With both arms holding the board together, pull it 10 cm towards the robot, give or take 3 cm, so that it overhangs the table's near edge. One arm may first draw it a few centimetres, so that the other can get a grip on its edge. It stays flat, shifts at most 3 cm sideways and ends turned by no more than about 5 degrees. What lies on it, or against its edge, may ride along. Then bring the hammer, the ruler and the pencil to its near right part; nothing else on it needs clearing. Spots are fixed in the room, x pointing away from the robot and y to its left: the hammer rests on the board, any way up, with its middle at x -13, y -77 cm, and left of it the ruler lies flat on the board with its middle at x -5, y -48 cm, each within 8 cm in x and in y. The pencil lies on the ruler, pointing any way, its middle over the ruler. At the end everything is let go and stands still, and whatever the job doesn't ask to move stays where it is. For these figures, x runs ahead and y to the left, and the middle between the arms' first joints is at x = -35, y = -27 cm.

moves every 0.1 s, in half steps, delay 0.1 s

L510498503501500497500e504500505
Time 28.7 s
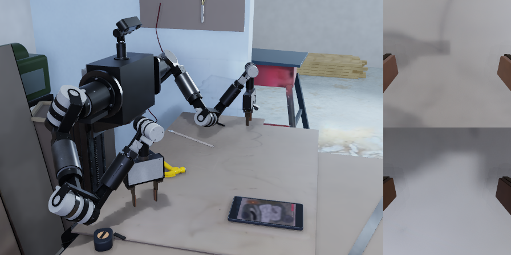C520 R458697588500600501588499547075e415680546 L578692795503600500468501405075e525681781

L535492513502498489500e513502519
L565482525505496479500e525502538
L592470534506496470500e536502557
L615456541505496462500e543500576
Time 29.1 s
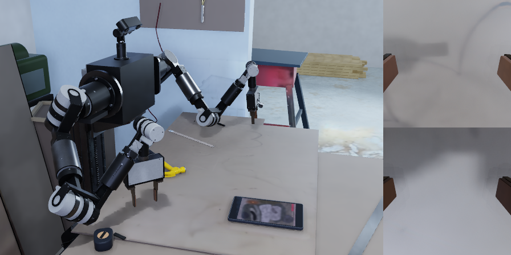C520 R458697588500600501588499547075e415680546 L592688799519598504471509405075e530682790

L630442541506496457500e549496593
L636428539504496454500e550490607
L634418534500498453500e549482621
L626414524499502456500e547474632
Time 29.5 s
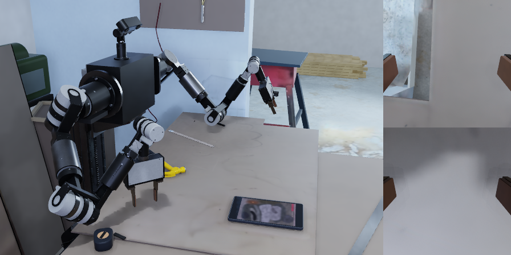C520 R458697588500600501588499547075e415680546 L623673807552585505478519404074e540679813

L614418513496506459500e541464639
L596428505489508466500e532454644
L577442501486508473500e522444647
L558460500485508482500e511434645
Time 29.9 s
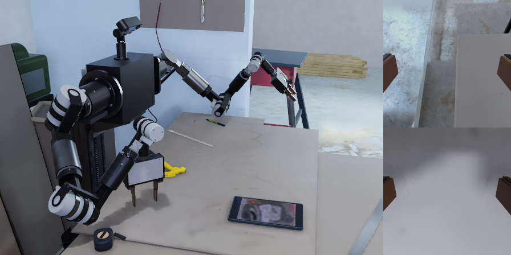C520 R458697588500600501588499547075e415680546 L643658806572569496478518404074e546671839

L540480504481506490500e501428640
L526498512478504498500e490424634
L511512524474500505500e480420625
L502520535474496510500e471420613
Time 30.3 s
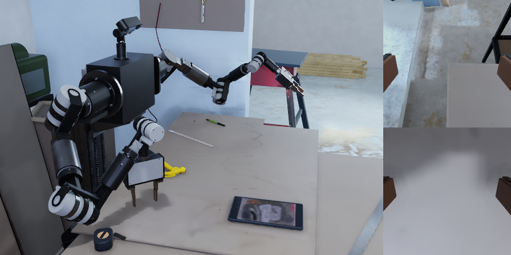C520 R458697588500600501588499547075e415680546 L652655807575563479475498403074e545653872

L495526544475492513500e466422600
L492526552473490514500e462426587
L490524555475488513500e461434574
L488522554480486514500e466442557
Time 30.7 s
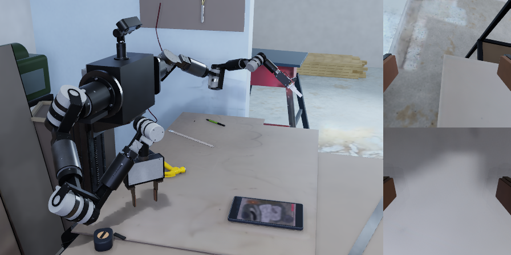C520 R458697588500600501588499547075e415680546 L650661817570565471483475405074e538638892

L489514547483488511500e470452545
L494508534486490507500e478466532
L495504521493494505500e487480516
L499502509e496494506
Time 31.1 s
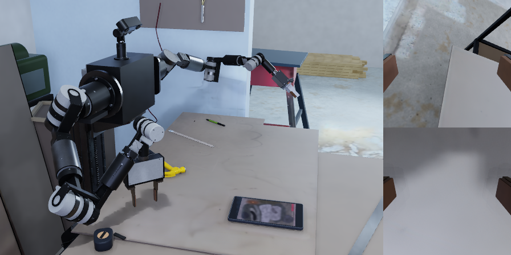C520 R458697588500600501588499547075e415680546 L648664824568566469492465407074e533630899

hold
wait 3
Le498502501
L503508501496498500500e497506503
L506518504493496498500e493510505
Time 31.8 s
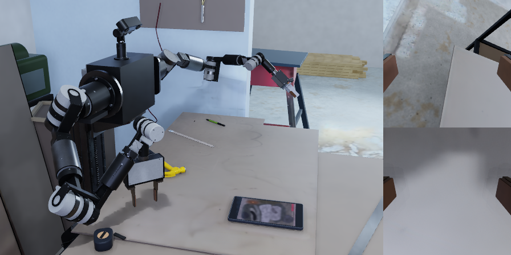C520 R458697588500600501588499547075e415680546 L649664824568566468492463407074e532630900

L508528510491496499500e490514508
L511536513487494500500e488518509
L511544517485492499500e485522510
L509550520484492497500e481524513
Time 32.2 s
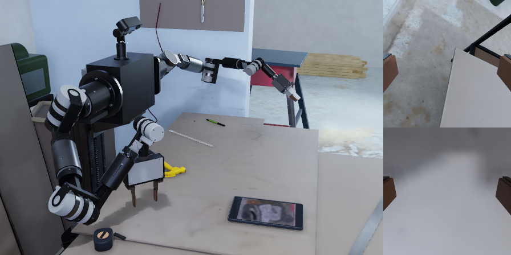C520 R458697588500600501588499547075e415680546 L651671826571561465495454411074e530634902

L510558526483492500500e480524514
L507560531480492499500e476524515
L505560537480490497500e471526519
L498564541480490499500e470524517
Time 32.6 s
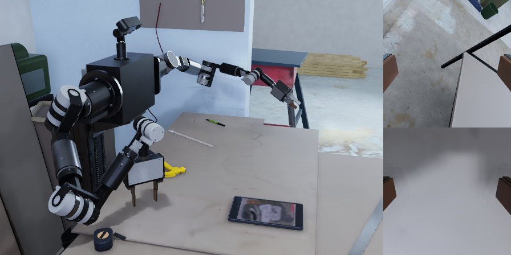C520 R458697588500600501588499547075e415680546 L653682832575553461500441419074e524639906

L493564545478492498500e467522521
L488562549477494496500e465520521
L481562552480494497500e463516522
L474558552480494497500e463512520
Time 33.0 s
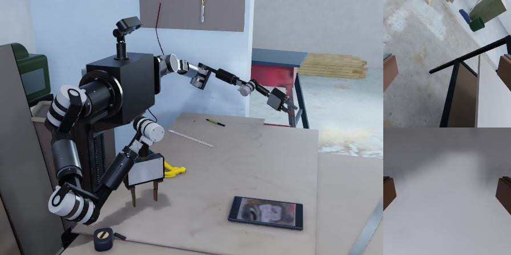C520 R458697588500600501588499547075e415680546 L652693841578544456501429430074e518643909

L466552551480496497500e463510520
L457550550480500497500e463502522
L452542548480502497500e465498519
L445540546480504499500e466498519
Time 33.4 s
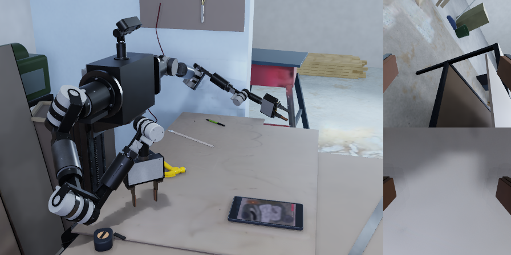C520 R458697588500600501588499547075e415680546 L643703853580531449498416445074e509644914

L439534542480506499500e468496518
L432528536480508499500e469492516
L426522531481510501500e473490514
L424518526482512502500e475488513
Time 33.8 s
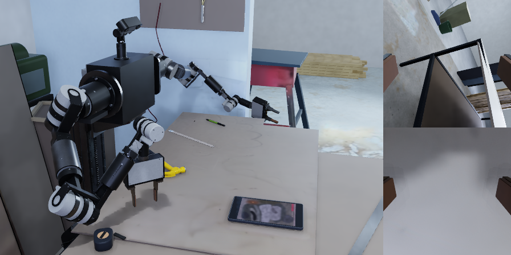C520 R458697588500600501588499547075e415680546 L628707860577520440493408461074e503643918

L420514521482514504500e479488512
L420510519482516504500e483488511
L420508515482516504500e486488507
L421502512483516506500e488488507
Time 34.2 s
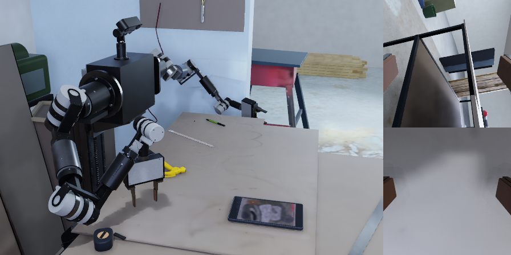C520 R458697588500600501588499547075e415680546 L613708863570512429491404475074e499641920

L422500509484516508500e489488506
L428500507484516508500e491490505
L432498506486516507500e493492505
L438494506488514509500e493490505
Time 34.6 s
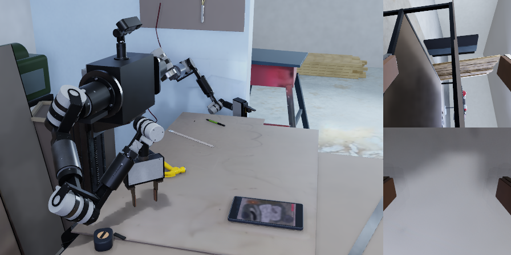C520 R458697588500600501588499547075e415680546 L594706865558504419494401491074e497638921

L446496505488512509500e495490504
L455498504490510508500e498494501
L465496502493508505500e498494501
L474498503495506504500e498496501
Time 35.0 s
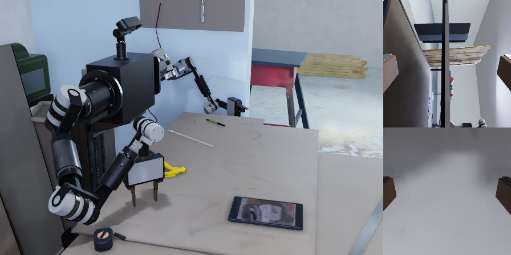C520 R458697588500600501588499547075e415680546 L584705866551500414498400499074e496637922

L486498503e498498501
L496500500e500500500
hold
hold
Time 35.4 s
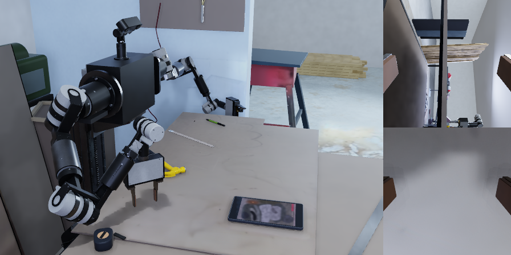C520 R458697588500600501588499547075e415680546 L582705866550500413500400500074e496636922

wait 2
R498500501502502499500e498502501
R494500500504506500500e490506502
R489500498510514503500e484512504
R482500496514520503500e472518506
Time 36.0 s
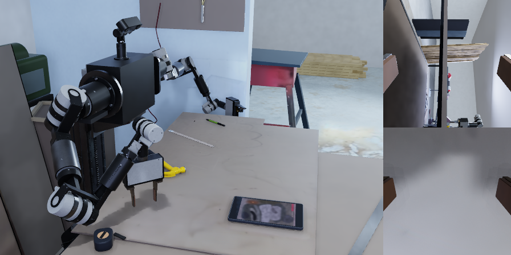C520 R457696588499600505591498542075e412682547 L582705866550500413500400500074e496636922

R475500494517526505500e464522507
R469498492519532506500e457526510
R464498488522536507500e447528511
R458496484525540510500e438528512
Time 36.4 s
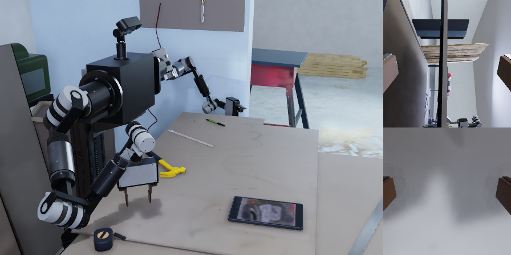C520 R451696586498598520598498519075e403687548 L582705866550500413500400500074e496636922

R451494478528544511500e430526513
R445492473528548511500e422524514
R440490469526550514500e420520515
R435488462526552514500e416514514
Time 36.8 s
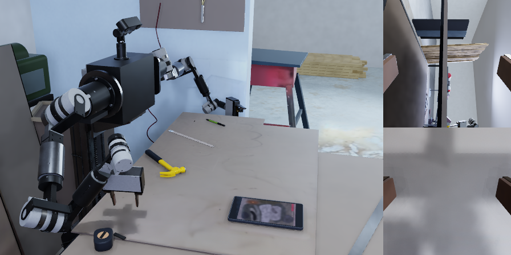C520 R439694580501591541598507483075e388691551 L582705866550500413500400500074e496636922

R429484458526552514500e411508514
R424482456525552516500e413502513
R421478454523554517500e412494511
R419472453521552516500e412488511
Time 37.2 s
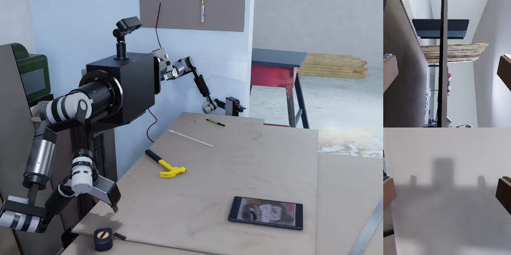C520 R422689570511583555582525448075e369692554 L582705866550500413500400500074e496636922

R418468451521550516500e416482510
R418466451518548515500e420476508
R419462455516546513500e424472507
R423460460516542513500e429468505
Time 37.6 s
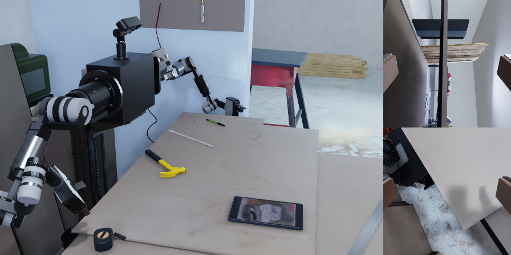C520 R404682560524576560554542427075e352687556 L582705866550500413500400500074e496636922

R427458463513538512500e436466505
R432458465510536511500e442466504
R440460471510532509500e450468503
R449462476507526508500e458470503
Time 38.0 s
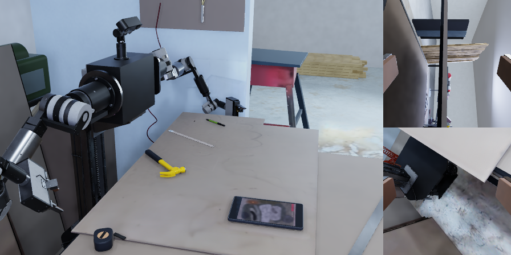C520 R391674553533573560531551420075e340681556 L582705866550500413500400500074e496636922

R456466480505522507500e464472501
R465472485504518505500e473478502
R475480490503512503500e481484501
R487488494503506501500e489490500
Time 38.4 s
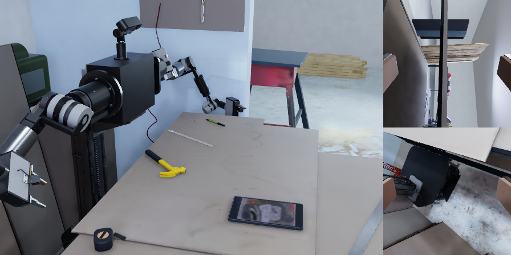C520 R382666549539572557515556418075e333676557 L582705866550500413500400500074e496636922

R495496498e496496500
hold
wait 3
R503504501501504497500e500506506
R507516506506510493500e502526523
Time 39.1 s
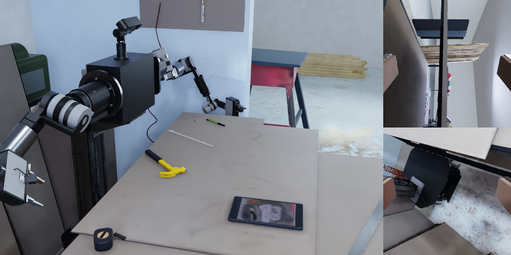C520 R382666549541571557514557419075e332677559 L582705866550500413500400500074e496636922

R512530515515520488500e503550544
R518544521522530483500e508572567
R522554526528536479500e514584589
R526558529534542477500e521590608
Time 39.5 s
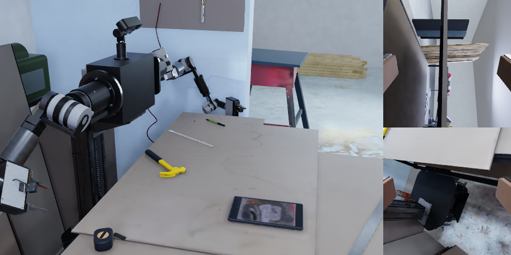C520 R385674552558559557506566425075e334687569 L582705866550500413500400500074e496636922

R527562533540546477500e529590624
R527564537545548477500e538584637
R525564538546548479500e547574645
R520562537548548480500e552558647
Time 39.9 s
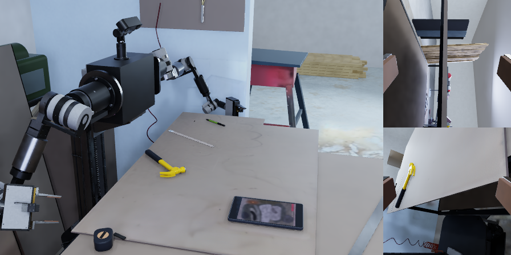C520 R392689560587526542496588453075e342707601 L582705866550500413500400500074e496636922

R518558538549544482500e555544644
R516556539546540485500e556528633
R512550538540536487500e553516619
R508540533533528490500e547506598
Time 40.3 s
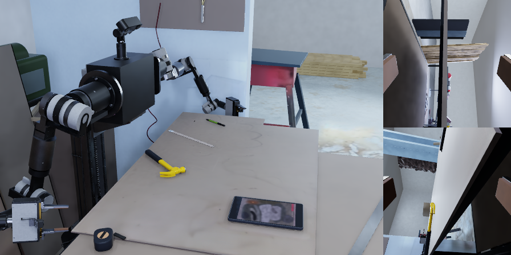C520 R395701568599505517498599487075e353715628 L582705866550500414500400500074e496636922

R505530526525520493500e534502569
R504518516516512496500e519500540
R502506506506504500500e506500515
hold
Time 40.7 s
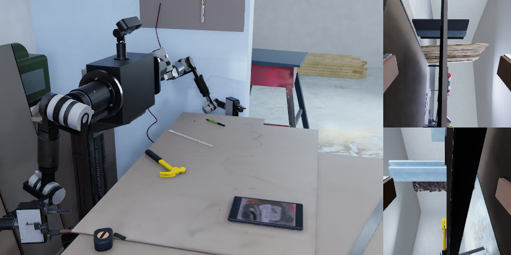C520 R396705572600500507500600500075e359715640 L582705866550500414500400500074e495636922

hold
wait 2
R509500501500500500495 L494500489500500500495
R518500502500500500495 L489502481500500500495
R520502503500500500491 L486502480500500500491
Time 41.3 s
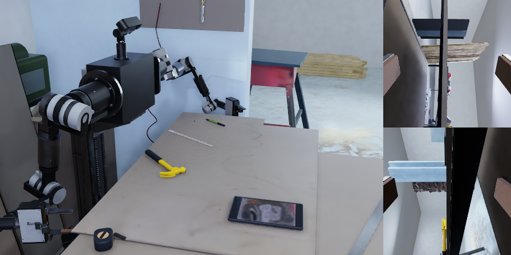C520 R398705572600500507500600500071e360715641 L581705863550500413500400500070e494637922

R518502504500500500491 L485500478500500500491
R518500504499500498491 L485500478498500501491
R518500502499500498491 L486500480498500501491
R518500502500500500491 L486500480500500500491
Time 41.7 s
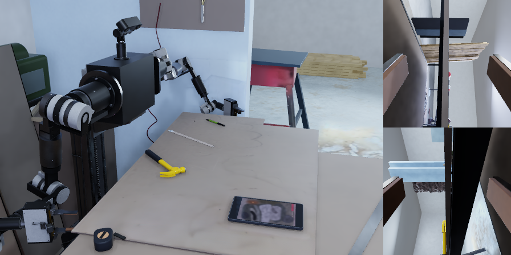C520 R402706573600500507500600500058e363716642 L578705858550500413500400500056e490637923

R520500503500500500491 L486500480500500500491
R520502503500500500491 L486500480500500500491
R520502503500500500491 L485502478500500500491
R520500503500498500491 L485502478500500500491
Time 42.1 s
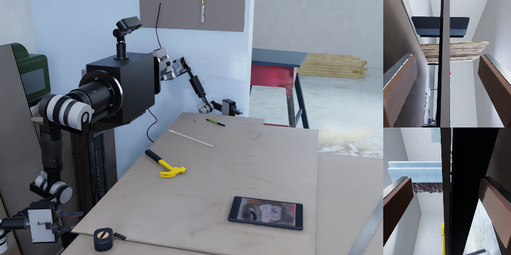C520 R406706573600500507500600500046e365716643 L575705854550500413500400500042e487638924

R518500502498498501491 L486500480499500498491
R509500501500500500491 L494500489499500498491
R501500502499500498491 L500500500500500500491
R500500500500500500491 L500500500500500500491
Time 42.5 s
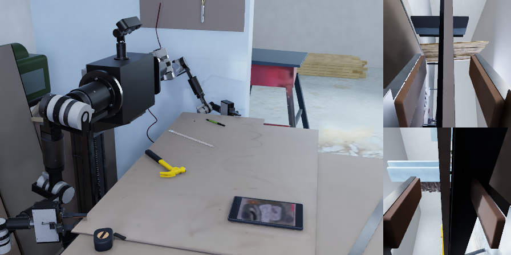C520 R408706574600500508500600500035e367716644 L573705851550499413499400500030e486638925

R500500500500500500491 L500500500500500500491
R500500500500500500491 L500500500500500500491
R500500500500500500491 L500500500500500500492
R500500500500500500491 L500500500500500500495
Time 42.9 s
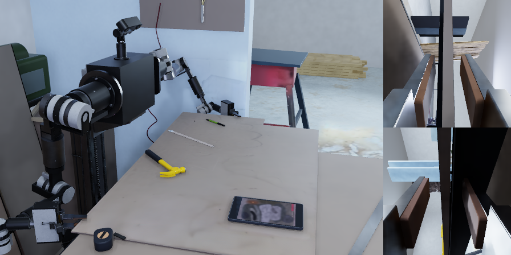C520 R408706574600500508500600500021e367716644 L573705851550500413499400500016e486638925

R500500500500500500493
hold
hold
hold
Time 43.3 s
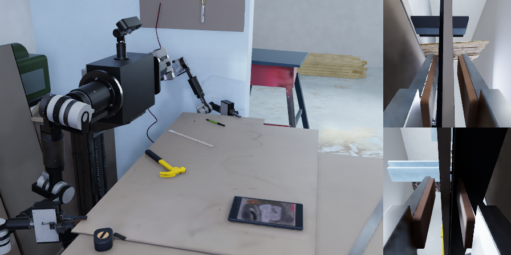C520 R408706574600500508500600500015e367716644 L573705851550500413499400500014e486638925

hold
R500500500500500500495 L500500500500500500495
R500500500500500500495 L500500500500500500495
R500500500500500500495 L500500500500500500495
R500500500500500500495 L500500500500500500495
R500500500500500500495 L500500500500500500496
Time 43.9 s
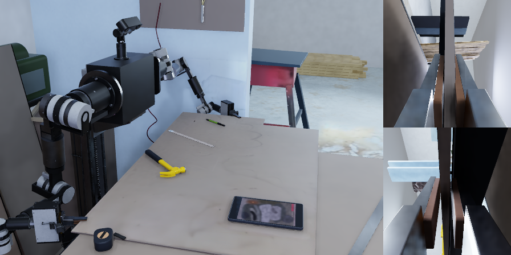C520 R408706574600500508500600500006e367716644 L573705851550500413500400500005e486638925

R500500500500500500495
hold
L500500500500500500506
hold
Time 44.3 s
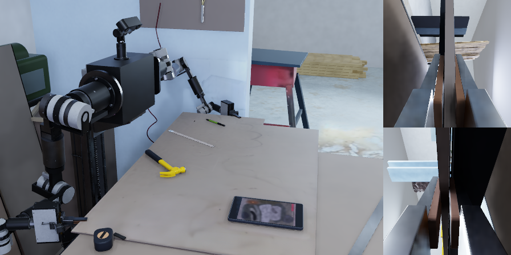C520 R408706574600500508500600500005e367716644 L573705851550500413500400500005e486638925

R496500501500500500506 L494500502
R491500503 L491500503
R483500506 L483500506
R476500509 L476500509
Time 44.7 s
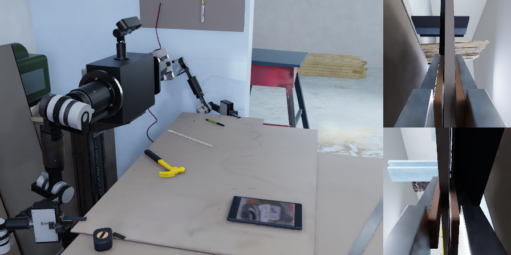C520 R407706574600500508500600500005e366716644 L571705852550500413499400500005e483638925

R473500508 L474500512
R473500508 L476500509
R474500510 L476500509
R485500506 L486500507
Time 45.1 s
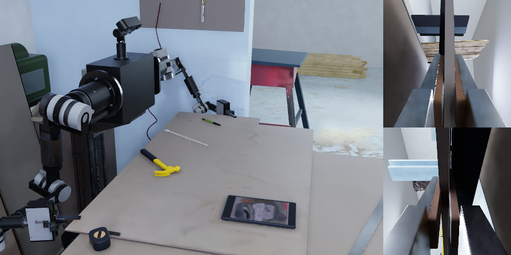C520 R401706577600500508500600500005e363715645 L566705854550500413499400500005e478638926

R485500506 L485500506
R477502508 L476500509
R474502510 L474500512
R474500510 L476500509
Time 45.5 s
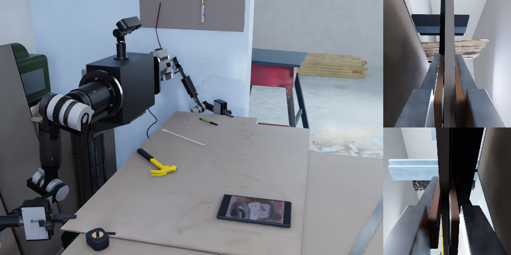C520 R397706578600500508500600500005e360714646 L561705856550500413500400500005e474638927

R475500507 L474500510
R484500504 L485500506
R485500506 L485500506
R477500508 L477500508
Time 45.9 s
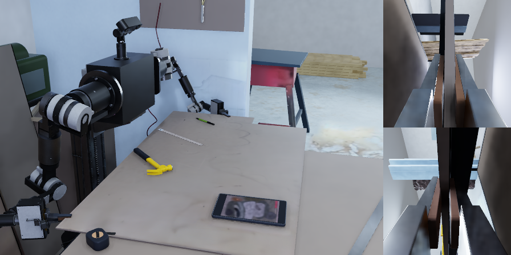C520 R392706580600500508500600500005e357713646 L557705857550500413500400500005e470637927

R474500510 L474500510
R474500510 L474498510
R473500508 L476500511
R484500504 L485500506
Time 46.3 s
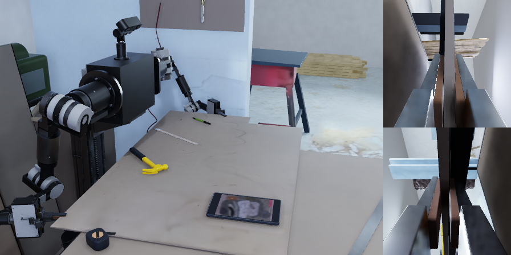C520 R387706582600500508500600500005e355713647 L551706859550500413500400500005e466637928

R494500502 L494500502
R496500501 L496500501
R496500501500500500514 L498500501500500500514
R498502501500500500511 L498500501500500500510
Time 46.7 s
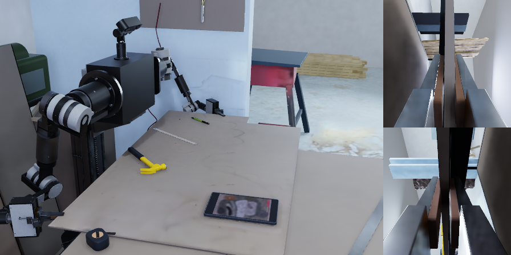C520 R386706582600500508500600500014e354712647 L550705859550500413500400500014e464636928

hold
hold
hold
hold
R493500505500500500536 L508500510500500500537
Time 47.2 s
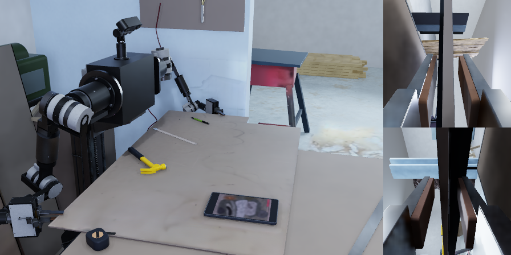C520 R386706582600500508500600500017e353712648 L550705859550500413500400500015e465636928

R486500509500500500536 L516500520500500500537
R485500512500500500513 L517500522500500500513
R485500512 L517500522
R486500509 L513500517
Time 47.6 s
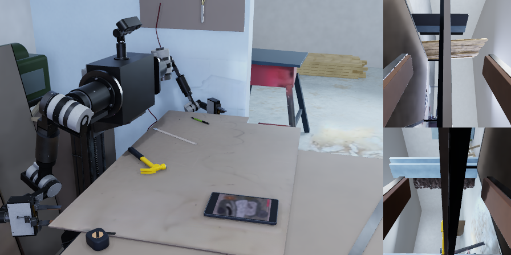C520 R382706585600500508500600500052e352711649 L554705864550500413499400500052e467637928

R486500509 L513500517
R485500510e503500501 L516500520
R485500510e503500501 L516502520
R486500509 L517502522
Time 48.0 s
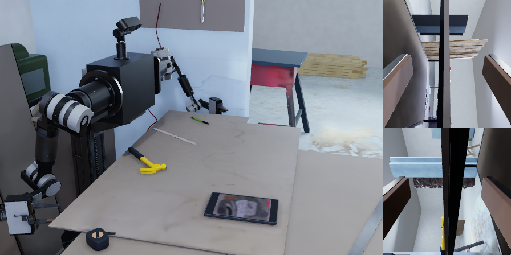C520 R379706587600500508500600500052e351711649 L557705869550500413499400500052e469636928

R488500509 L515500518
R493464505500502500522 L507452506501500502522
R499426503500502500522 L500404500501500502522
R501420502500500500506 L495396504500500500505
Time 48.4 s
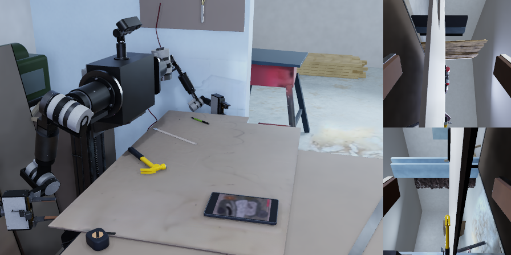C520 R378698588600499507501600500074e349710650 L559694870550500413500400500074e465633928

R500420500 L497396503
R498418501 L498396501
R499420503 L498396501
R501458502 L499442503
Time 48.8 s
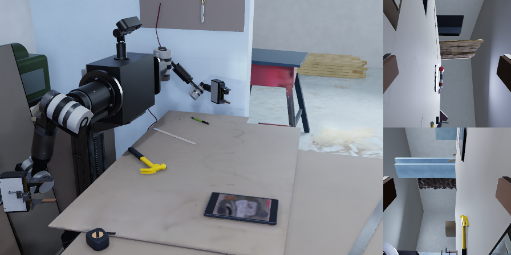C520 R378679588600499507501600500074e344707650 L559671871550500413500400500074e453626928

R500494500 L499490503
hold
hold
R499496498496498501500e493498494
R501490491489492504500e481498477
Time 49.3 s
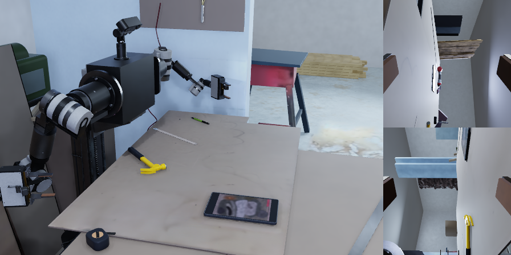C520 R378678588600500508500600499074e340706648 L559669871550500413500400500074e450624928

R507482485477486506500e465494457
R511472479465480509500e452488439
R514466475457472511500e438480418
R520462478451466512500e429470400
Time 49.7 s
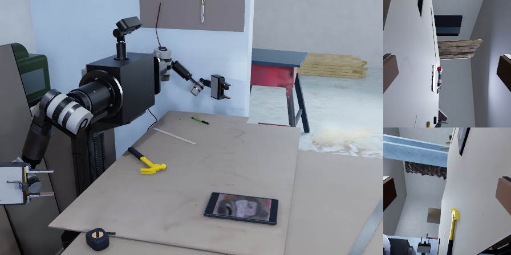C520 R380672583597510522496596473074e331703635 L559669871550500413500400500074e450624928

R523458481447458513500e429456388
R527458488445452514500e427442371
R532462495445444512500e434428367
R533468503447438511500e442412359
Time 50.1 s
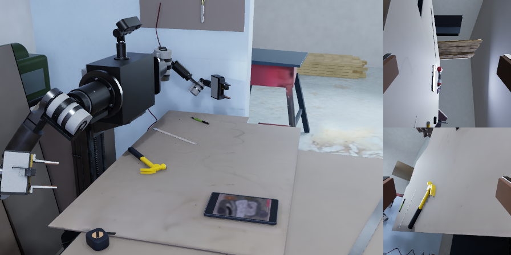C520 R386663580582533547506576435074e316690609 L559669871550500413500400500074e450624928

R530474512450434510500e454400359
R527482520457428510500e471390359
R522488526463426509500e489384361
R516494531469428507500e505384370
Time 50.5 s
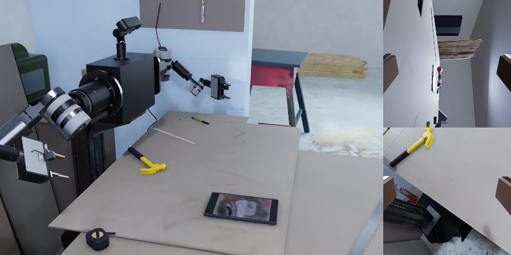C520 R392659585547557567542552426074e310668578 L559669871550500413500400500074e450624928

R507500531475428507500e522386381
R500502530482430509500e536388391
R494502530486436509500e546398404
R491504527493444509500e550412422
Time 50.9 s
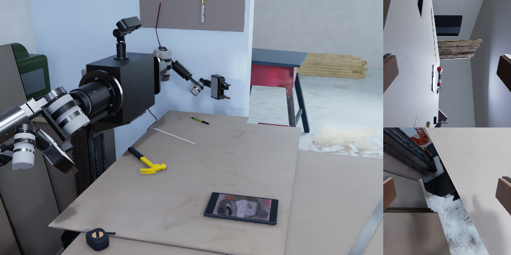C520 R393659592506570571574545450074e316645555 L559669871550500413500400500074e450624928

R489504521496452508500e549426437
R487504516498462507500e544440452
R489502510500472506500e534458466
R494500507501484504500e523476481
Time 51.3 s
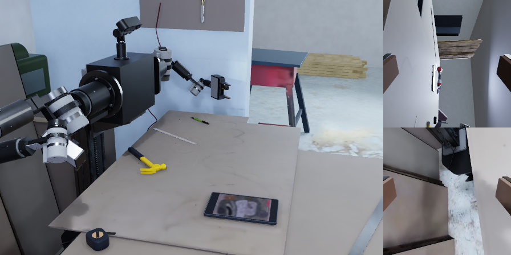C520 R391660595483571569583548471074e323632544 L559669871550500413500400500074e450624928

Re508492493
hold
hold
hold
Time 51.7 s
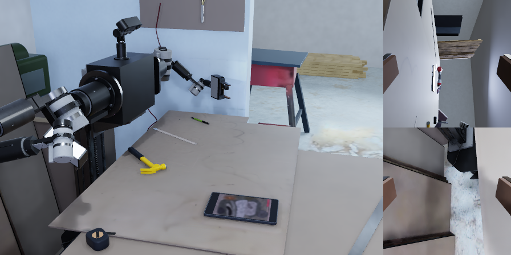C520 R390660595479570568584549475074e327629541 L559669871550500413500400500074e450624928

hold
R504500499e505496496
R516500496496498500500e517484487
R530500495493496498500e533468475
R545502496492494496500e550456467
R559506497490490497500e568444458
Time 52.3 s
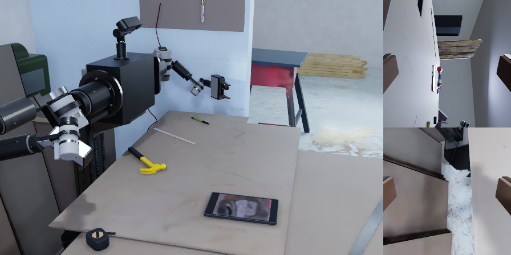C520 R397660595479573565585546476074e334623537 L559669871550500413500400500074e450624928

R570508500489486498500e590436454
R583512506490484495500e606434457
R592518517489482493500e622436461
R597524530490478491500e639438468
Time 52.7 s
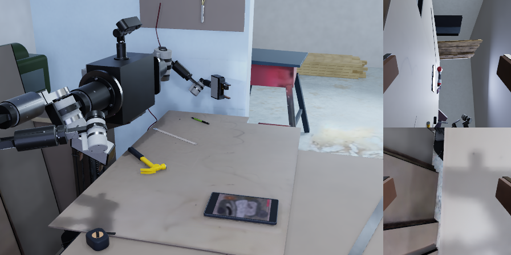C520 R416663597476579556590540482074e357610528 L559669871550500413500400500074e450624928

R600532546492474490500e654446479
R600540563494472489500e667456491
R596546580500470487500e673468506
R589548597501468487500e677482522
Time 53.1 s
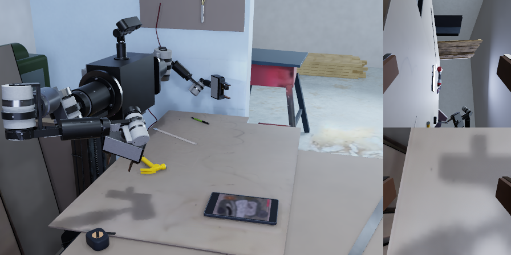C520 R439671610474584548595530500074e392600527 L559669871550500413500400500074e450624928

R576552615505468485500e678496537
R563552630510468486500e670510550
R547548638511468490500e664520563
R530544645515468490500e649528573
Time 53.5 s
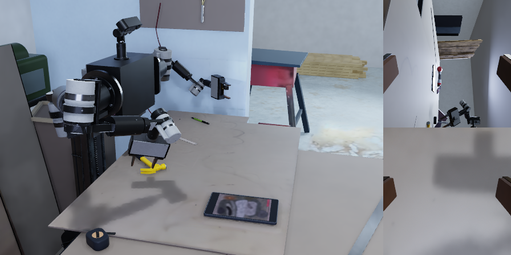C520 R454682639472584547595519524074e428601536 L559669871550500413500400500074e450624928

R514540646517470489500e629534578
R500532639517474489500e613538580
R491524627516478492500e592538577
R484516613515480494500e576534572
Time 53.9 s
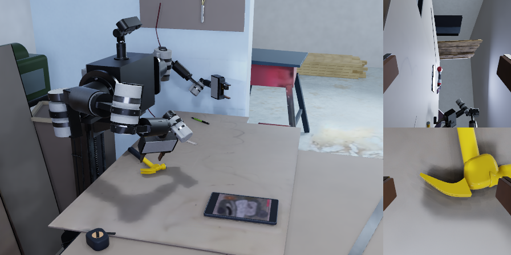C520 R456689669469580552589506544074e453608552 L559669871550500413500400500074e450624928

R483510592514484497500e556528560
R486506565510490498500e537522542
R490504536506494498500e519512523
R496502512e507504508
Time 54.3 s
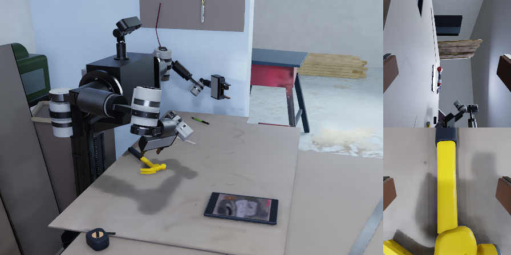C520 R453691684466576555585500552074e463613562 L559669871550500413500400500074e450624928

hold
hold
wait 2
R495506508500500500478
R487512517500500500478
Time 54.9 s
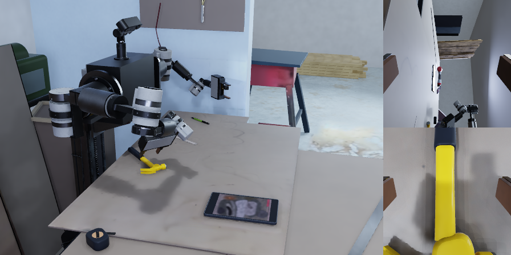C520 R453691685466576555585500552067e464613563 L559669871550500413500400500074e450624928

R486512520500498500492
R486512520
R486514520
R485514518
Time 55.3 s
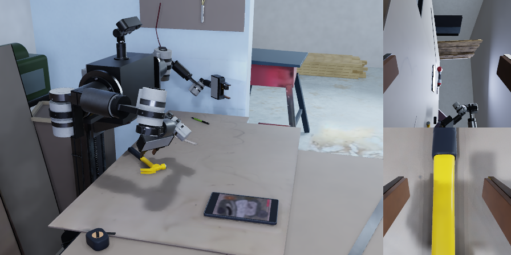C520 R450694690466576555585500553054e467614568 L559669871550500413500400500074e450624928

R485512518
R485512518
R488518515
R490522512
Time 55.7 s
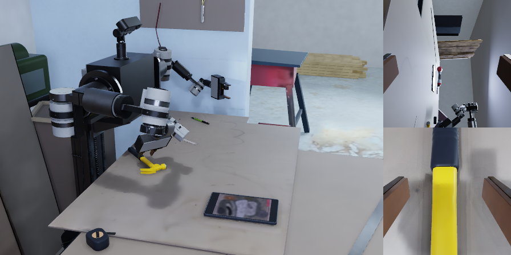C520 R447697694466576555585500553054e470616572 L559669871550500413500400500074e450624928

R492524512
R492524512
R495514508
R499506503
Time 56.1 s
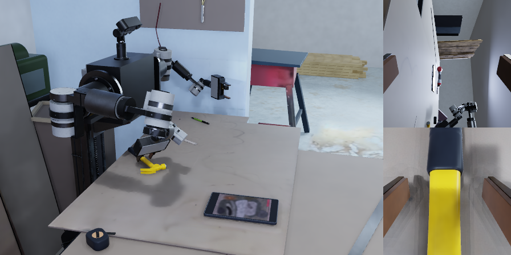C520 R446702696466576555585500553054e471619574 L559669871550500413500400500074e450624928

R500504500
R500502500501500502460
R500500500501500502460
R500500500500500500470e501490504
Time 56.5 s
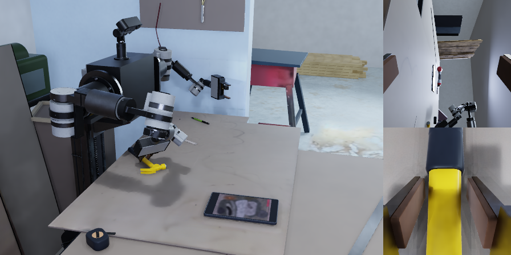C520 R446702696465576555585500553023e472619575 L559669871550500413500400500074e450624928

R500500500500500500478e501488504
R500500500500500500478
R500500500500500500478
R503464490
R505428483
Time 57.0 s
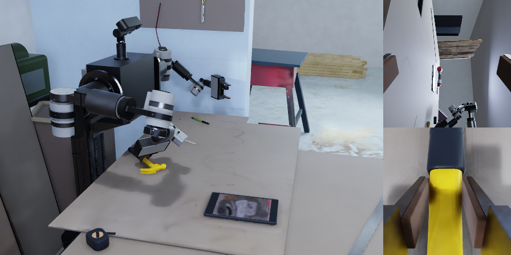C520 R446701696465576555585500553023e471618574 L559669871550500413500400500074e450624928

R514430467
R520442450
R523444447
R521444447
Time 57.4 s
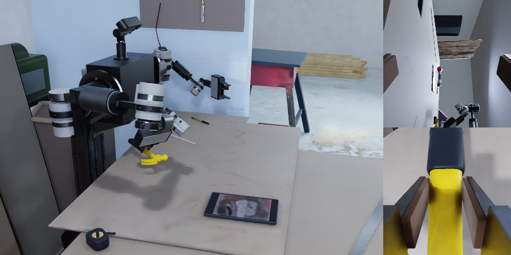C520 R449685685465576555584501554023e463608564 L559669871550500413500400500074e450624928

R521444447
R521444447
R513468472
R505494496
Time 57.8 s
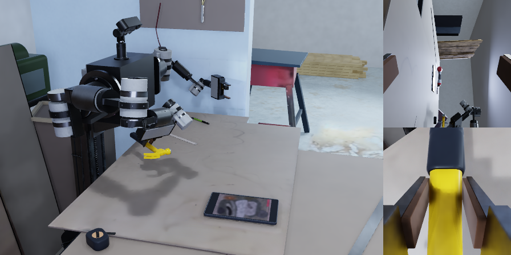C520 R452675675465576555585500553023e456603555 L559669871550500413500400500074e450624928

hold
hold
R505504485e491494493
R518518444497502497490e467488469
R529532393492508496490e434484443
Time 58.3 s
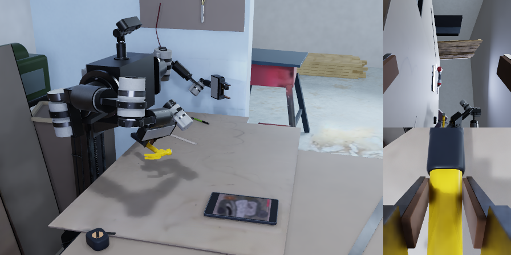C520 R454677670466577554585500553023e449602550 L559669871550500413500400500074e450624928

R529540353490510497490e402480425
R513544322491512499490e376480418
R491544309496514500490e353484420
R467540312500514500490e340490429
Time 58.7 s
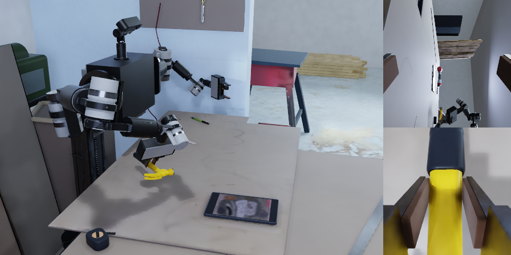C520 R457686637470580552588502548023e429599537 L559669871550500413500400500074e450624928

R443534329503514503490e339498446
R430528357507512502490e349504462
R428522392509510501490e368508476
R439518429509510501490e400510488
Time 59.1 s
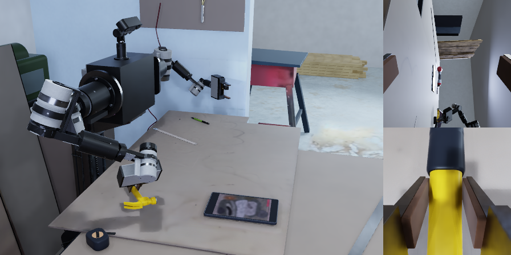C520 R444693602474578557591501540023e397599526 L559669871550500413500400500074e450624928

R465510462506506500490e441506496
R487502488e478502499
hold
hold
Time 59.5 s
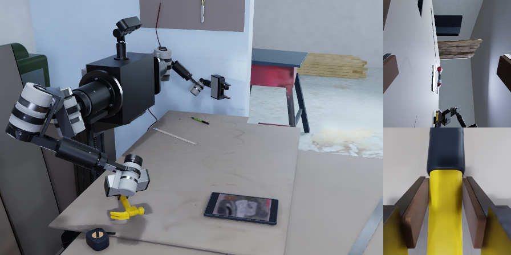C520 R437695595475576561593500537023e385600524 L559669871550500413500400500074e450624928

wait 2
R503512501
R502524499
R500528500
R500528500
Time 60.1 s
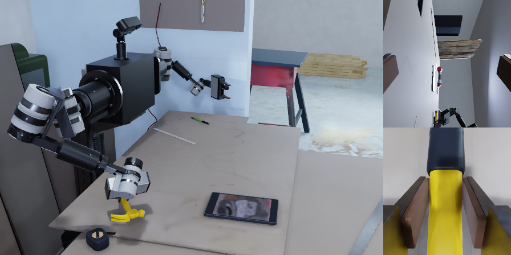C520 R437699595476576561593500537023e387601524 L559669871550500413500400500074e450624928

R498520501
R498512501
R500508500
R500504500500500500522
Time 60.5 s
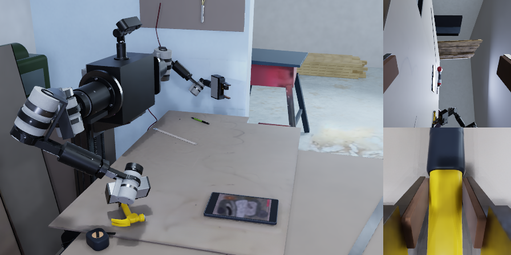C520 R437702595476576561593500537023e388602524 L559669871550500413500400500074e450624928

R500502500500500500522
R500500500500500500511
hold
hold
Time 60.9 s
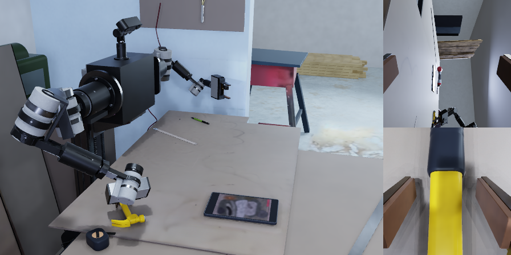C520 R437702595476576561593500537044e388602524 L559669871550500413500400500074e450624928

hold
R501468497500500500508
R502434495500500500508
R508436482499502498525
R511446472499502498523
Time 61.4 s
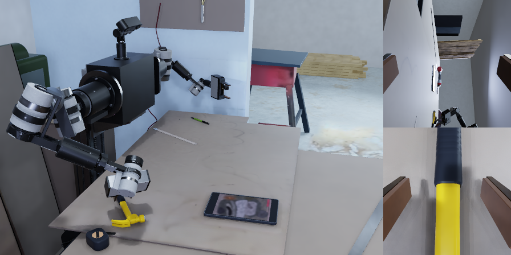C520 R437693594475575561593500537060e385600525 L559669871550500413500400500074e450624928

R513448472500500500505
R513448472
R509470484
R503494497
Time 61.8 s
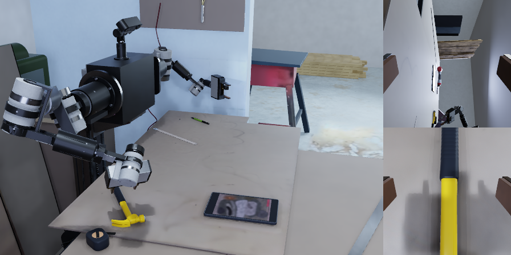C520 R439683588475575561593500537074e382597525 L559669871550500413500400500074e450624928

hold
hold
L501500491499502498500e504502500
L503500469502510495500e522504502
L505500438507520489500e544506503
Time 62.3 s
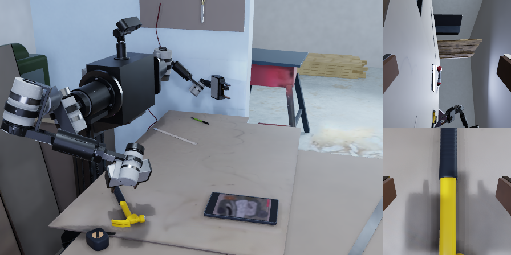C520 R440682588476576561593500537074e381597525 L559670868547500412498400499074e454625928

L503500409508530482500e565510502
L498500386511538477500e585512499
L491500367510546471500e602512492
L477498351510554464500e620512484
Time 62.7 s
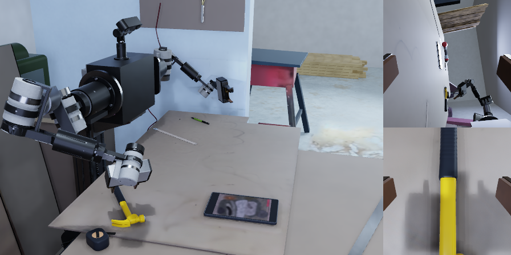C520 R440682588476576561593500537074e381597525 L558670847524501403482402495074e468626928

L461498344509560460500e631510473
L444500342505564456500e641510461
L428502345501570451500e646506446
L410510354498576449500e650506427
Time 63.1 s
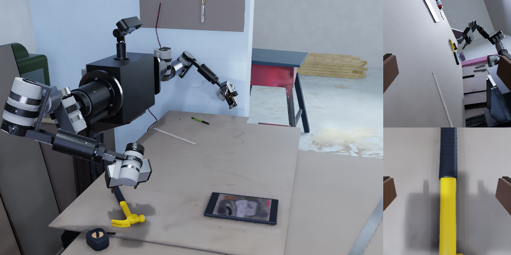C520 R440682588476576561593500537074e381597525 L545670809471508405447416510074e501628918

L402506368493578445500e648496411
L394510386488580445500e641490397
L389516407484582446500e633486381
L389520426481586449500e622482368
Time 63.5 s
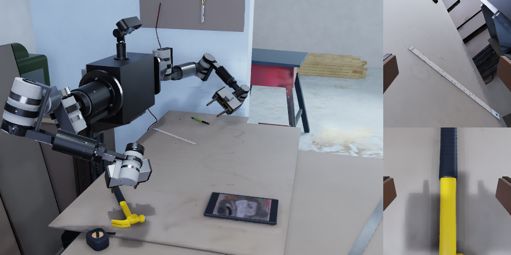C520 R440682588476576561593500537074e381597525 L522673783426524437436446555074e532627895

L394524443478588453500e609480355
L404528459475586456500e591476349
L415530472473586461500e573472345
L427532482474586465500e558470344
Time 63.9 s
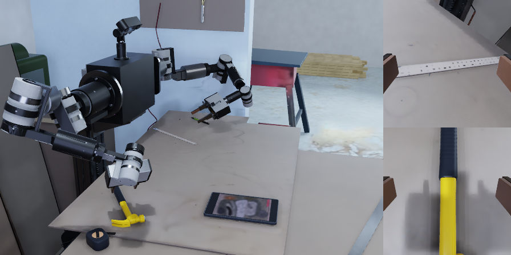C520 R440682588476576561593500537074e381597525 L500680774412546488476478595074e552622863

L441532490476582470500e540470349
L452530492476578477500e524472357
L462528495480572480500e510474366
L471524496483566483500e501476380
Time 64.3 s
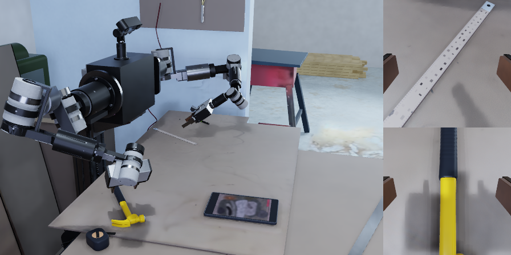C520 R440682588476576561593500537074e381597525 L489687772429564528533495594074e559617832

L479522495484558487500e495478393
L485518493488548490500e491482412
L490514495491540493500e489486429
L492510496493528494500e490490450
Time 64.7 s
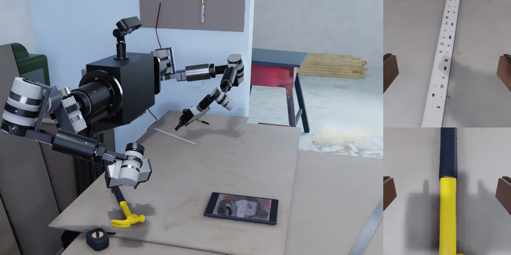C520 R440682588476576561593500537074e381597525 L486691771449573545566500575074e558613813

L497504497497514497500e494494472
L499500498497506499500e498498490
hold
hold
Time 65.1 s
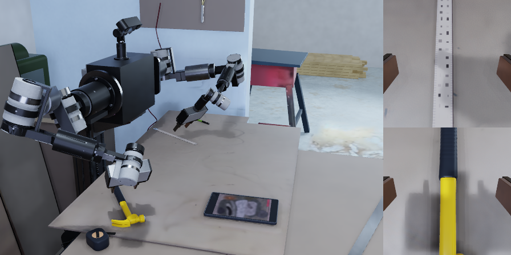C520 R440682588476576561593500537074e381597525 L485692771453575547571500570074e557613808

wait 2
L485524512e501516497
L454562538503500501500e503544497
L448562543e501546497
L475526520e499522498
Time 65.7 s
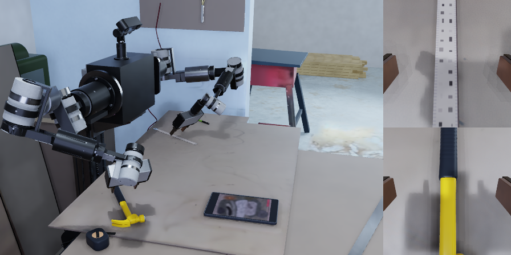C520 R440682588476576561593500537074e381597525 L478701777453575547571500570074e558617807

L498502505
L500500500
hold
hold
L500500500500502500472
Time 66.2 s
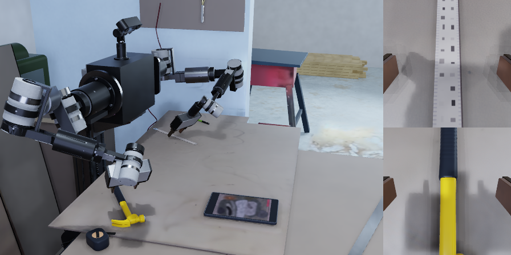C520 R440682588476576561593500537074e381597525 L478702777453574548571500570074e558619807

L500502500500502500472
L500504500498502501491
hold
L500502500
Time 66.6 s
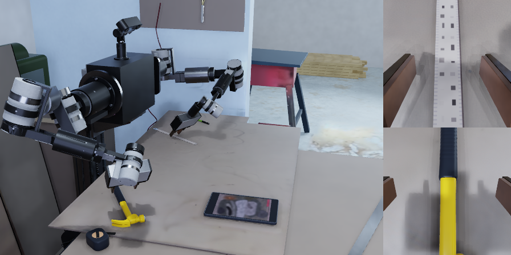C520 R440682588476576561593500537074e381597525 L478702777454575548572500570047e558619807

L500502500e501516504
L500502500e501520504
L498504501
L500504500
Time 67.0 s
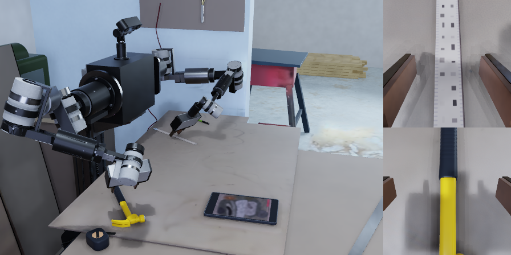C520 R440682588476576561593500537074e381597525 L477703777454575548572501569047e558621808

L500504500
hold
L501502502
L500504500
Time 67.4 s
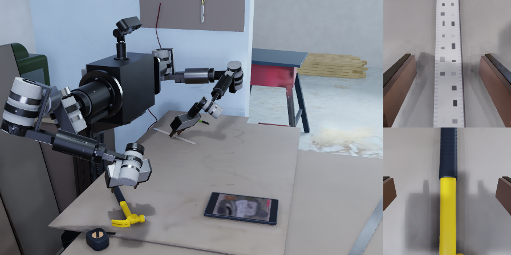C520 R440682588476576561593500537074e381597525 L477703777454575548572500569046e558621808

L500500500
L500500500
L502500499
hold
L500502500500500500482
L500502500500500500482
L500500500500500500466
L500500500500500500469
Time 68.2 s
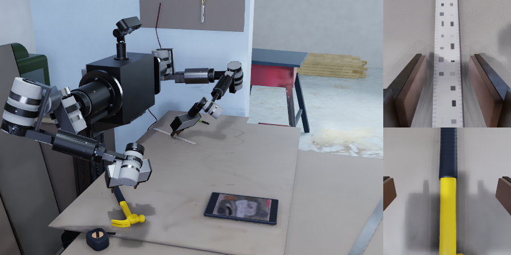C520 R440682588476576561593500537074e381597525 L478703777454574548572500570015e558621808

L500502500500500500486
L500502500500500500486
L500500500500500500486
L500468500
L501434502
L501414508
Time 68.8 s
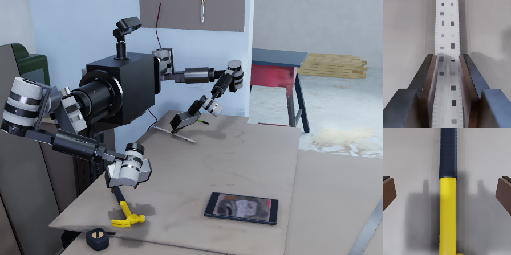C520 R440682588476576561593500537074e381597525 L477696778453574548572500569015e558617809

L502404516
L503446509
L503492501e502506506
Le501514504
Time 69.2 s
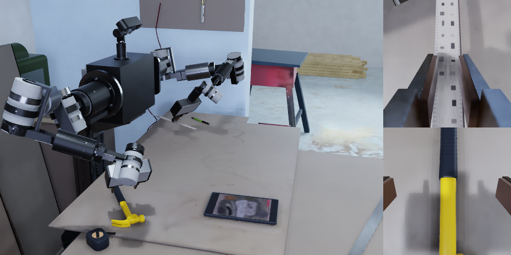C520 R440682588476576561593500537074e381597525 L478684780454575548572500569015e558610812

hold
hold
hold
L494500483500494500490e499500492
L478504436503478501490e495496468
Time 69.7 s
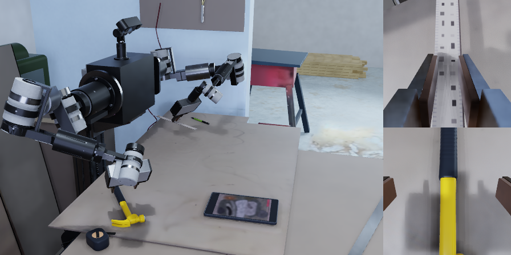C520 R440682588476576561593500537074e381597525 L477684778452574547570501571015e557611809

L463512377505456502490e486494439
L456520324506440500490e478490418
L462526282506428498490e467490399
L474532250506418498490e459490394
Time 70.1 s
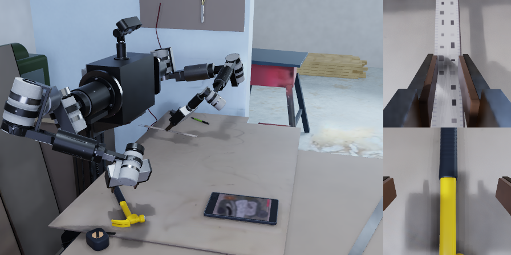C520 R440682588476576561593500537074e381597525 L468688739435573522531498595015e552609794

L495536233505414496490e448492389
L516534236502418495490e442492394
L531524260499424496490e442494406
L540514297494436496490e447498426
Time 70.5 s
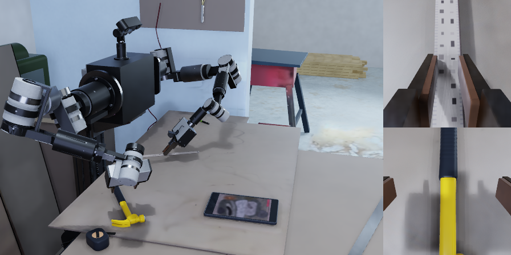C520 R440682588476576561593500537074e381597525 L470694686435574484472496596015e543608774

L536504350494452496490e458500443
L520500416497472499490e473500467
L505500473500492500490e490500489
hold
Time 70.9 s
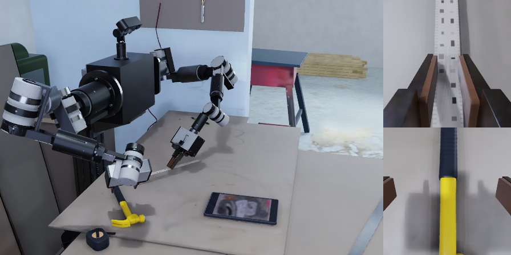C520 R440682588476576561593500537074e381597525 L477695659445575463444500583015e535607764

hold
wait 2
L498512501
L498524501
L500528500498502501490
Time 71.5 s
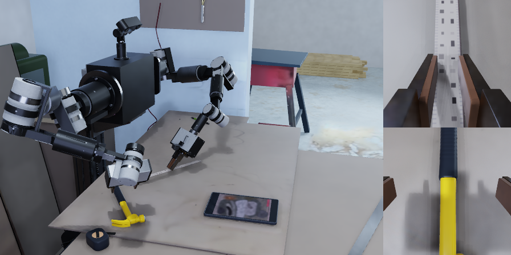C520 R440682588476576561593500537074e381597525 L476697659445575463444500583015e535609763

L500528500
L499520503
L499512503
L500508500
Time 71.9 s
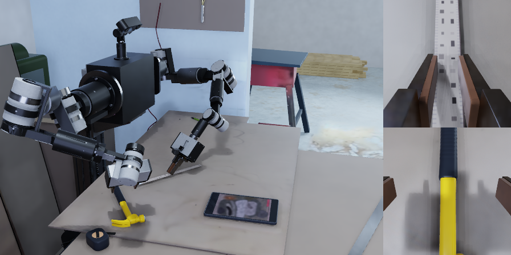C520 R440682588476576561593500537074e381597525 L476702659444574463444500583015e535613763

L500504500500500500522
L500502500500500500522e503512503
L500500500500500500509e503512503
hold
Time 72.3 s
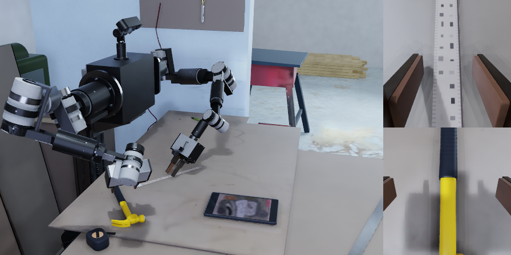C520 R440682588476576561593500537074e381597525 L476702659444574463444500583036e536614763

hold
hold
L504464505500500500507
L509426507500500500508
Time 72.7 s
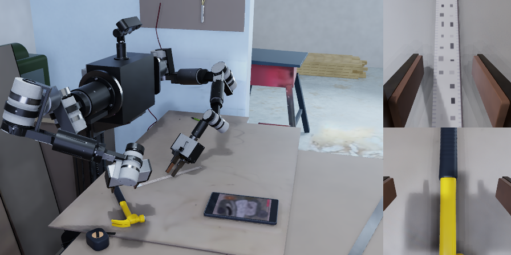C520 R440682588476576561593500537074e381597525 L476699659444574463444500583041e537611765

L528412519500500500533
L542410532500500500531
L547410534499500498508
L545408535
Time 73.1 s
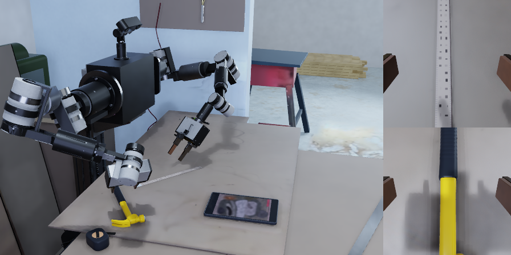C520 R440682588476576561593500537074e381597525 L484680666444574463445500584074e540600772

L526448518
L507490502
hold
hold
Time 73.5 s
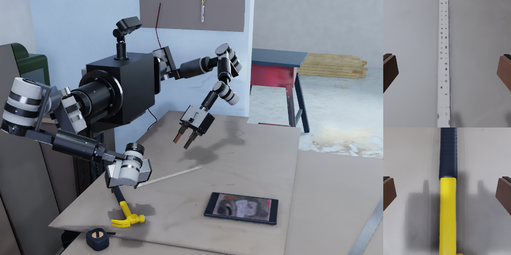C520 R440682588476576561593500537074e381597525 L487673668445574463445500583074e542594778

L504502511500502500500e507504508
L516506543499512498500e519506527
L531514584500524494500e532508552
L542520621498534490500e543512576
L551522656498542490500e549516599
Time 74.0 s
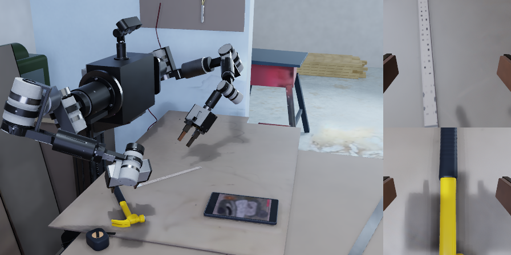C520 R440682588476576561593500537074e381597525 L493676686442577473461503592074e548596789

L557526688498550490500e550522618
L561530710497556491500e545530635
L560532727497558492500e536536649
L559532740498560494500e524538657
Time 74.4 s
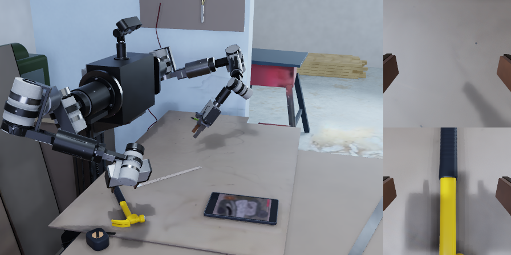C520 R440682588476576561593500537074e381597525 L506683734442581499505505600074e556602817

L554530744500560496500e510540660
L546528739501556497500e494542658
L538524729502554499500e480542654
L528518714504548500500e469540641
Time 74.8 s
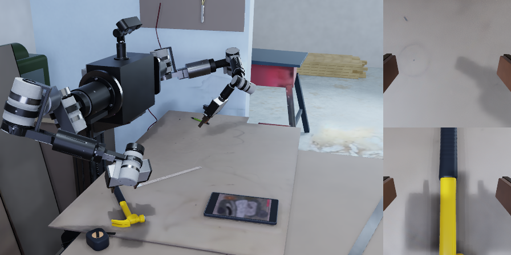C520 R440682588476576561593500537074e381597525 L516689788450583526551503586074e556611850

L519514689507542502500e461536625
L513508662507536502500e460530604
L507504628505526502500e460522587
L502502591505518502500e467516561
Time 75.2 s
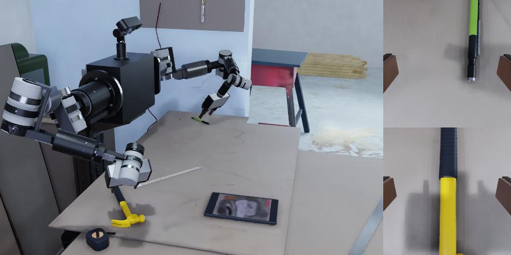C520 R440682588476576561593500537074e381597525 L520691825459580544573500568074e549617873

L500500551503510501500e482510532
L500500517e494504513
hold
hold
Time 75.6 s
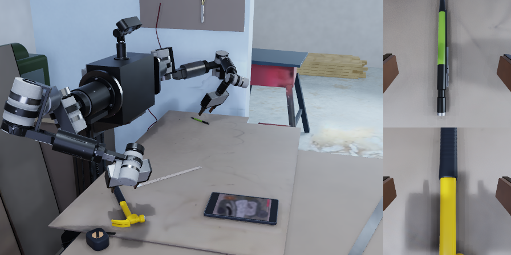C520 R440682588476576561593500537074e381597525 L520691832460579546576500565074e546619880

hold
hold
L491508505501500502463
L485516510501502502463
L483520511500500500486
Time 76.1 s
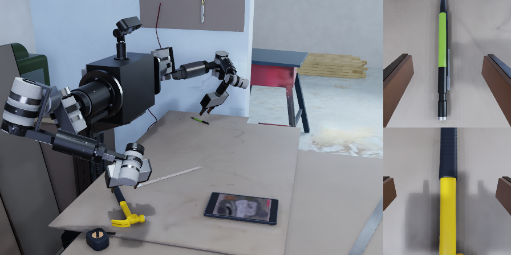C520 R440682588476576561593500537074e381597525 L518693833460579547576500565041e545620880

L483520511
L483518511
L485518510e495530508
L491510505e495530504
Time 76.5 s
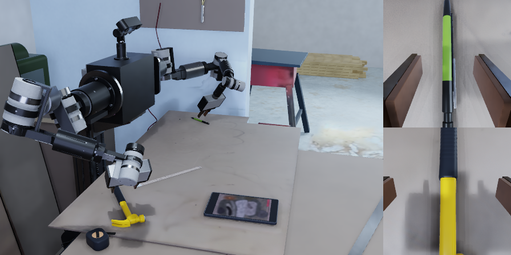C520 R440682588476576561593500537074e381597525 L515696835460579546576500565038e544622882

L491514505
L491520510
L492522512
L492524512
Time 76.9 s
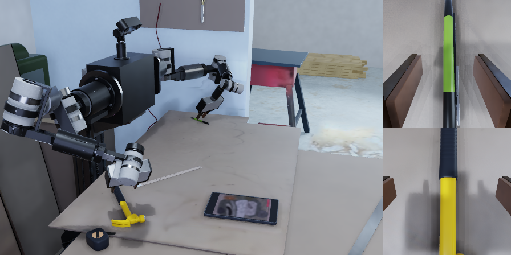C520 R440682588476576561593500537074e381597525 L513701837460579546576500565038e542627884

L494514507e495526504
L498506501e497524499
L497506499
L500502500502500499463
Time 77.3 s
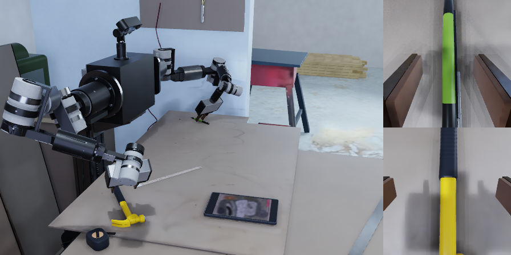C520 R440682588476576561593500537074e381597525 L512703838460579546576501565038e541630885

L500500500502500499463
L500500500500500500487
L500500500500500500492
L500500500500500500492
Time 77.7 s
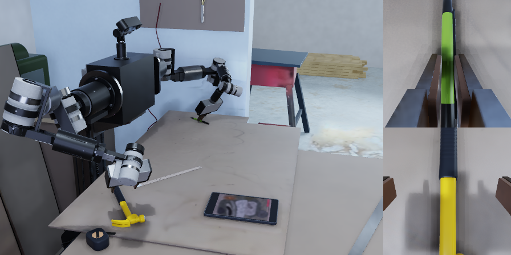C520 R440682588476576561593500537074e381597525 L512703838460579547576500565009e542630885

L500500500500500500492
L500470500
L501440497
L510444486
L513454476e514498480
L507476485e508508486
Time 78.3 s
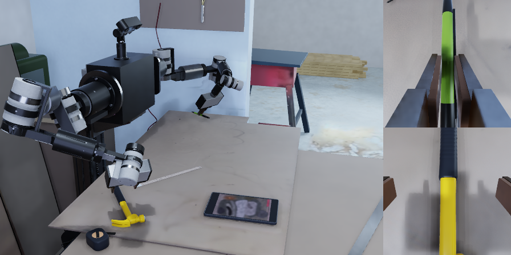C520 R440682588476576561593500537074e381597525 L513691835460579547576500565009e543627884

L500498496
hold
hold
L500502489e504500494
L498504460496492501492e516496475
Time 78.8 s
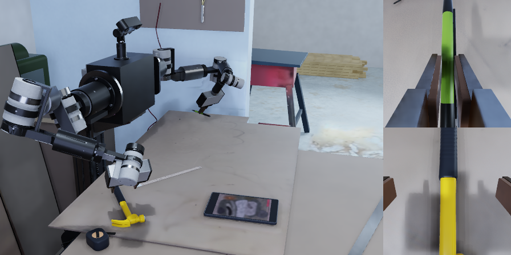C520 R440682588476576561593500537074e381597525 L513691833460579547576500565009e545627880

L493506424495484504492e529492451
L491506388495478504492e542488423
L485504356495472504492e547482402
L477500329498464505492e547476380
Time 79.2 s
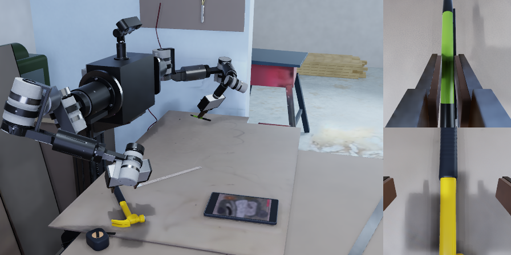C520 R440682588476576561593500537074e381597525 L511692809450579535563505578009e552625865

L471498306500458504492e543470363
L464498287501452504492e534464349
L460498276505448502492e520460339
L459500268507446502492e504458332
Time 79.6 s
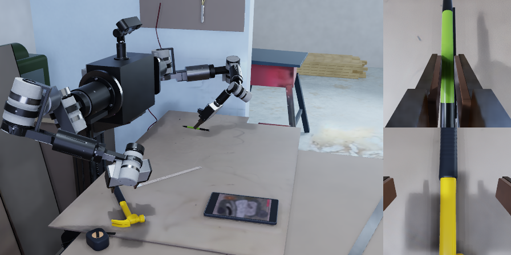C520 R440682588476576561593500537074e381597525 L503692761438577513528506596009e558618833

L458502266508442499492e488458334
L460506272510442498492e473460340
L464510281508444499492e458464347
L468510299505446496492e449468363
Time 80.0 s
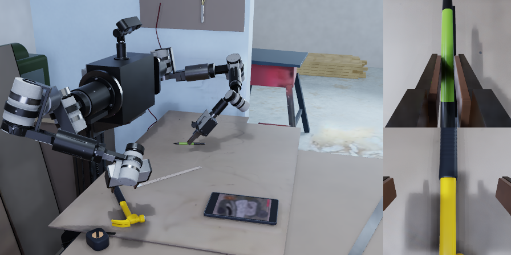C520 R440682588476576561593500537074e381597525 L495693708437577488480500598009e554610799

L472510321503452497492e445472380
L477508346501458497492e445478397
L483506378501466497492e451484420
L487504413499476498492e462490444
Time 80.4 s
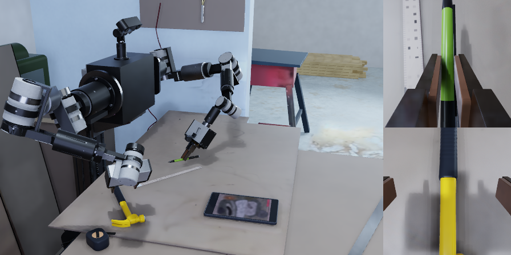C520 R440682588476576561593500537074e381597525 L490694673446578469448499586009e544605776

L493502452499488498492e478494470
L497500486e491498488
hold
hold
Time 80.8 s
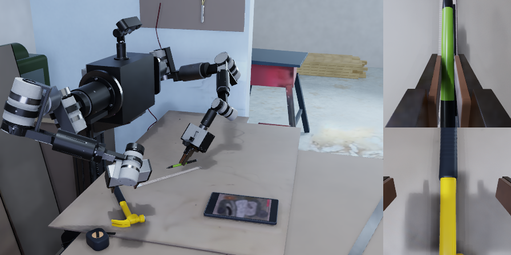C520 R440682588476576561593500537074e381597525 L489695667449579465444500583009e540604770

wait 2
L500512500
L500524500
L500528500
L500528500
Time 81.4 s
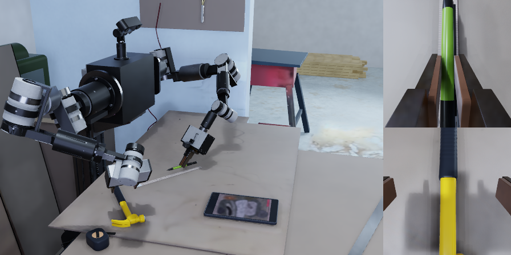C520 R440682588476576561593500537074e381597525 L489699667449579465444500583009e540606770

L498522501500498500492
L498514501
L500508500
L500504500500500500522
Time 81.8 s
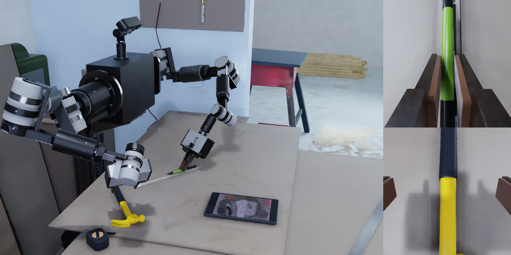C520 R440682588476576561593500537074e381597525 L489702667449579465443500582009e540608770

L500502500500500500522
L500500500500502500508
hold
hold
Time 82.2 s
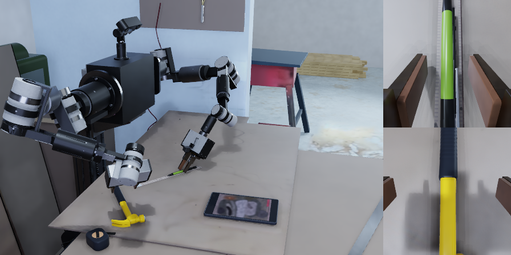C520 R440682588476576561593500537074e381597525 L489702667449579465443500582030e540607770

hold
L501468502500500500507
L503434503500500500507
L515434507499500498539
L522444513499500498537e512472527
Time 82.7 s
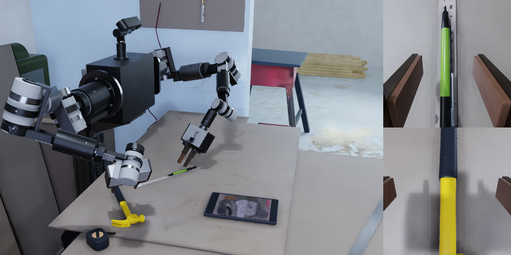C520 R440682588476576561593500537074e381597525 L490692668449579465444500583061e541602772

L523446515500500500513e513478529
L522446513
L514470508
L504494500
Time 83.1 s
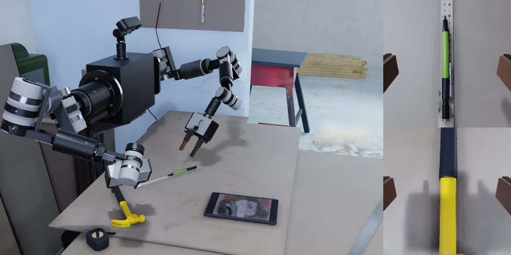C520 R440682588476576561593500537074e381597525 L494682671449579465444500583074e542597776

hold
hold
hold
hold
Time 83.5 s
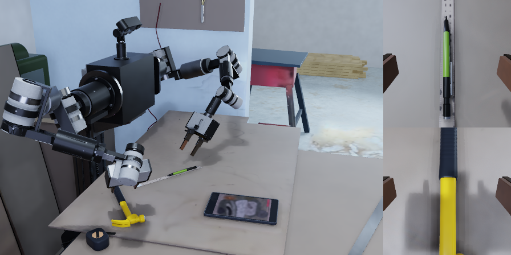C520 R440682588476576561593500537074e381597525 L494682671449579465444500583074e542597777

hold
hold
hold
hold
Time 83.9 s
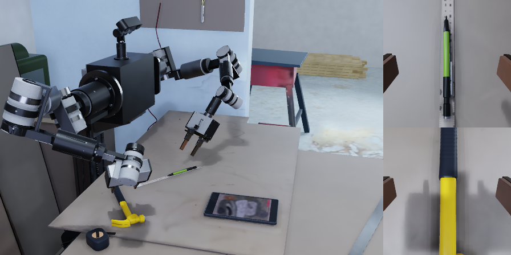C520 R440682588476576561593500537074e381597525 L494682671449579465444500583074e542597777

hold
hold
hold
hold
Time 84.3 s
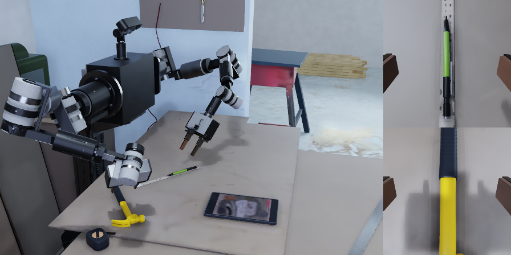C520 R440682588476576561593500537074e381597525 L494682671449579465444500583074e542597777

done
